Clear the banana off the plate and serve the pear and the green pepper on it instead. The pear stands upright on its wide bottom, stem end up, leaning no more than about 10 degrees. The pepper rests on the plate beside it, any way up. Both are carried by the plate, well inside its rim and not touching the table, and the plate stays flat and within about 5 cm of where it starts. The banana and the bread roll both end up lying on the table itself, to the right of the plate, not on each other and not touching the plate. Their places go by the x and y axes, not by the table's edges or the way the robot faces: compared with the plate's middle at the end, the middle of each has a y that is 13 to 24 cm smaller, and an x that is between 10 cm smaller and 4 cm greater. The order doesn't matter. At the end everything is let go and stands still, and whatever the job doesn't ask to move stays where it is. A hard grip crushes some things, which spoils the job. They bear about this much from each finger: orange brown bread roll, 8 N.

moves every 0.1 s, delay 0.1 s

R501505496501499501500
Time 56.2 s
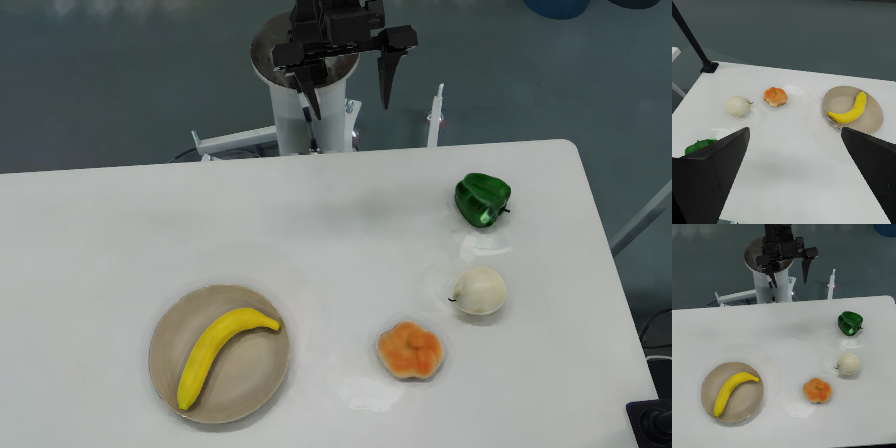C562 R506649368515564424402499480086

R502510491501498501500
R505522480504495502500
R508532471505493503500
R510542462506491504500
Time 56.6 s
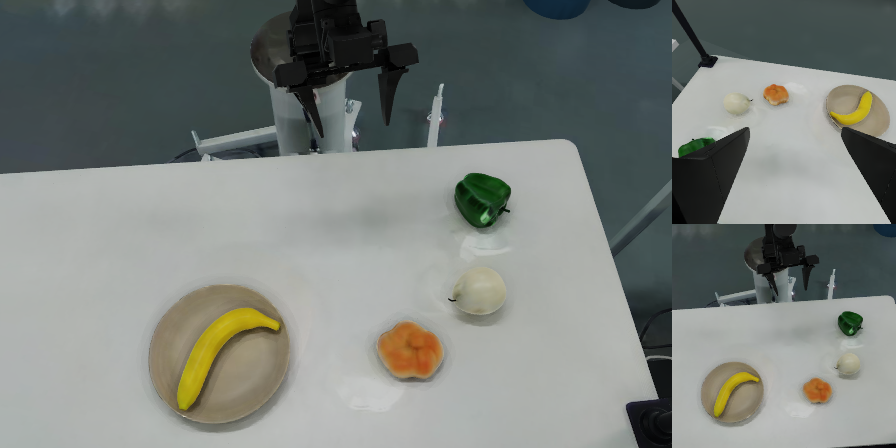C562 R508659359518568429404497473086

R510547457507489505500
R511549455508488504500
R511548456507488503500
R512547456506488502500
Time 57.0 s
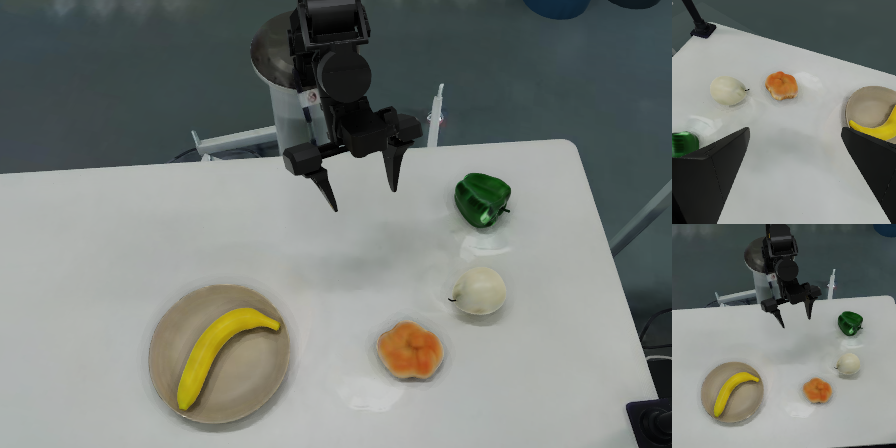C562 R512677344524576439409496459086

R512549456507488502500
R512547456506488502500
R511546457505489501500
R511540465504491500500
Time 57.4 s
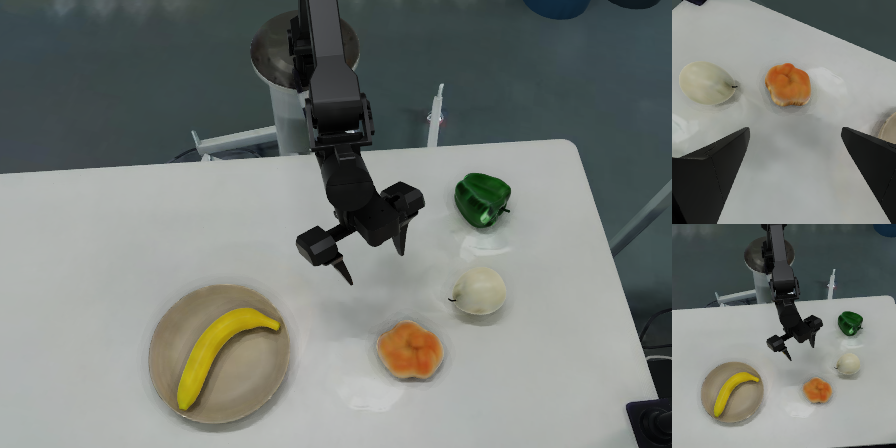C562 R517699325532582452418499443086

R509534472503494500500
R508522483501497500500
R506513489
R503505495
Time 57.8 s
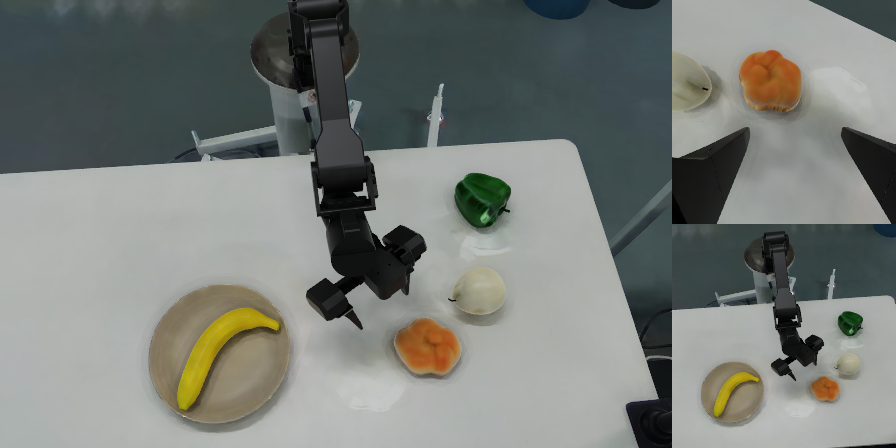C562 R519708319534583455420500440086

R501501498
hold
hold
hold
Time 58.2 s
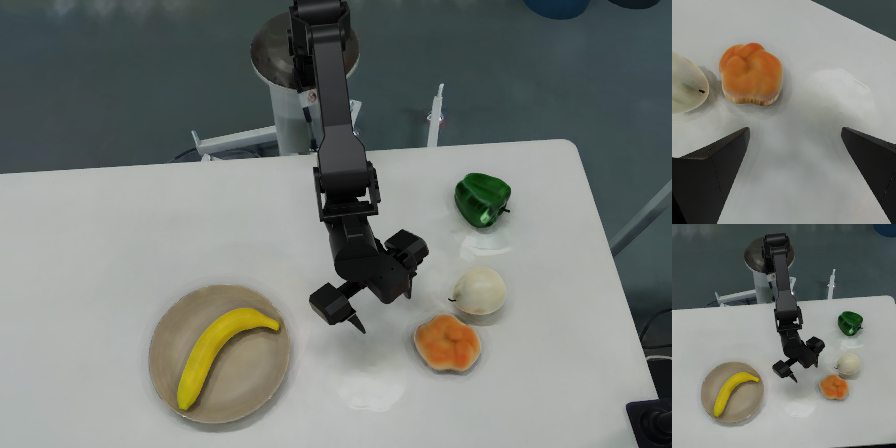C562 R520708319534582455420500440086

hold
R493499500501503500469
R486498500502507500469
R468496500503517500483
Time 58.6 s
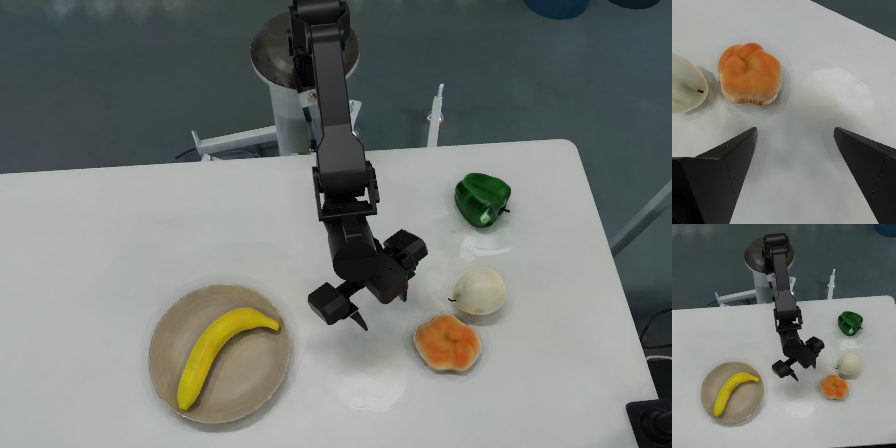C562 R517708319533583455418501443051

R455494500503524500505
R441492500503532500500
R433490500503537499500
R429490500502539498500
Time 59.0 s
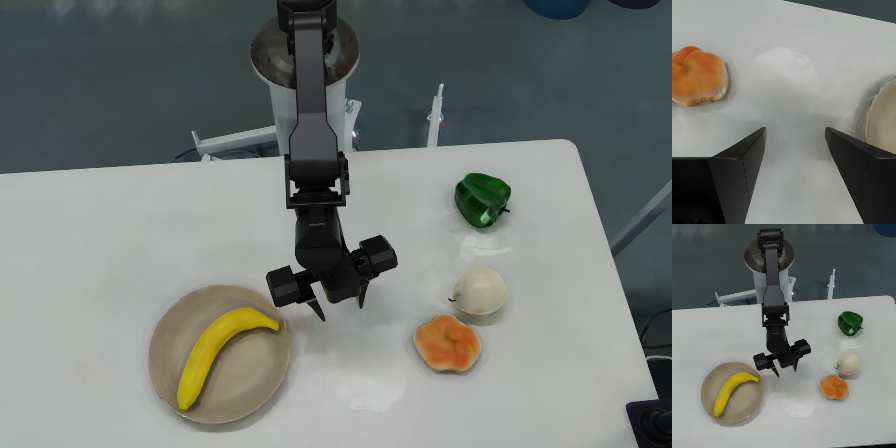C562 R492705319509585448401503488055

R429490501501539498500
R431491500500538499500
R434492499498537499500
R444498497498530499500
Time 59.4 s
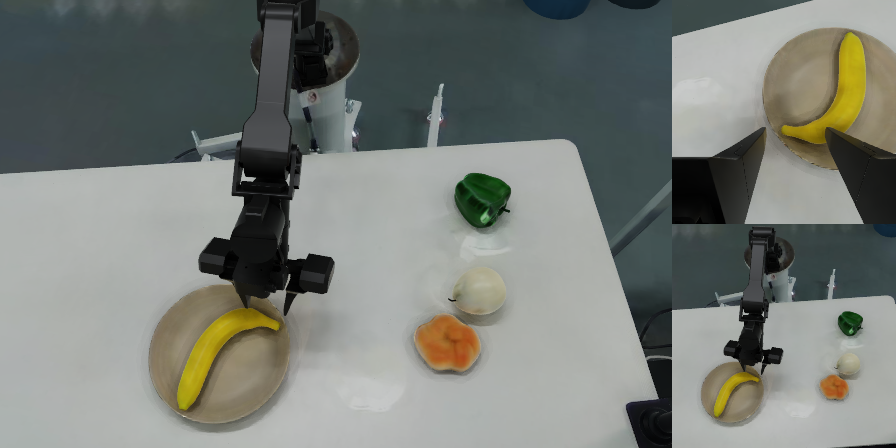C562 R468701319486585449406504533055

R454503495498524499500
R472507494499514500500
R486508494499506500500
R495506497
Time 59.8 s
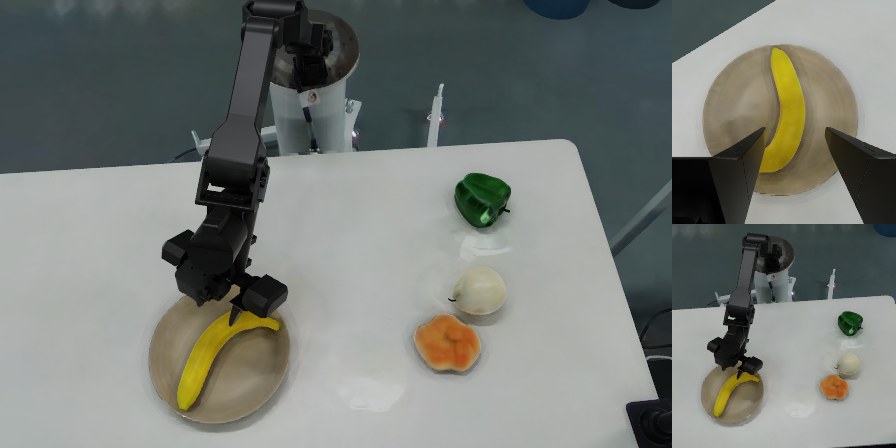C562 R455704317474584453416505555055

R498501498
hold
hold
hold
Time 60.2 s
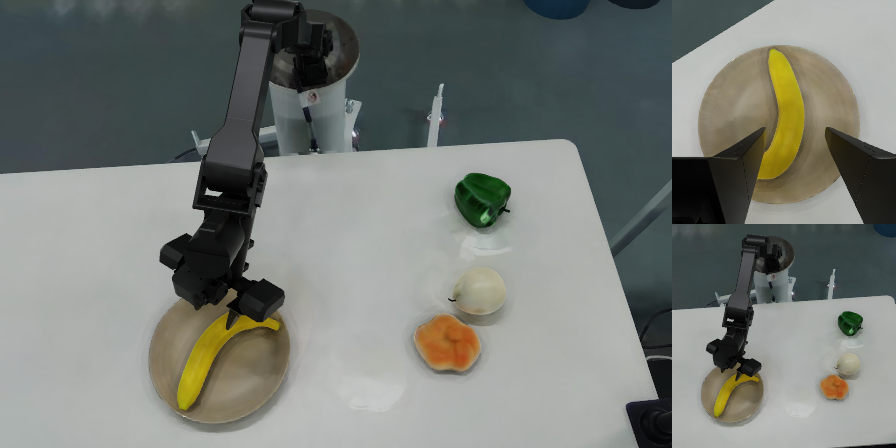C562 R454704316474584452416506555055

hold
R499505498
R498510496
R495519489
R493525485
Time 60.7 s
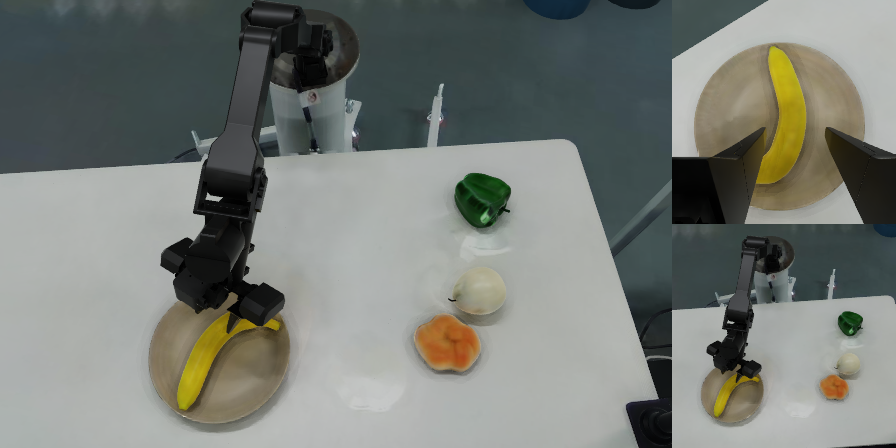C562 R454708315475584452416506555055

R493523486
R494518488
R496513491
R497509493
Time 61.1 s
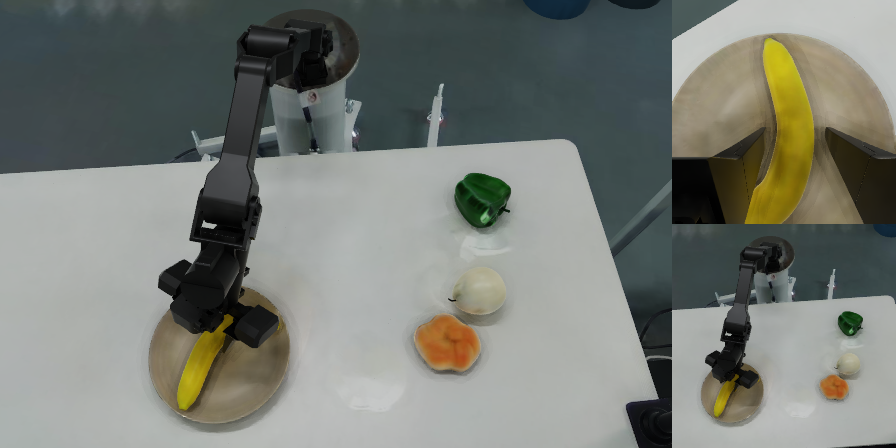C562 R451717310475584453416506555055

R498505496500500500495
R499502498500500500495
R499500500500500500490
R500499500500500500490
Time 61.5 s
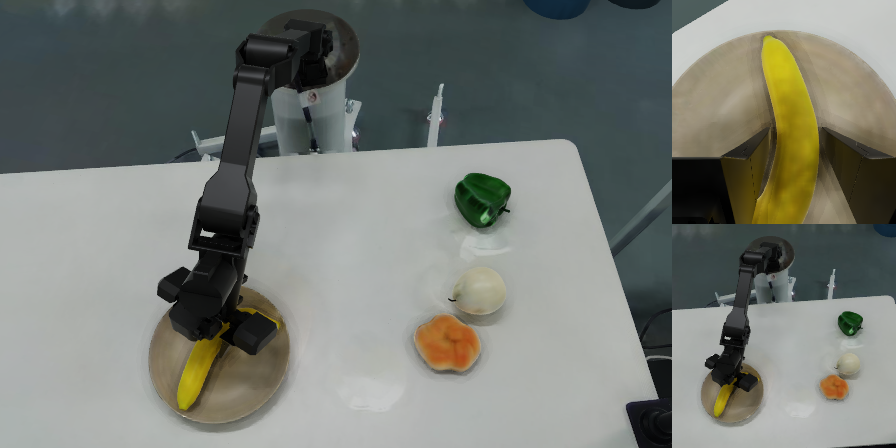C562 R451718309475584453416506555042

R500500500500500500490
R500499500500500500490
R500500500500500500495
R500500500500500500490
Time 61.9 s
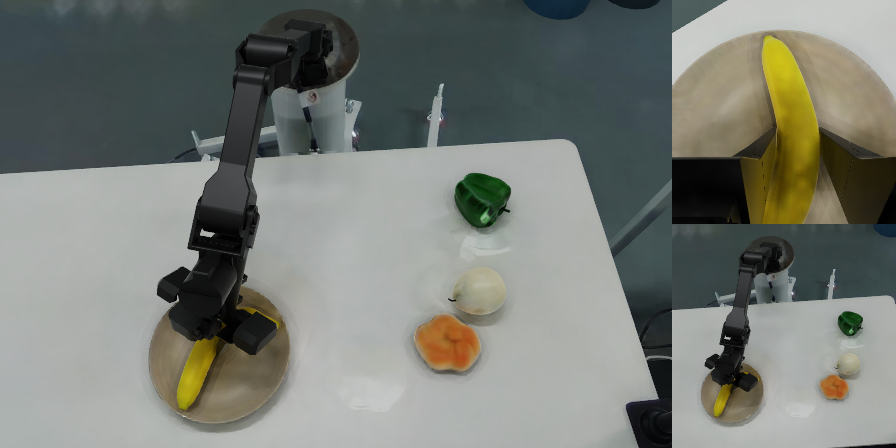C562 R451718309475584453416506555034

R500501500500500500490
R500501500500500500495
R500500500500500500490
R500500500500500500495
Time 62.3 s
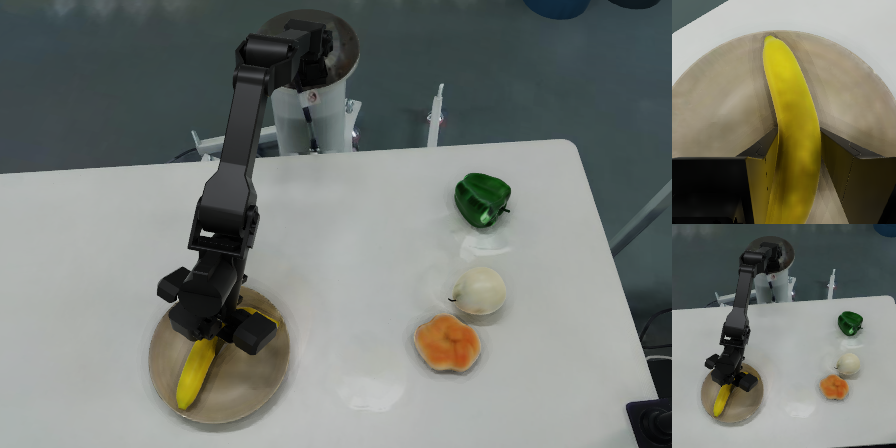C562 R451718309475584453416506555032

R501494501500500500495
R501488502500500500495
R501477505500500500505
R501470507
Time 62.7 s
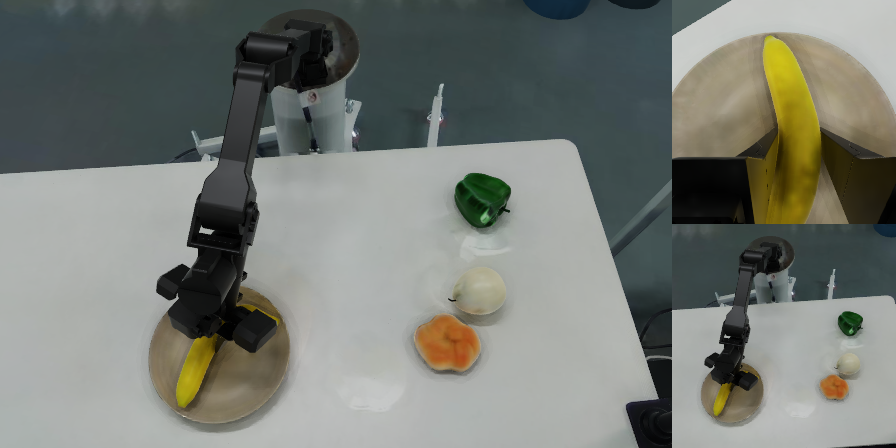C562 R451713311475585453416505555032

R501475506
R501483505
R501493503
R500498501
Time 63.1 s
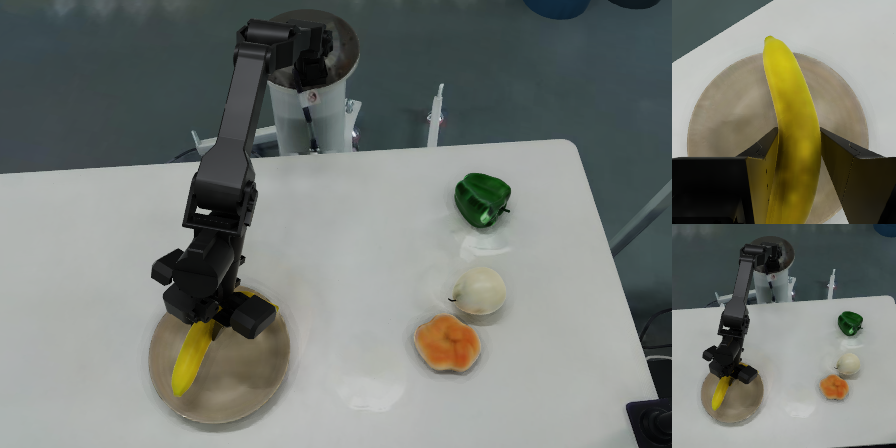C562 R451707312475585453416505555032

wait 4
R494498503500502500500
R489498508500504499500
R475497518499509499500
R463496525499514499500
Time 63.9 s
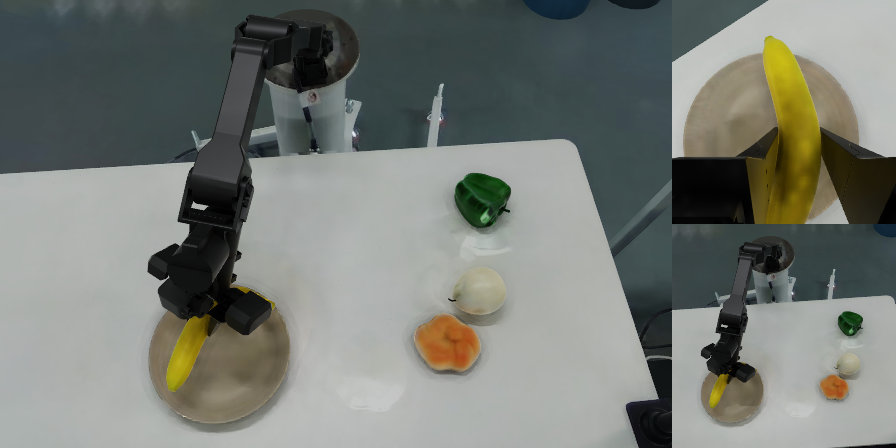C562 R447706315473585454419506559032

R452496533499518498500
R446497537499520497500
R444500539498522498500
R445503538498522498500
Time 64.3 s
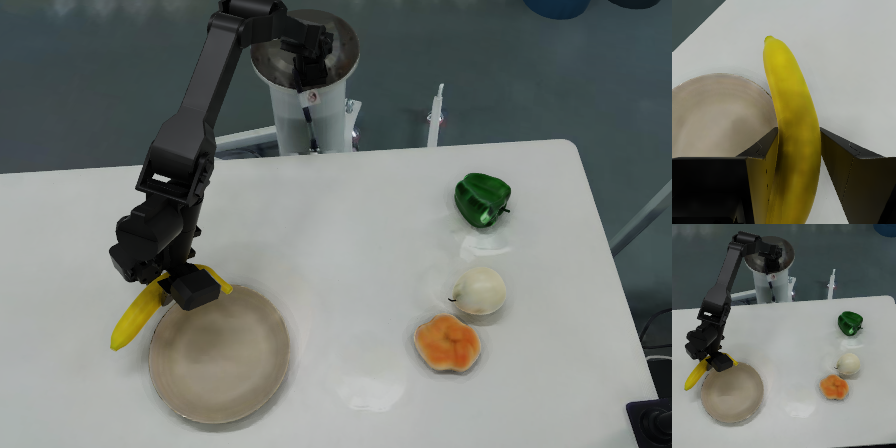C562 R424705331462585462442510581032

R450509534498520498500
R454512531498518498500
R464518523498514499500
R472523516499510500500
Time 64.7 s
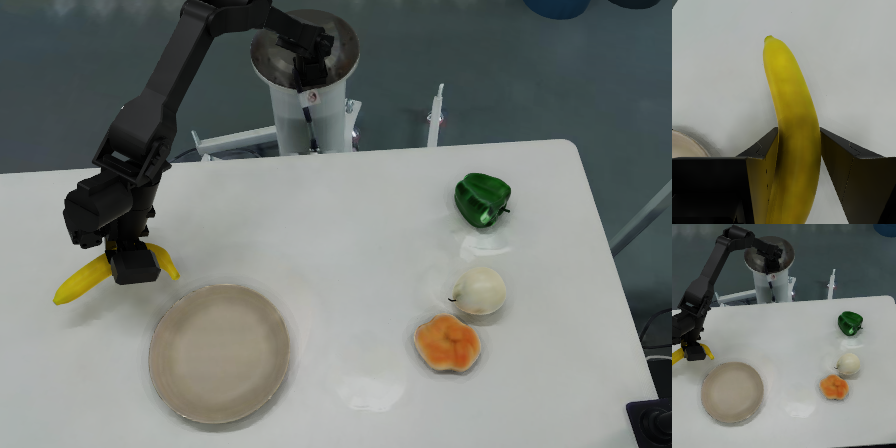C562 R408709342456585469461513591032

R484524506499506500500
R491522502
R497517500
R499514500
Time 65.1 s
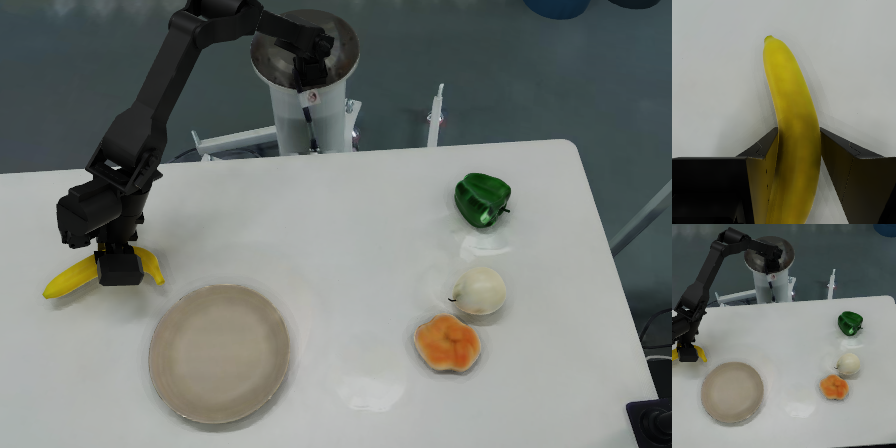C562 R404718343455584471466514593032

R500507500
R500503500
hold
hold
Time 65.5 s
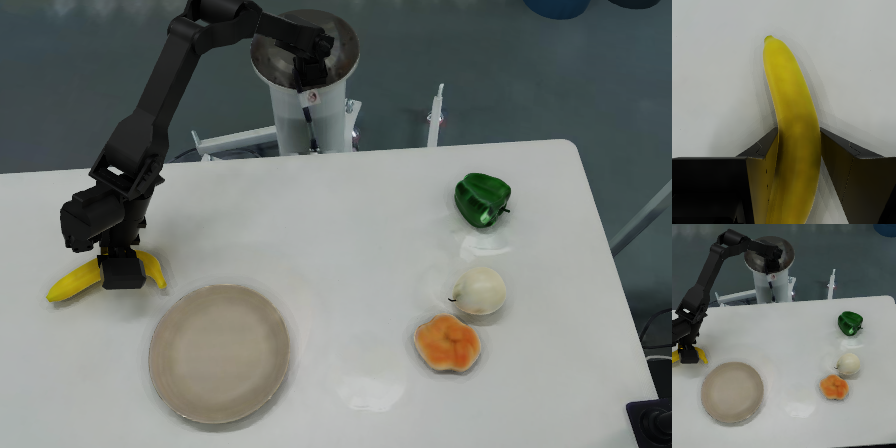C562 R404719343455584471466514593032

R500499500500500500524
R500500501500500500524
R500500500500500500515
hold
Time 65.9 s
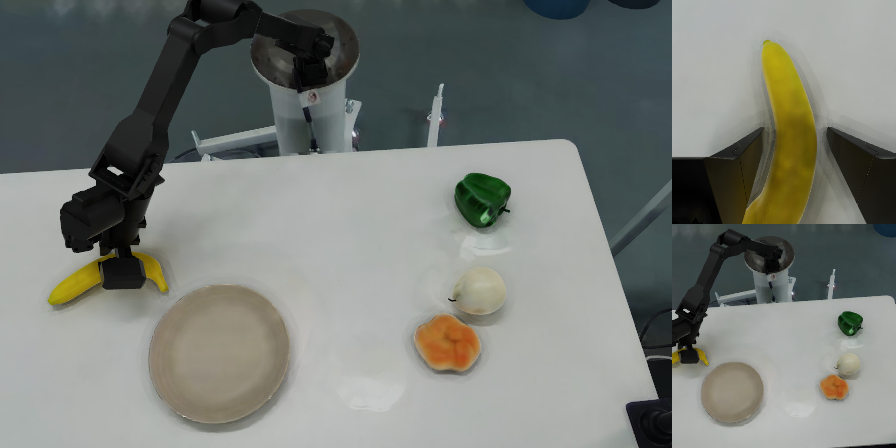C562 R404720343455584471466514593056

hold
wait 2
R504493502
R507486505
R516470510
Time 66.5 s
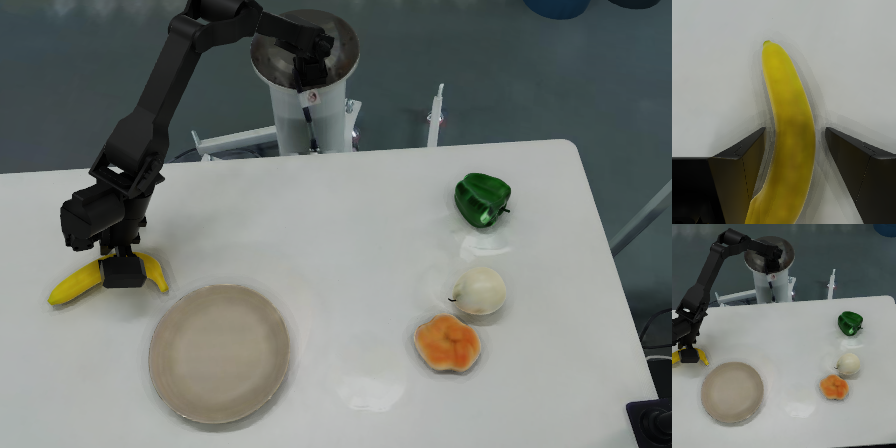C562 R405717344455584471465514593055

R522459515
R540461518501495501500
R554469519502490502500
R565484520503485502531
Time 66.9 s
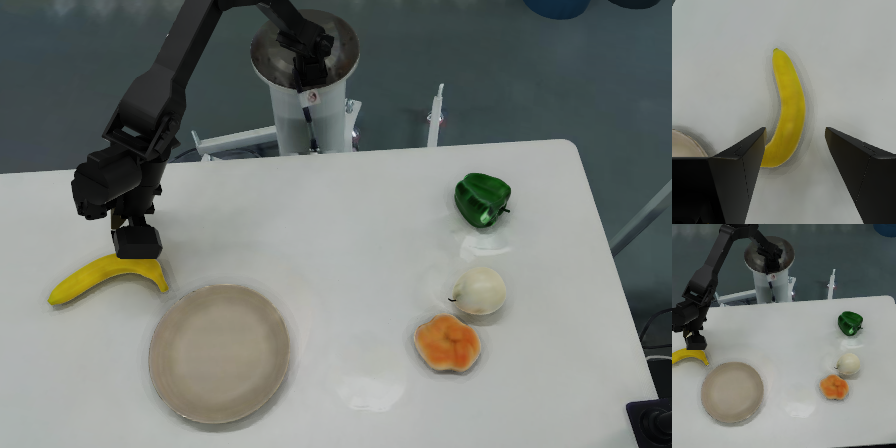C562 R420702350456584468459513590055

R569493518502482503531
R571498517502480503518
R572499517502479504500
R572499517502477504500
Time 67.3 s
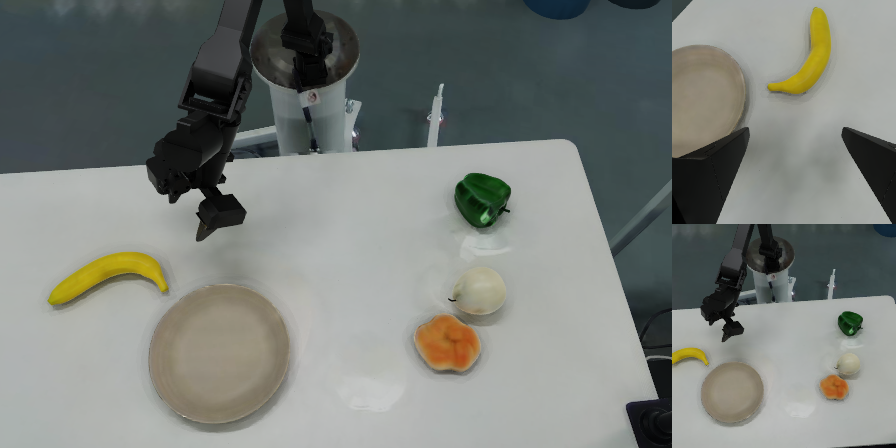C562 R451698358463583458433508574086

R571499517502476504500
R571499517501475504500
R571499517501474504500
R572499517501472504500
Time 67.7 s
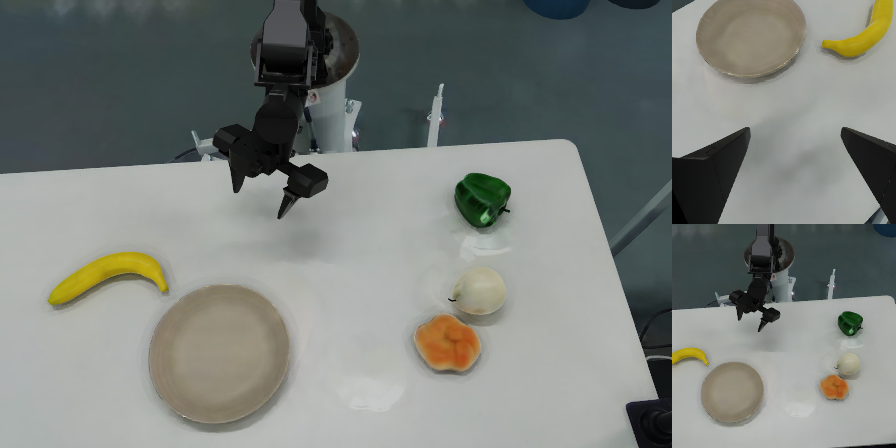C562 R477698363474582449413503550086

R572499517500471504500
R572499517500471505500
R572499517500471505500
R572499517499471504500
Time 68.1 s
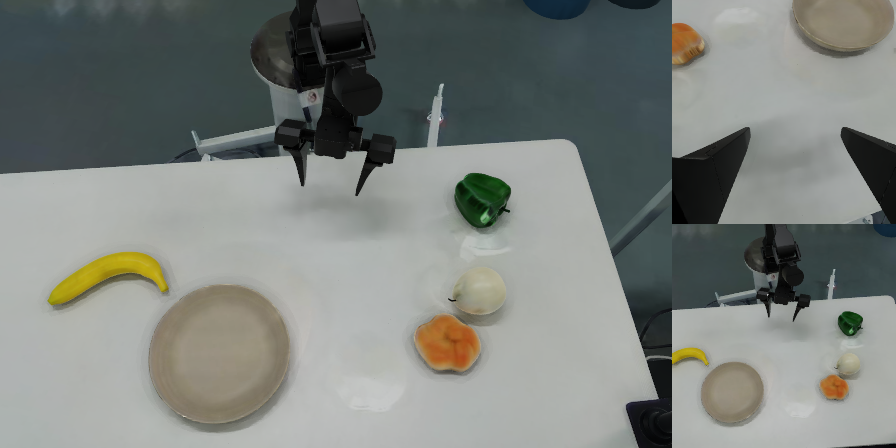C562 R509697371494581441400497506086

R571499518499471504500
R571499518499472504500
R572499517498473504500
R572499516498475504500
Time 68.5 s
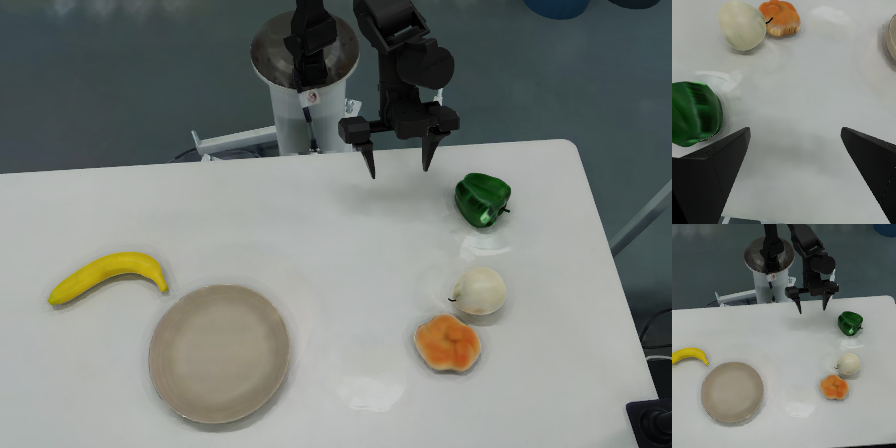C562 R535696377511580441404492472086

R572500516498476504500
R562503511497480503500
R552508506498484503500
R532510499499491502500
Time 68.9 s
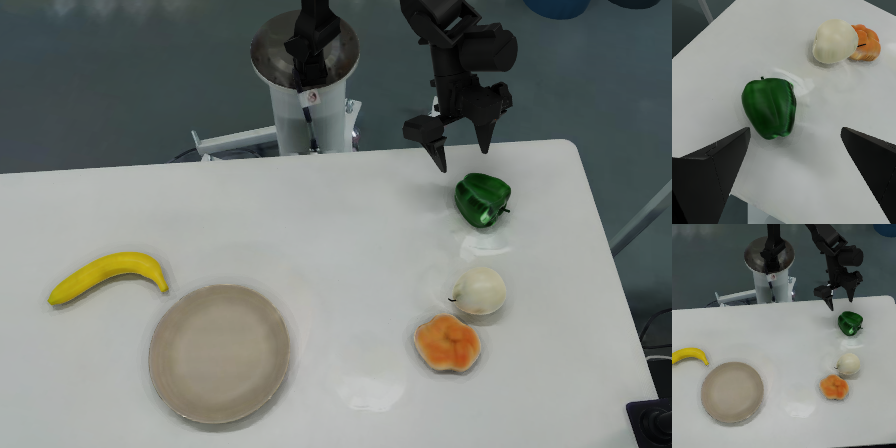C562 R560698381524579444417487446086

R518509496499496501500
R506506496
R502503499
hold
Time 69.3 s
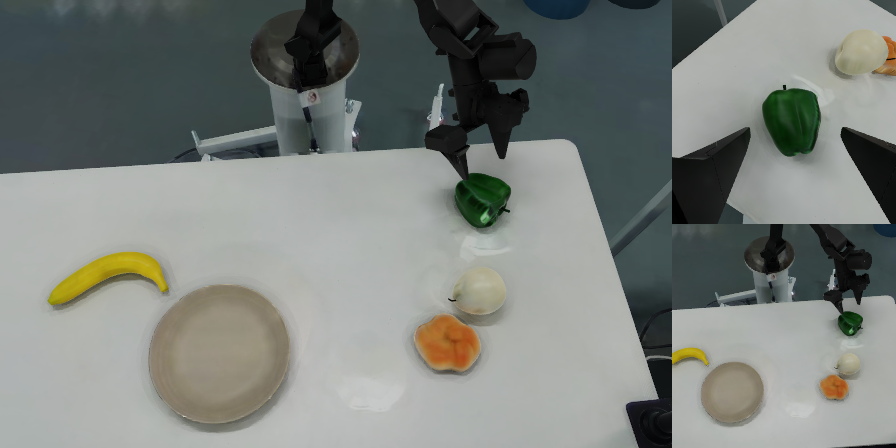C562 R564700380525579444419486443086

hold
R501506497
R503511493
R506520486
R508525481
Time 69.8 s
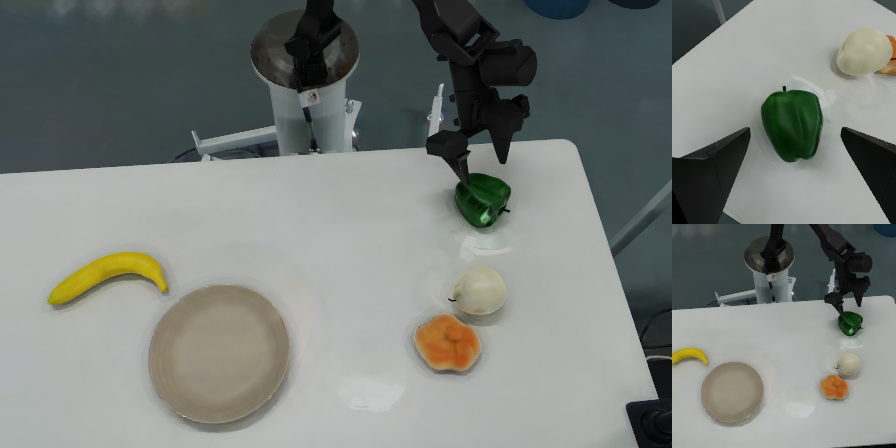C562 R566706377525579444419485443086

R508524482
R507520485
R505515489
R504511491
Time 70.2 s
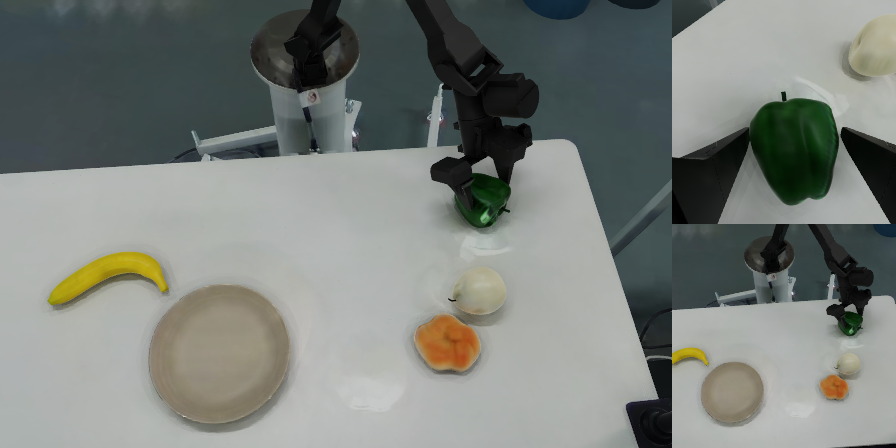C562 R568714371525579444419485443086

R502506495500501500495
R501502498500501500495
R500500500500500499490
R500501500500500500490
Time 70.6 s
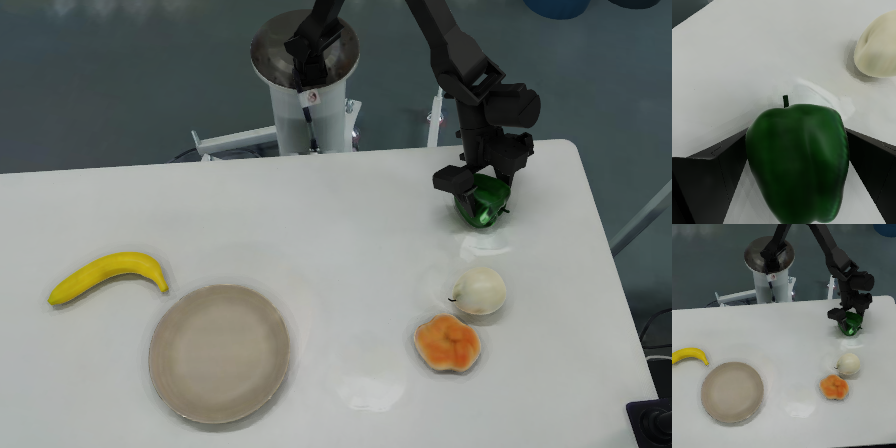C562 R569715370525579444419486444079

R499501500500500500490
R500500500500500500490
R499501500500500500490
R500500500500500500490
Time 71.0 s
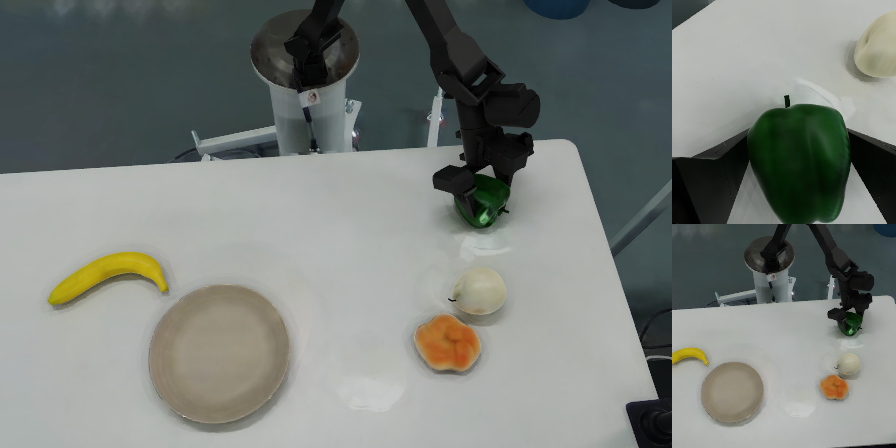C562 R569715370525579444419486444074

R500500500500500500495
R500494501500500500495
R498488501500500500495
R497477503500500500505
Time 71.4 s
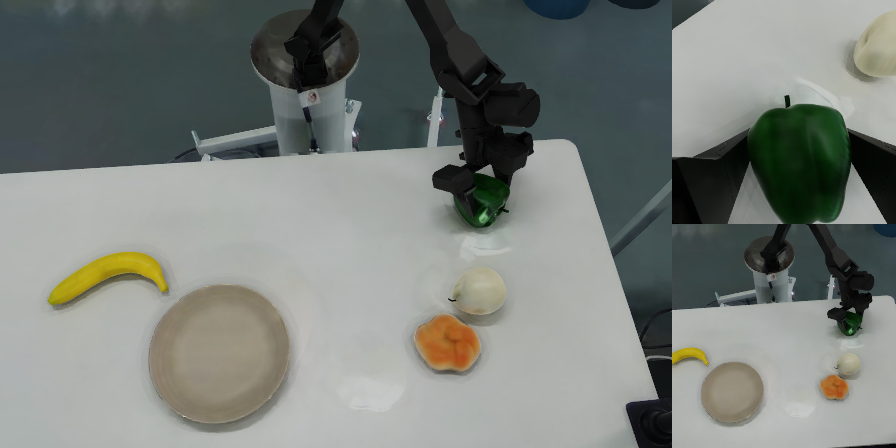C562 R568712371525579444419486444074

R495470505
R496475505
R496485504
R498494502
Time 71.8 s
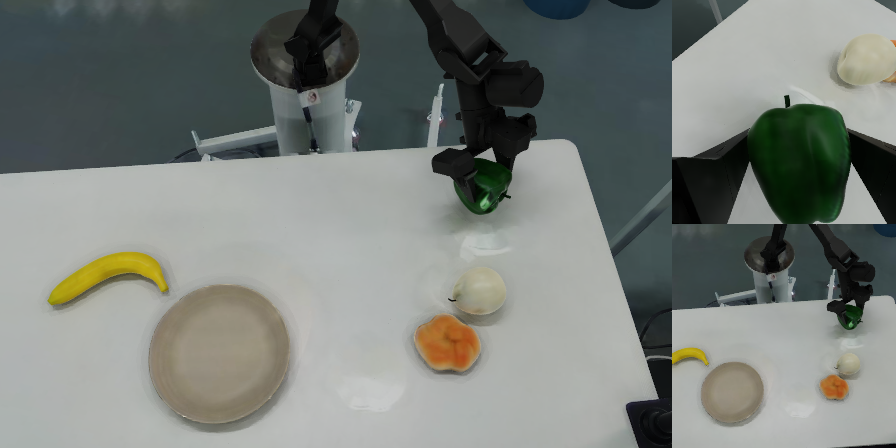C562 R567704372525579444419486444075

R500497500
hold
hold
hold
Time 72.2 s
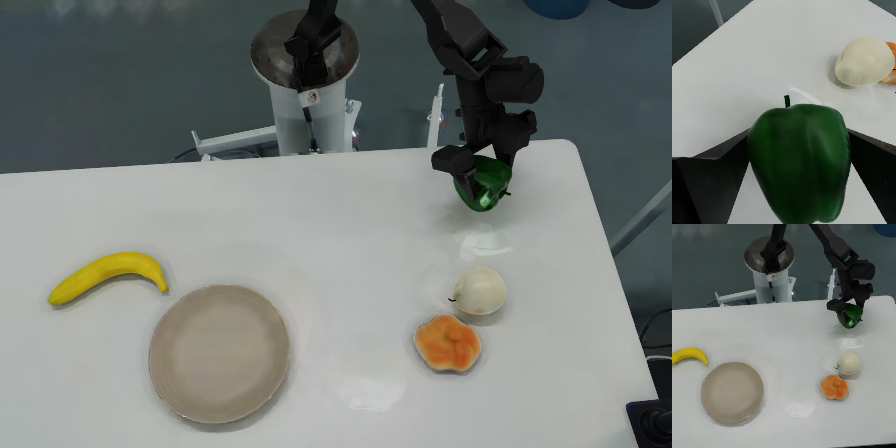C562 R567703372525579444419486444075

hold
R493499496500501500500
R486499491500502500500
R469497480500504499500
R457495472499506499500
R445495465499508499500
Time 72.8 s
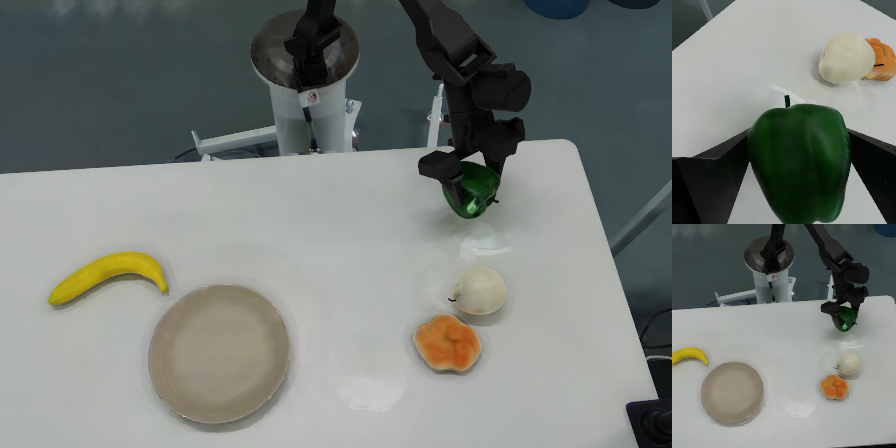C562 R553702363522578442415486450075

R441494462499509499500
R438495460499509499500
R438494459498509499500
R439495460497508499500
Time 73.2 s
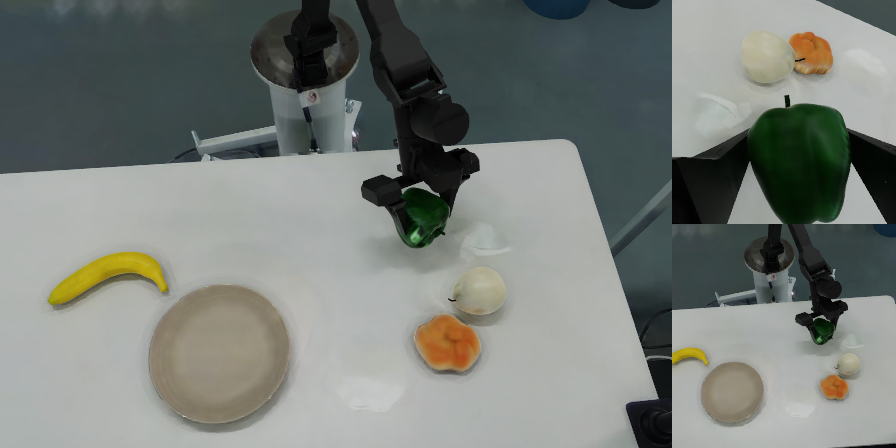C562 R528700348515577438409487461075

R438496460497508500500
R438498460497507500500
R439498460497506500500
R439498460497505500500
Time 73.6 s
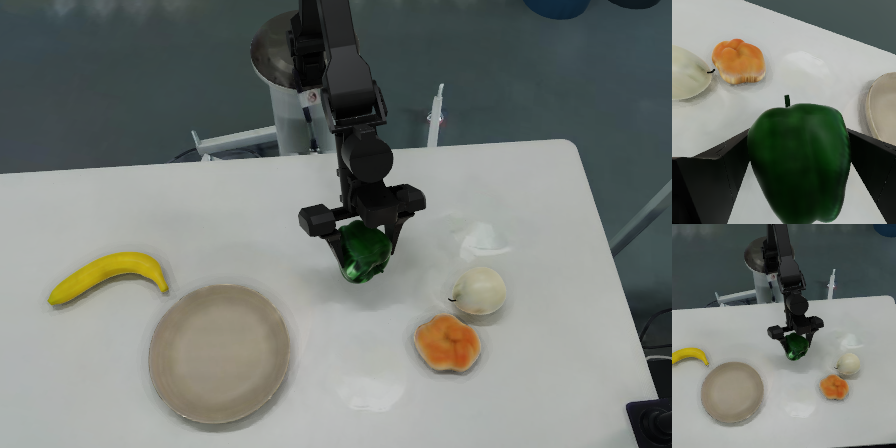C562 R507699334510575434406486470075

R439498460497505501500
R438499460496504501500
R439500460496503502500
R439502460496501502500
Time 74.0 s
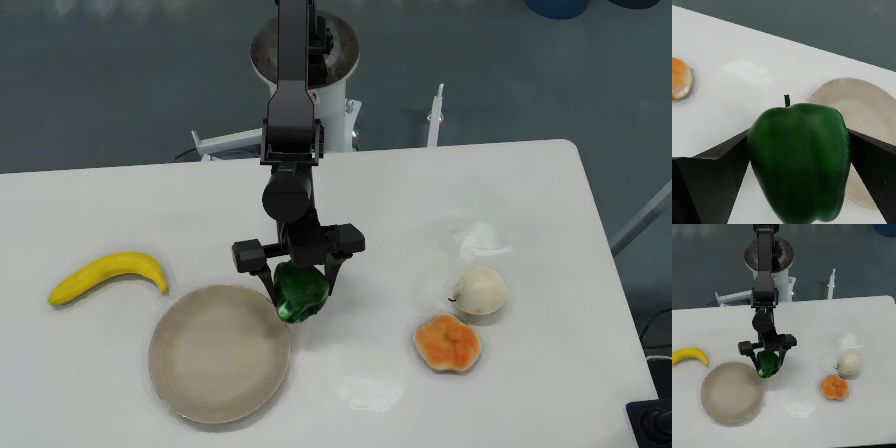C562 R482699318505572430404484476075

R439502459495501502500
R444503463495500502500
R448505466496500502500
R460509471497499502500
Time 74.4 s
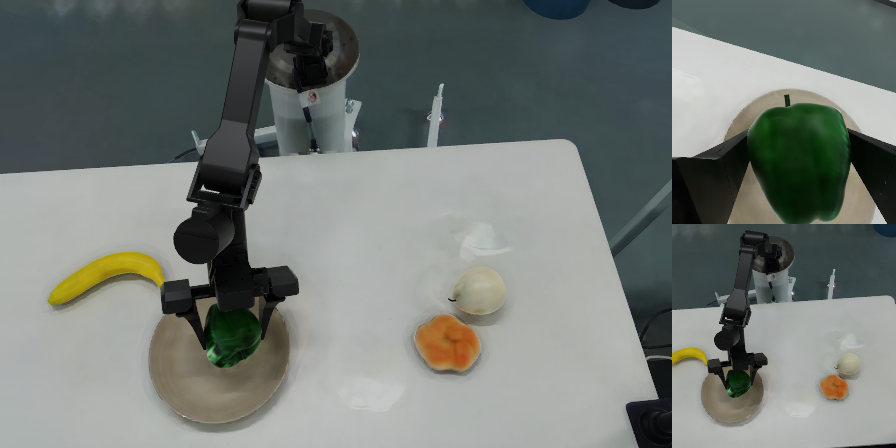C562 R459701302503567426405480478075

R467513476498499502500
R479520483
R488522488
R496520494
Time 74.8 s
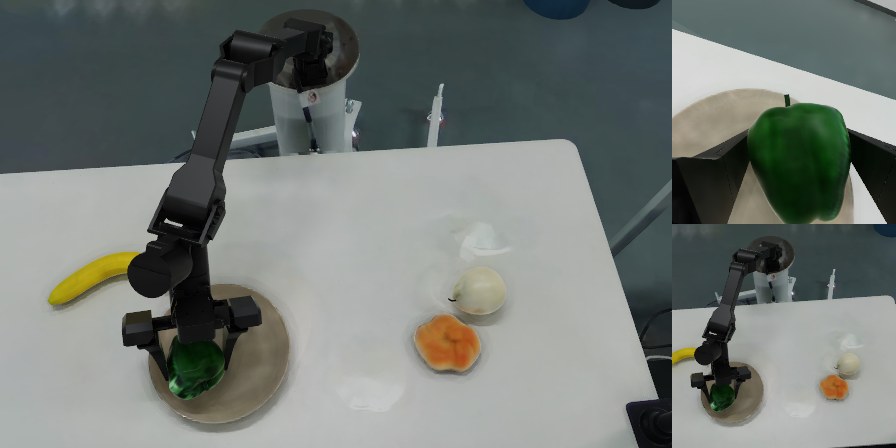C562 R449709295502567425405478478075

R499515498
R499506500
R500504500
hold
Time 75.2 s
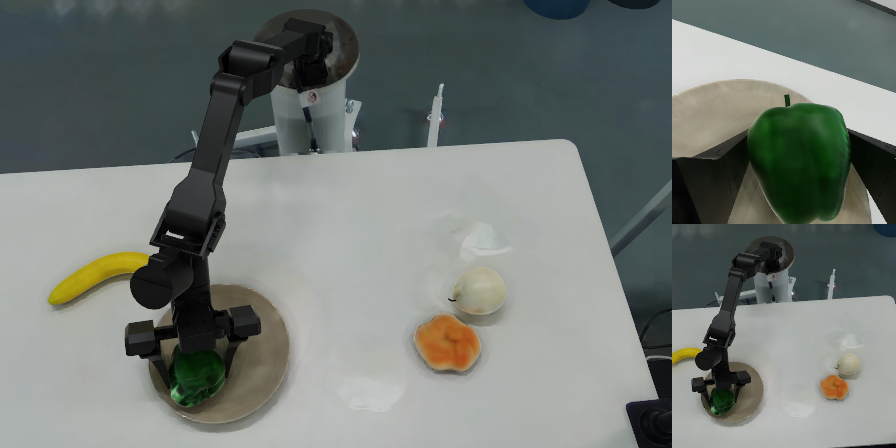C562 R449712295502566425405478478075

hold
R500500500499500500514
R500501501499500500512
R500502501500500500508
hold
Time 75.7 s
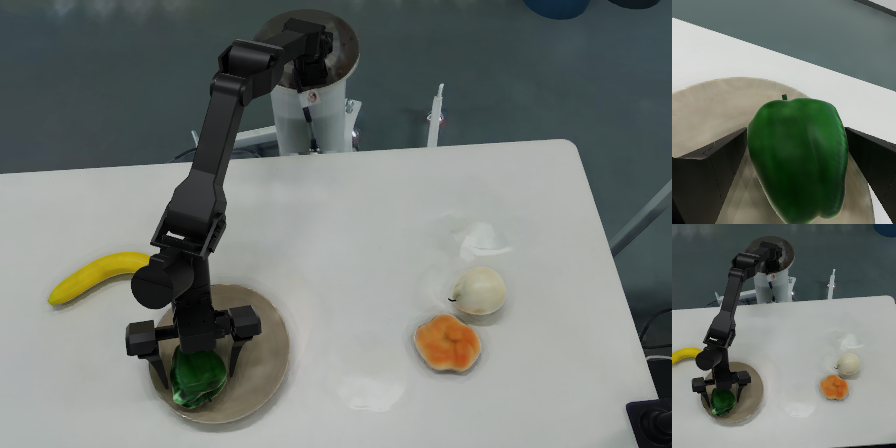C562 R449713295502566425405478478086

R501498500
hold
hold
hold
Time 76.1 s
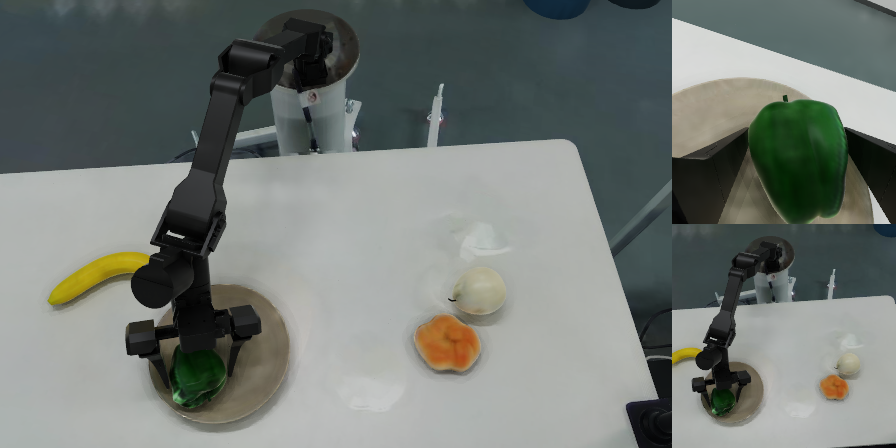C562 R449713295502566425405478478085

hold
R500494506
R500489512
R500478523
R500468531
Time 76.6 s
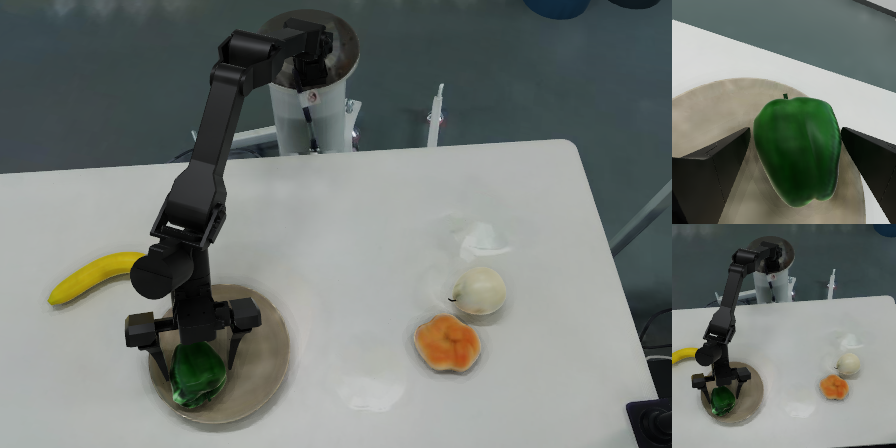C562 R450708300502566425405478478085

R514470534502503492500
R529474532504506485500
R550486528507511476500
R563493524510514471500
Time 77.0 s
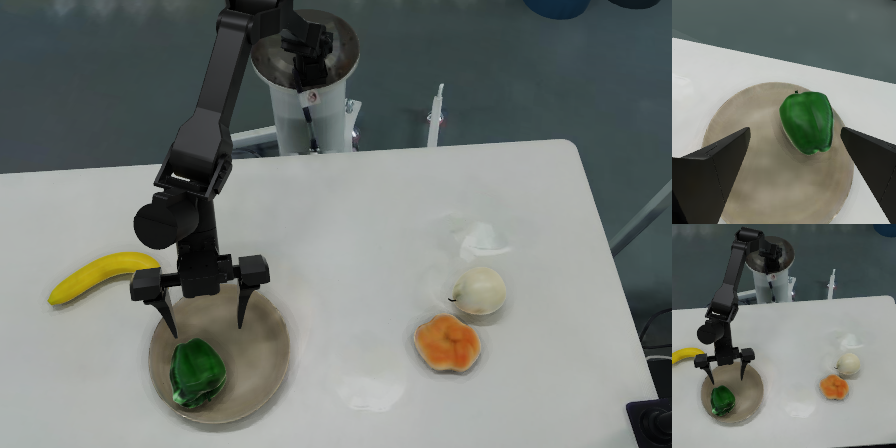C562 R459697312508568427401495485085

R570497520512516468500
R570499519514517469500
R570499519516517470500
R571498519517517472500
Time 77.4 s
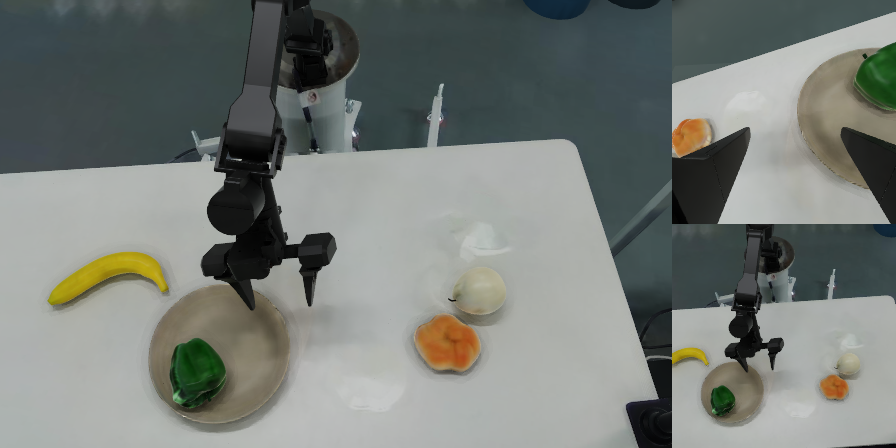C562 R488696320522575437408537512085

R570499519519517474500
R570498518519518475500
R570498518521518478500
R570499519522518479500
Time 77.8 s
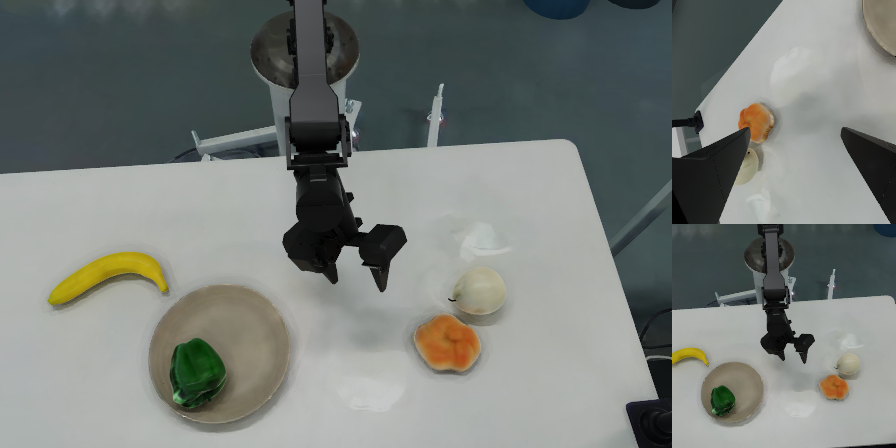C562 R516695327534580451432557546085

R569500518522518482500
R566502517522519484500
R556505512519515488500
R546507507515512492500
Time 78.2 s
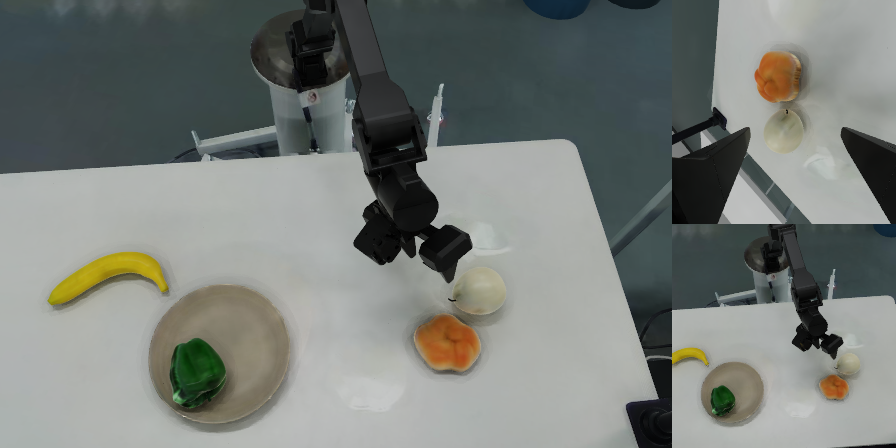C562 R543695334542584465459551575085

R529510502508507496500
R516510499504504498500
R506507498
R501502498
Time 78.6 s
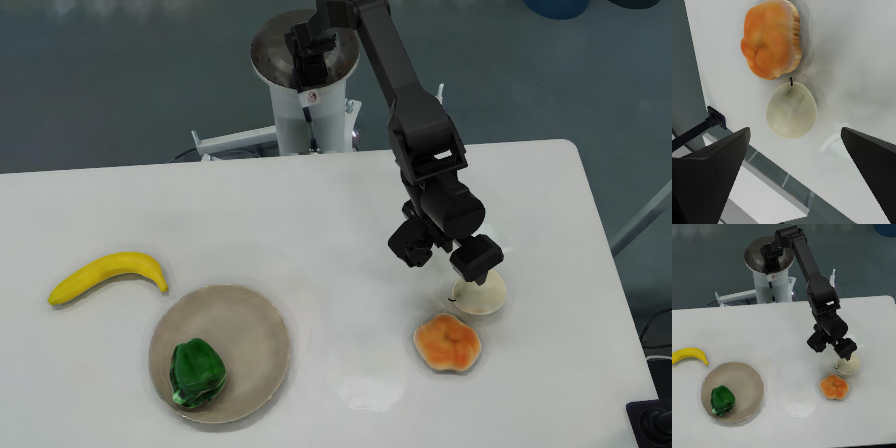C562 R550699334542585469465546581085

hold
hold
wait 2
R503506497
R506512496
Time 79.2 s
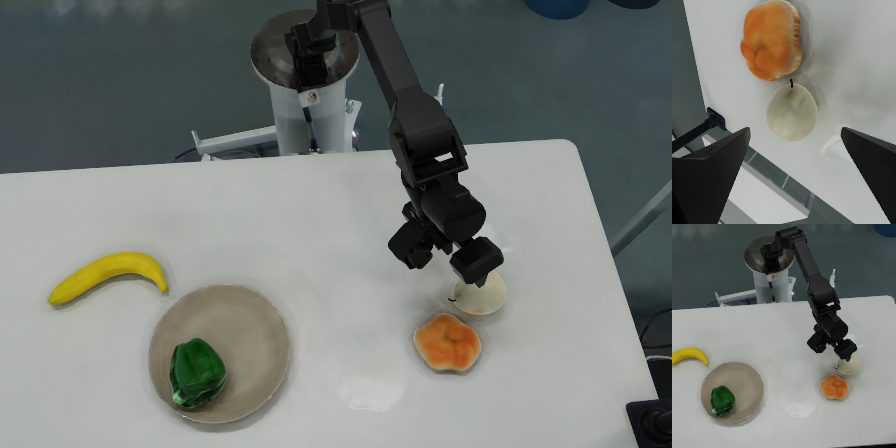C562 R551700333542585469465547581085

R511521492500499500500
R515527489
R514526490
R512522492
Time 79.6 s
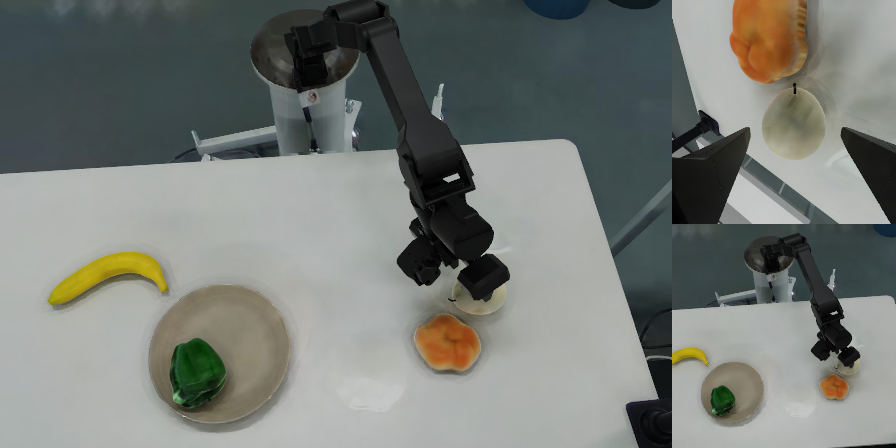C562 R556709330543585470464546581085

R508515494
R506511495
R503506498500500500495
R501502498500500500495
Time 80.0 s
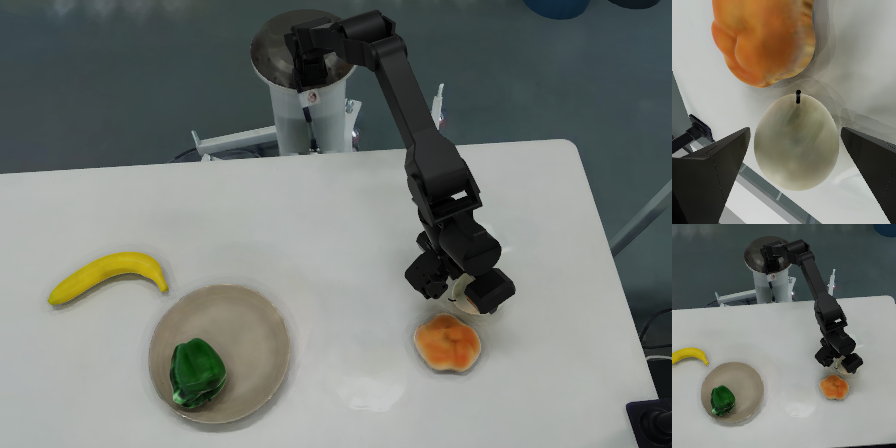C562 R558714328542585470464546581083

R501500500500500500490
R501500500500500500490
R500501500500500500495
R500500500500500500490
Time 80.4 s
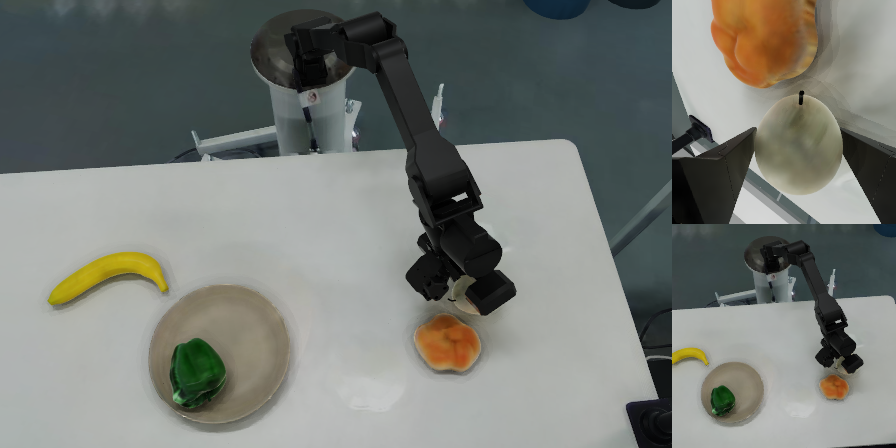C562 R558714328543585470464547581072

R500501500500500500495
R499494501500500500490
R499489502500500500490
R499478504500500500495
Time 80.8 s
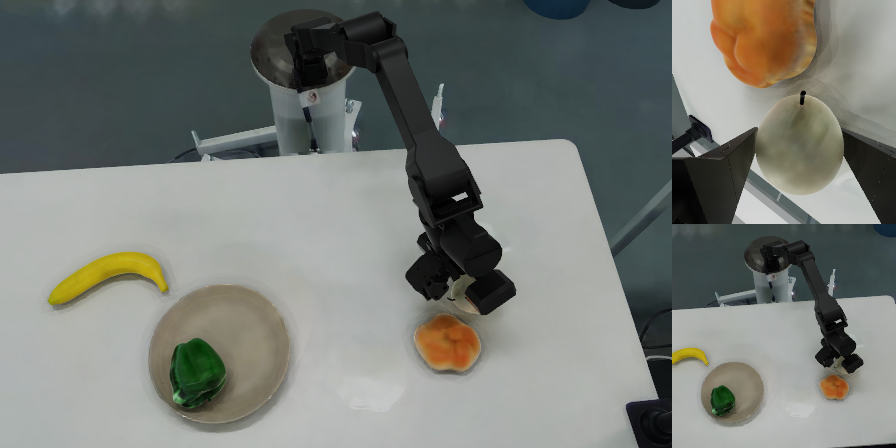C562 R558712329542586470464546581068

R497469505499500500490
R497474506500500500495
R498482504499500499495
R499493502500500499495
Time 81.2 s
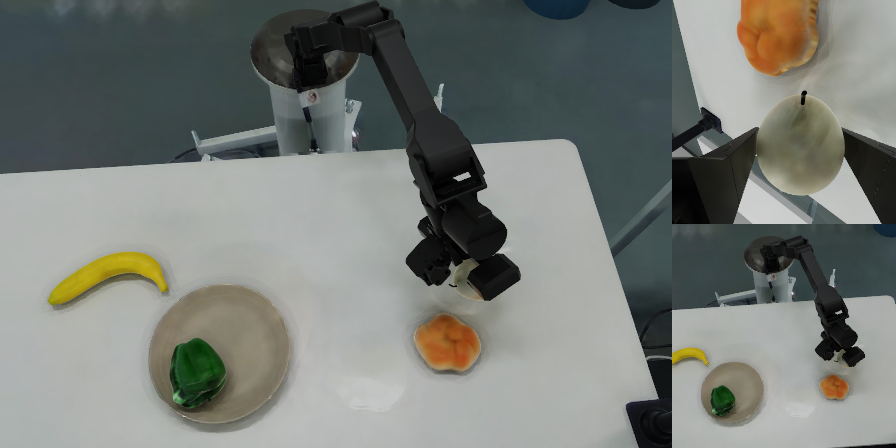C562 R557704331542585470464546581068

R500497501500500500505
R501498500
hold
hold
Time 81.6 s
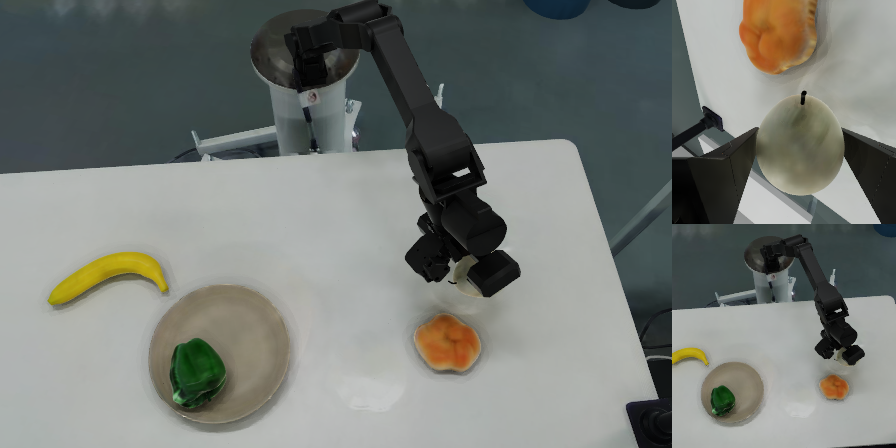C562 R557703331542586470464546581068

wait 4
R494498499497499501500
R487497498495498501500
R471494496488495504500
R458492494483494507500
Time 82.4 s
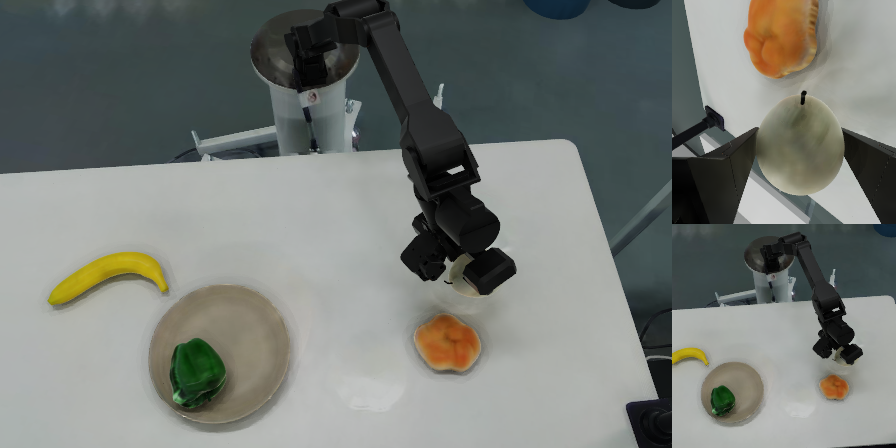C562 R552702330542584466461551577068

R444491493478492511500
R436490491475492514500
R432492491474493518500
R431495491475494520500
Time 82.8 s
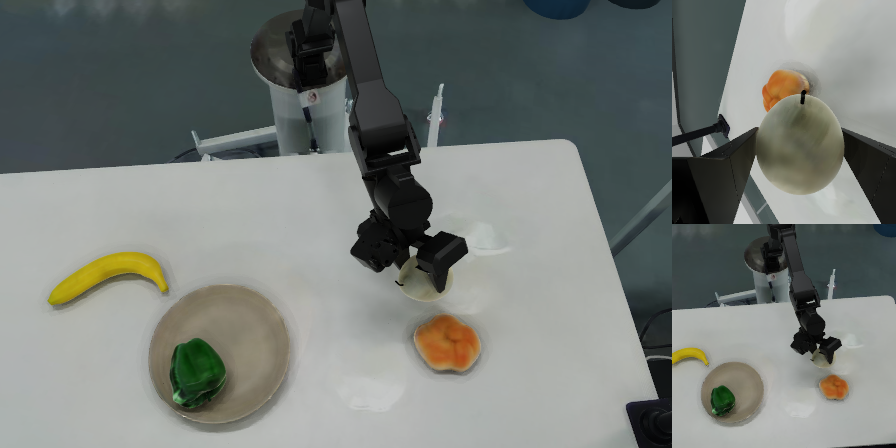C562 R524697326531574440440564548068

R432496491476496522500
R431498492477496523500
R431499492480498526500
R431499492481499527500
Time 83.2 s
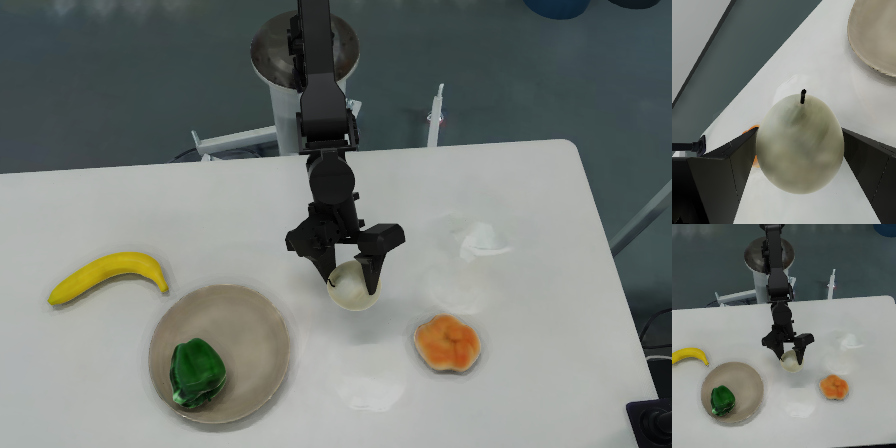C562 R500697323516561423421555528068

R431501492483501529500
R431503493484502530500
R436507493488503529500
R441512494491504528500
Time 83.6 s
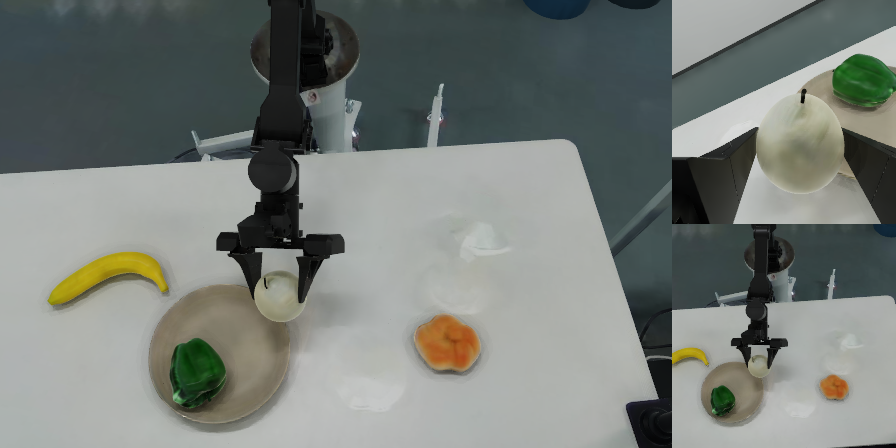C562 R473698320493545411405524520068

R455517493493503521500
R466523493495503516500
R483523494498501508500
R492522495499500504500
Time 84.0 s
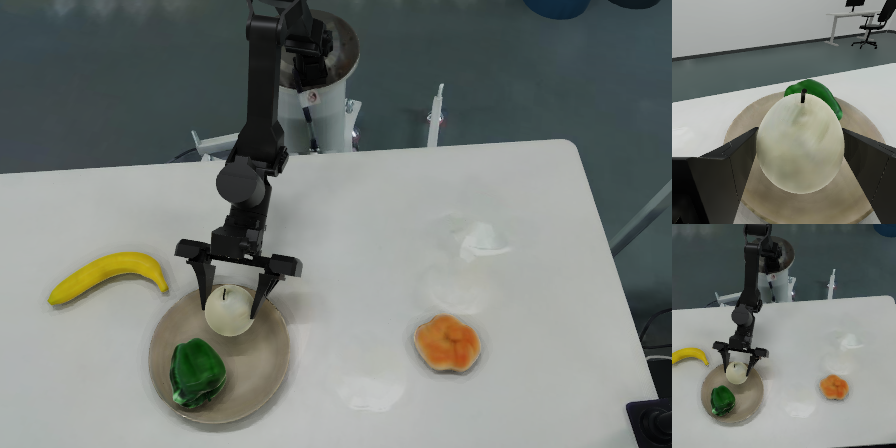C562 R458707317480535408402503522068

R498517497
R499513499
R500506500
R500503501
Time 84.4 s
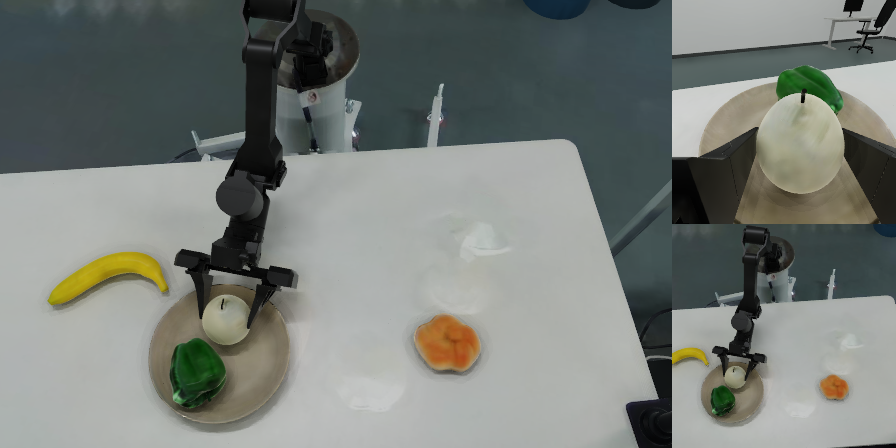C562 R458711316480534408402503522068

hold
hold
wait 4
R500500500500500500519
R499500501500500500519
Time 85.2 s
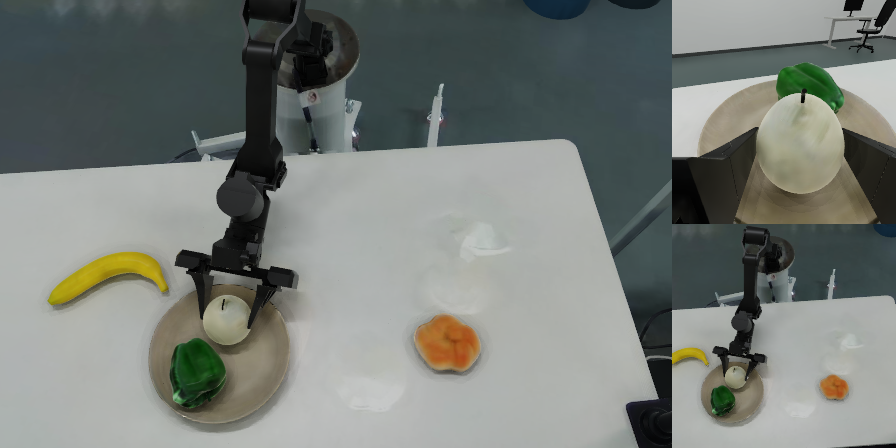C562 R458711316480535408402503522075

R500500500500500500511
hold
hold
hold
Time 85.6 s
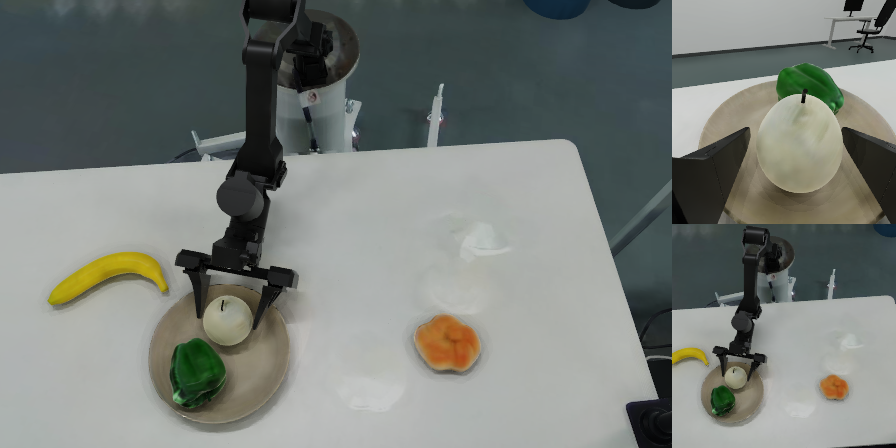C562 R458711316480534408402503522086

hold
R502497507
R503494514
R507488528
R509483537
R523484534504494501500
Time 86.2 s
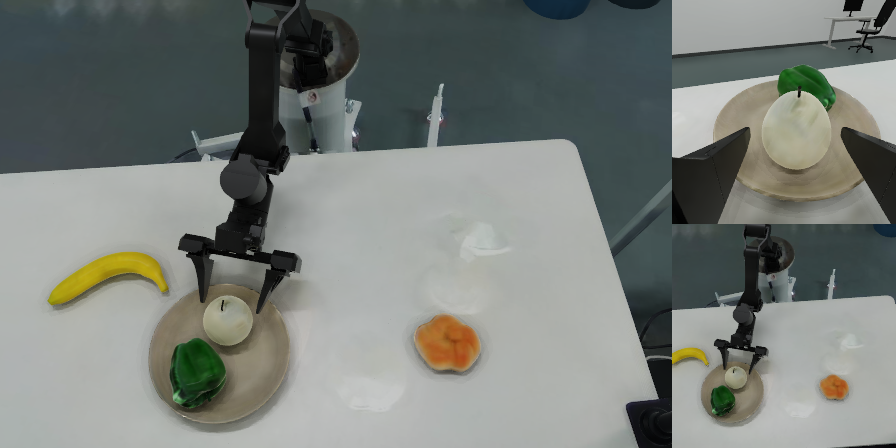C562 R461706326480534408402503522086

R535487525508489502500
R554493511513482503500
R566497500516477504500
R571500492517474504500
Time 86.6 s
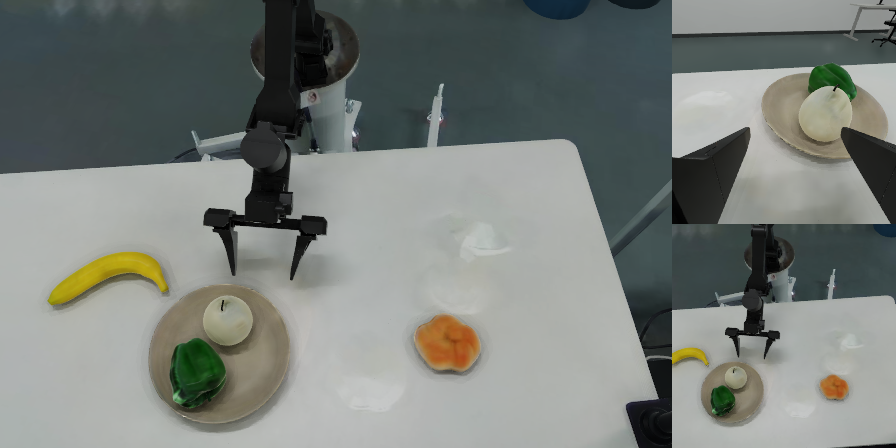C562 R483703331503551414400497495086

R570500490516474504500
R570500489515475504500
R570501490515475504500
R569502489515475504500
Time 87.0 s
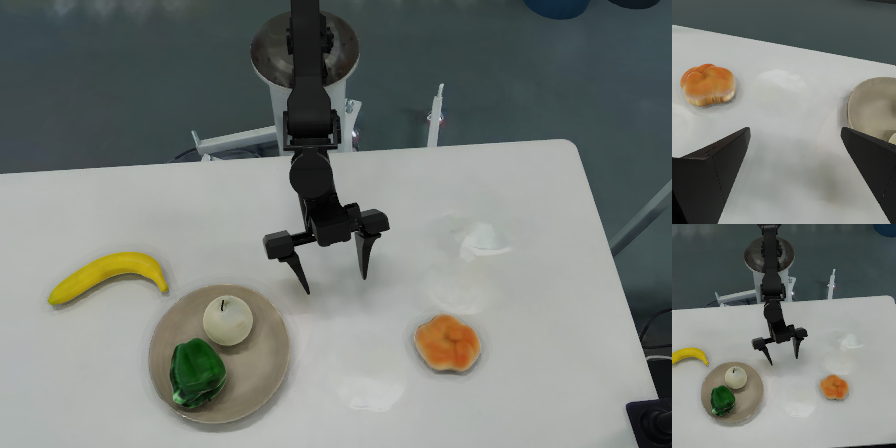C562 R512703327527568432409497460086

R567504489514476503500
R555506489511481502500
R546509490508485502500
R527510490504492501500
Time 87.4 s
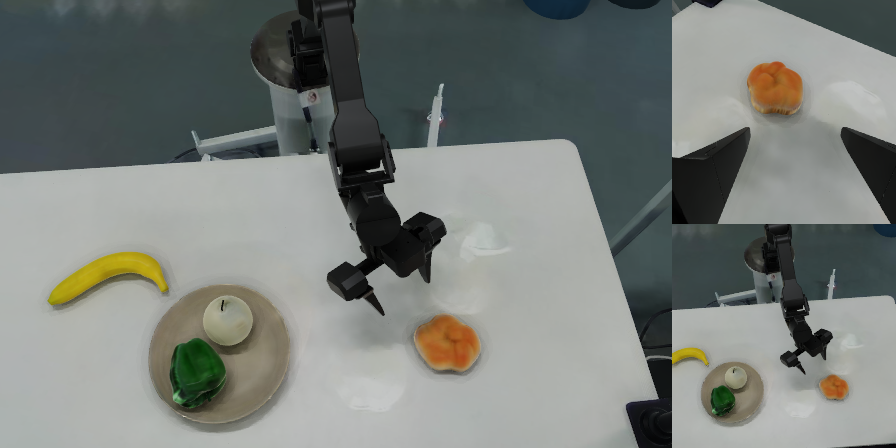C562 R532706322540578451421501438086

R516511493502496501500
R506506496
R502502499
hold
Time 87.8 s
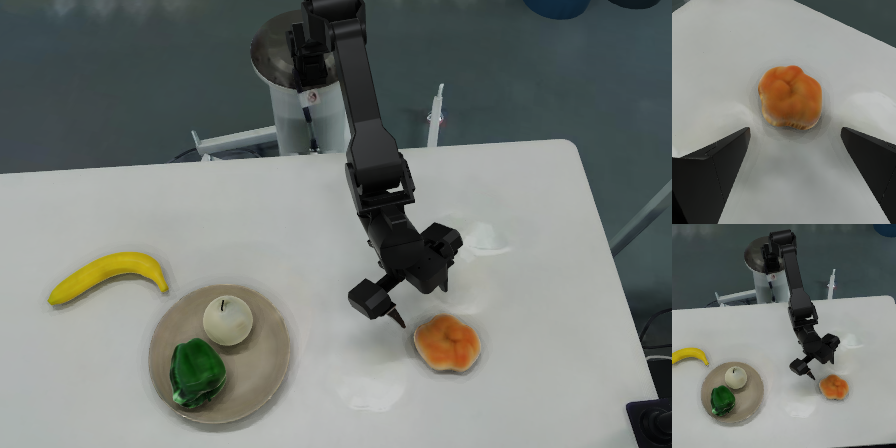C562 R535708321540579453423502436086

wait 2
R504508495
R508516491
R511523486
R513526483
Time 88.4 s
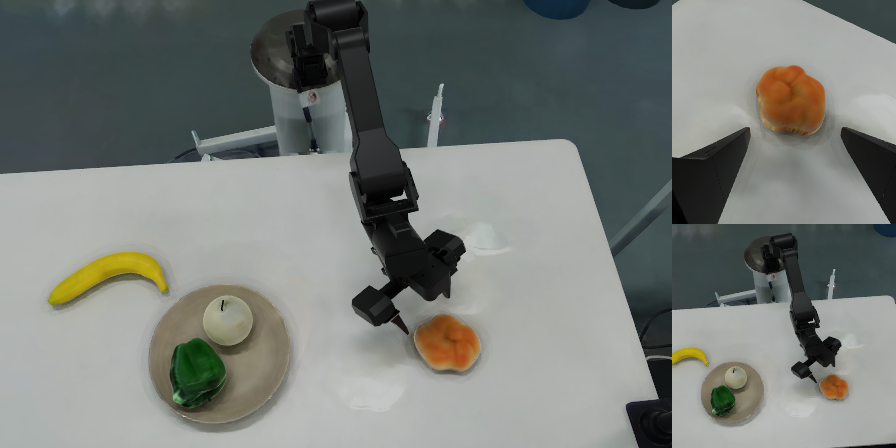C562 R537713318540579453423502436086

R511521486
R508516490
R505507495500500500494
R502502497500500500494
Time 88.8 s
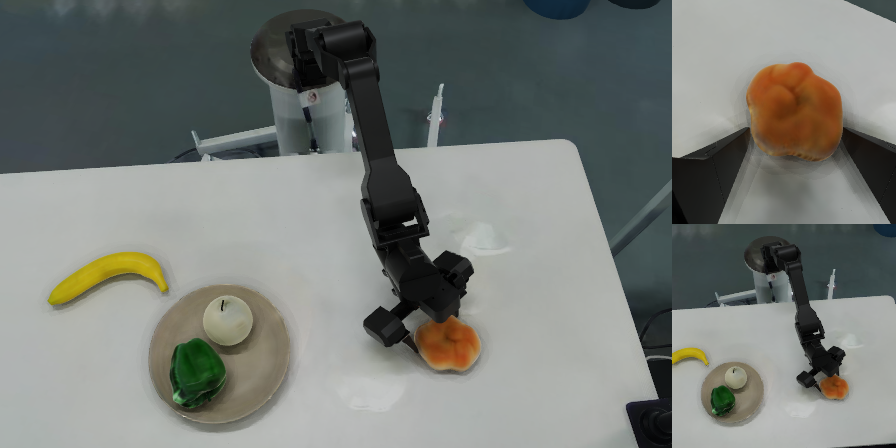C562 R541720314540579453423502436082

hold
hold
hold
hold
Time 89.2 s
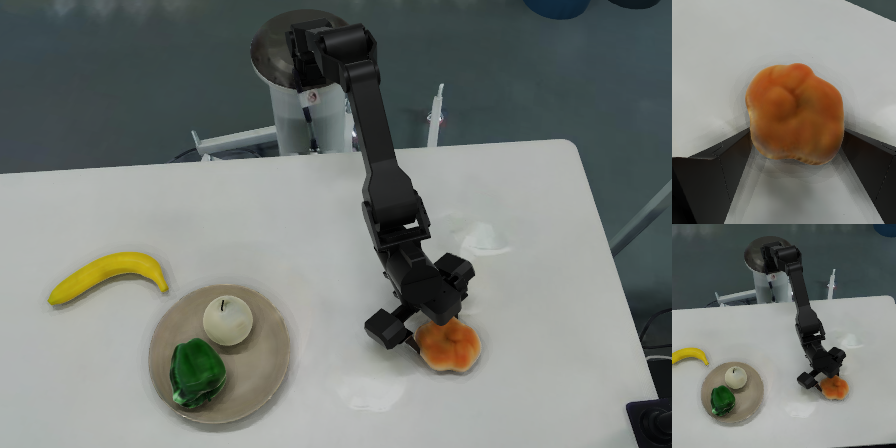C562 R541720314540579454423502436078

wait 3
R500500500500500499495
R500499500500500499495
R500501500500500500495
hold
hold
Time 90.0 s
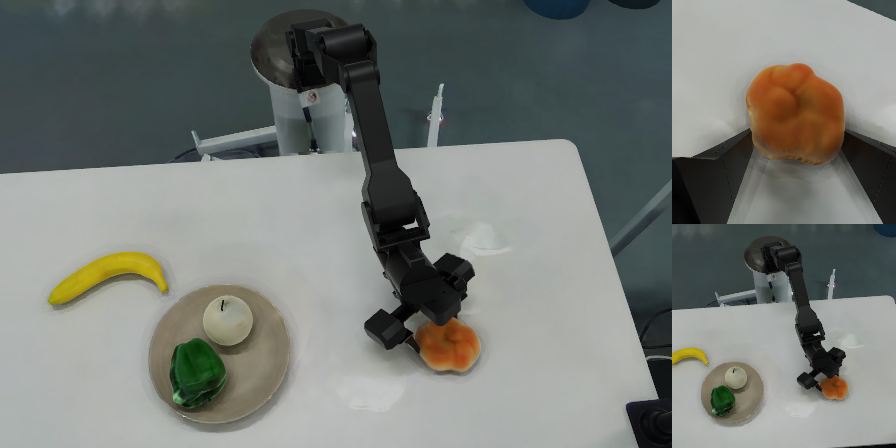C562 R541720314541579453423502436075

hold
R499494501
R499488502
R498479505
R497471507
R497475506
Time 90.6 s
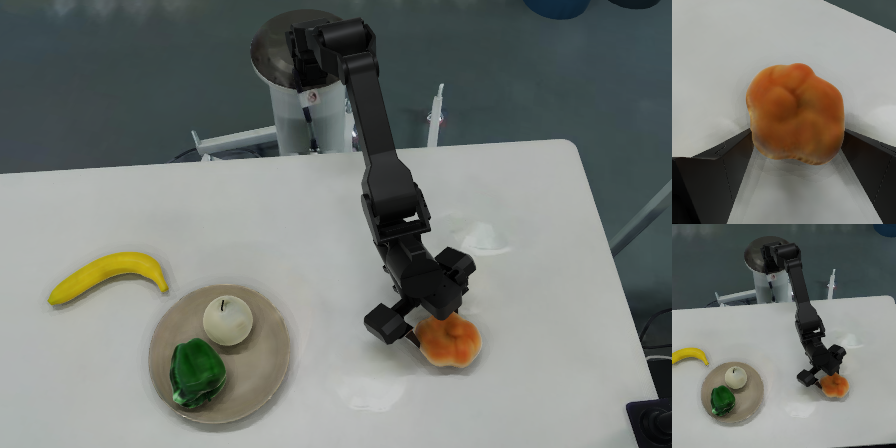C562 R540712316541579453423502436075

R498483504
R499493503
R499498501
hold
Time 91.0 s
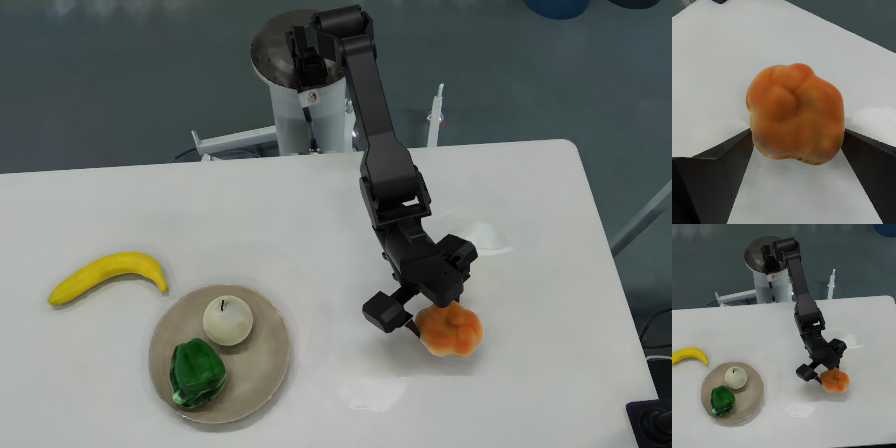C562 R540709316540579453423502436075

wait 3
R494495501500501501500
R487490501500503501500
R468479501500506500500
R453472501500509500500
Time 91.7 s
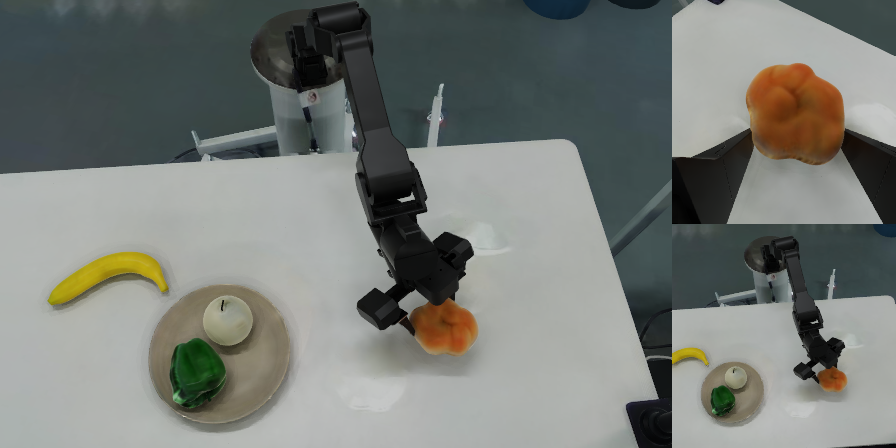C562 R532704317537579451420502441075

R439468502500511500500
R434469503500513500500
R430475503501514500500
R429479503501514501500
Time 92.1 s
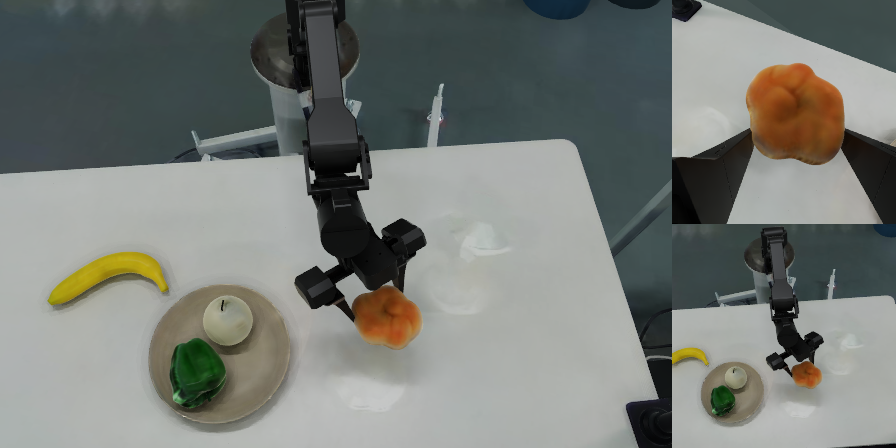C562 R505692317528579446410502456075

R428483503500514501500
R427486503500515500500
R426492503500515500500
R425495503500515500500
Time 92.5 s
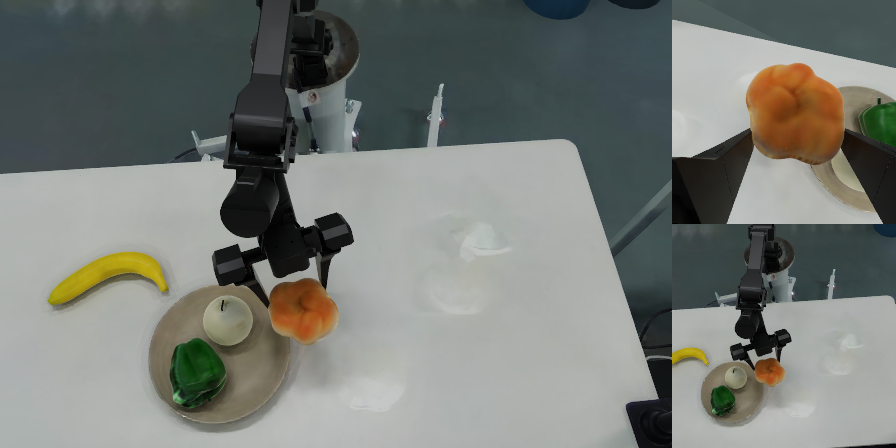C562 R475687319516579441403501475075

R426499503500515501500
R426502503500515501500
R426508504500514500500
R427512504500513500500
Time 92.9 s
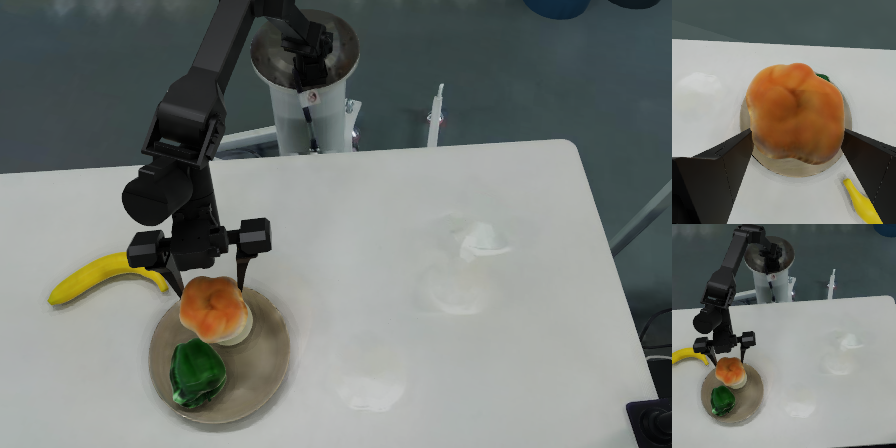C562 R446689320504579439400501495075

R429520503500512500500
R432526503500512500500
R445531501500510500500
R455533500500507500500
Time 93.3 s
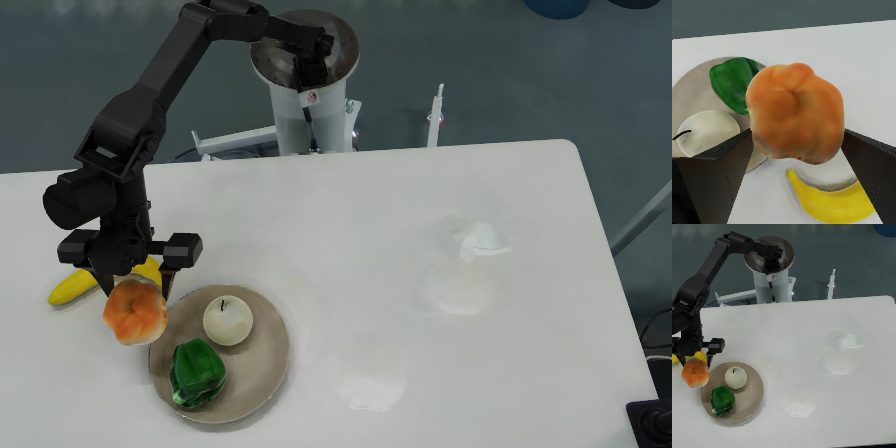C562 R421701322495580440401501510075

R469534496500504501500
R477535495500503501500
R486532494
R492528493
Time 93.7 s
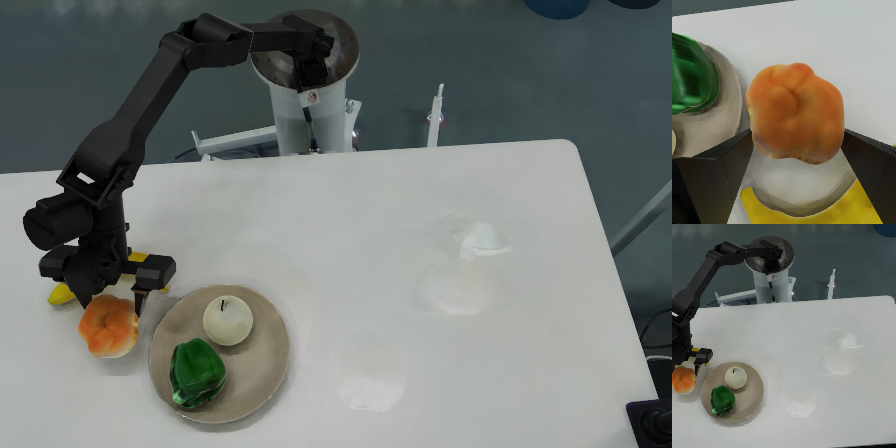C562 R414713320492580440401501514075

R496520496
R498514498
R500507500
R500503500
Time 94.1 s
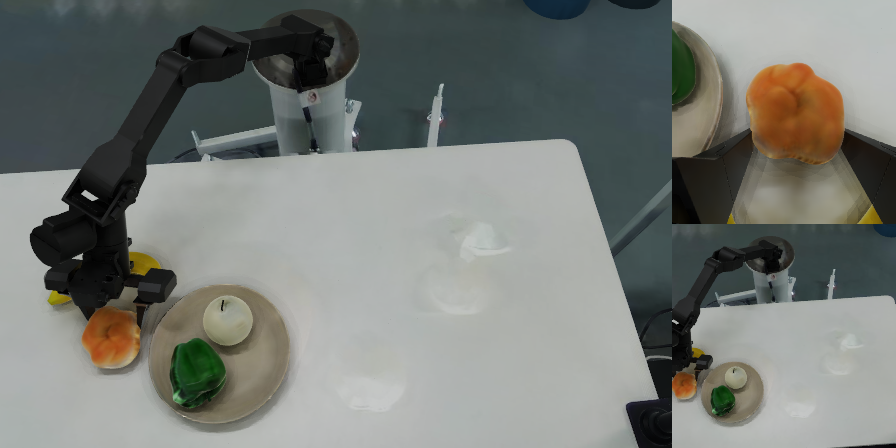C562 R413719319492580440401501514075

hold
hold
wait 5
R500500500500500499511
R500500500500500500511
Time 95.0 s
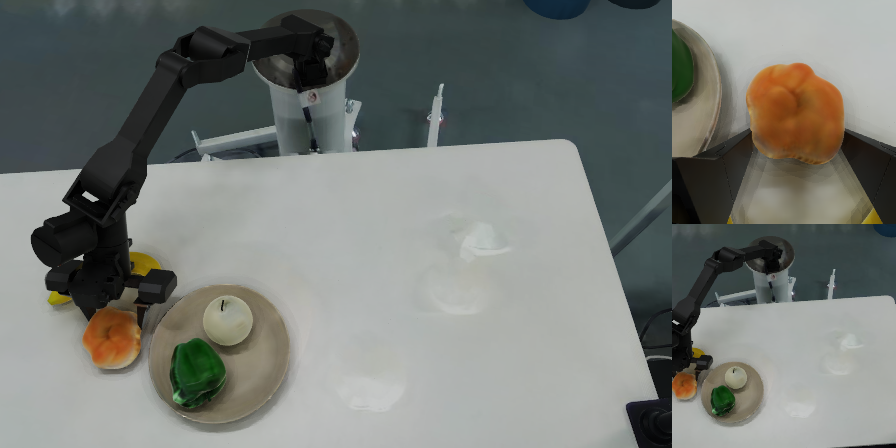C562 R413719319492580440401501514083

R499499501500501500507
hold
R500493505
R501486510
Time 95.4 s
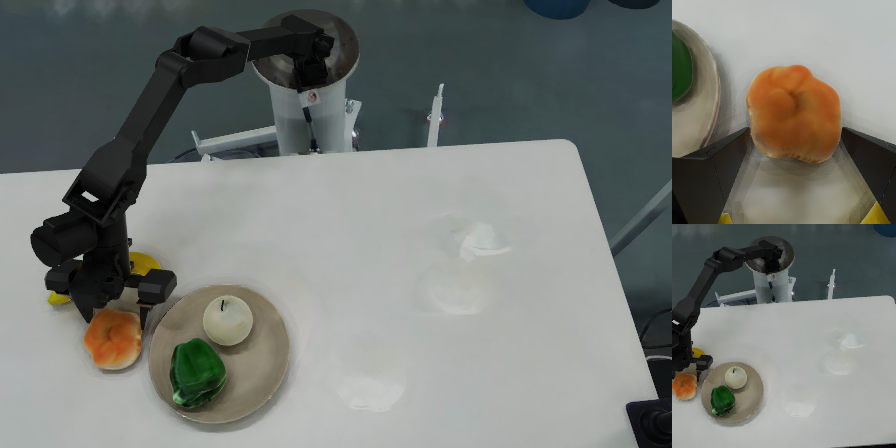C562 R413718320492580440401501514085

R505472523
R506459534500499500500
R509459537
R511461535
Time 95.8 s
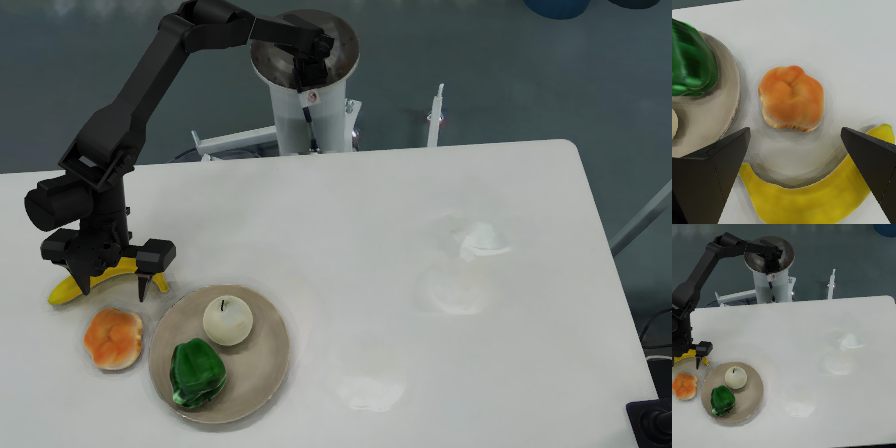C562 R414704331492580440401500514085

R510476525
R507484516
R503494507
R501499502
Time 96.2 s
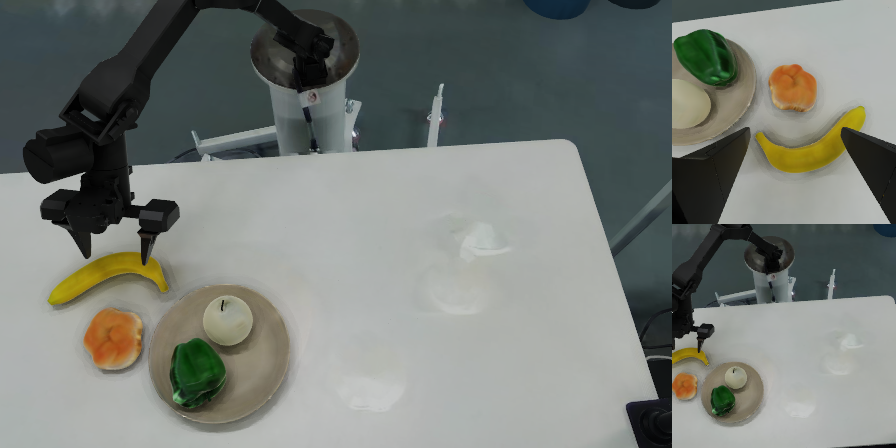C562 R417696338492580440401501514085

hold
hold
hold
hold
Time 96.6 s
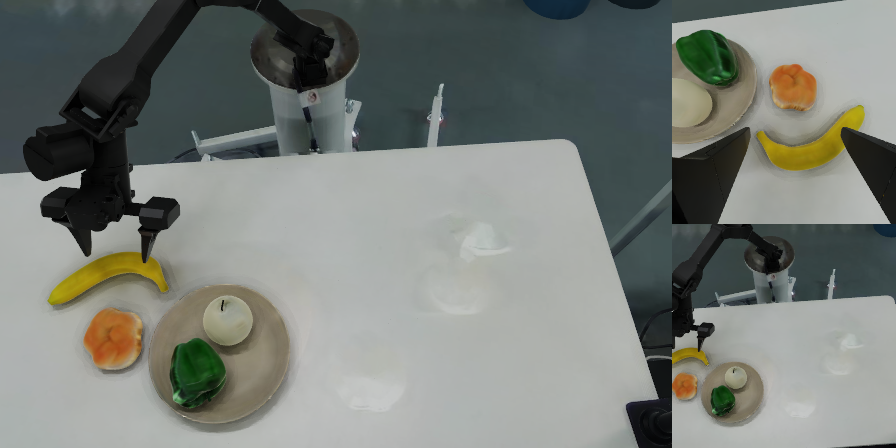C562 R417696338492580440401501514085

hold
hold
hold
hold
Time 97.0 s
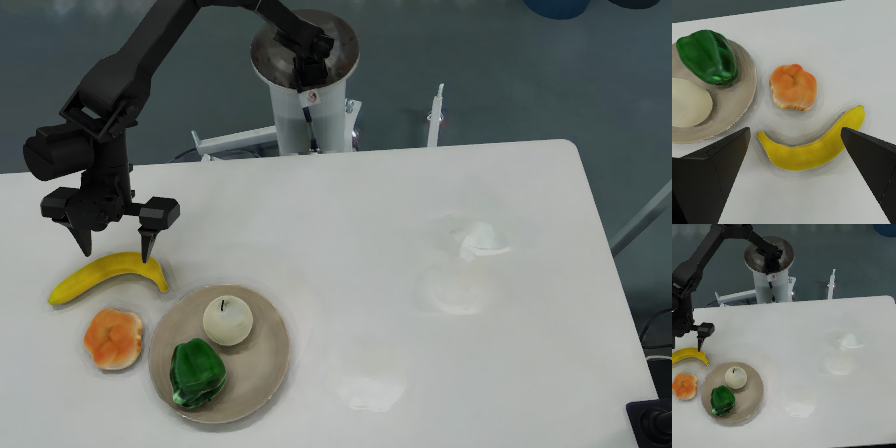C562 R417696338492580440401501514085

hold
hold
hold
hold
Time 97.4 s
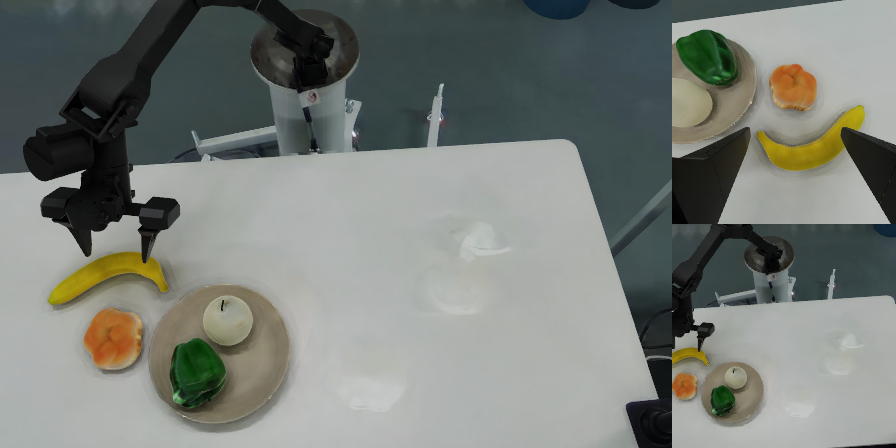C562 R417696338492580440401501514085

done
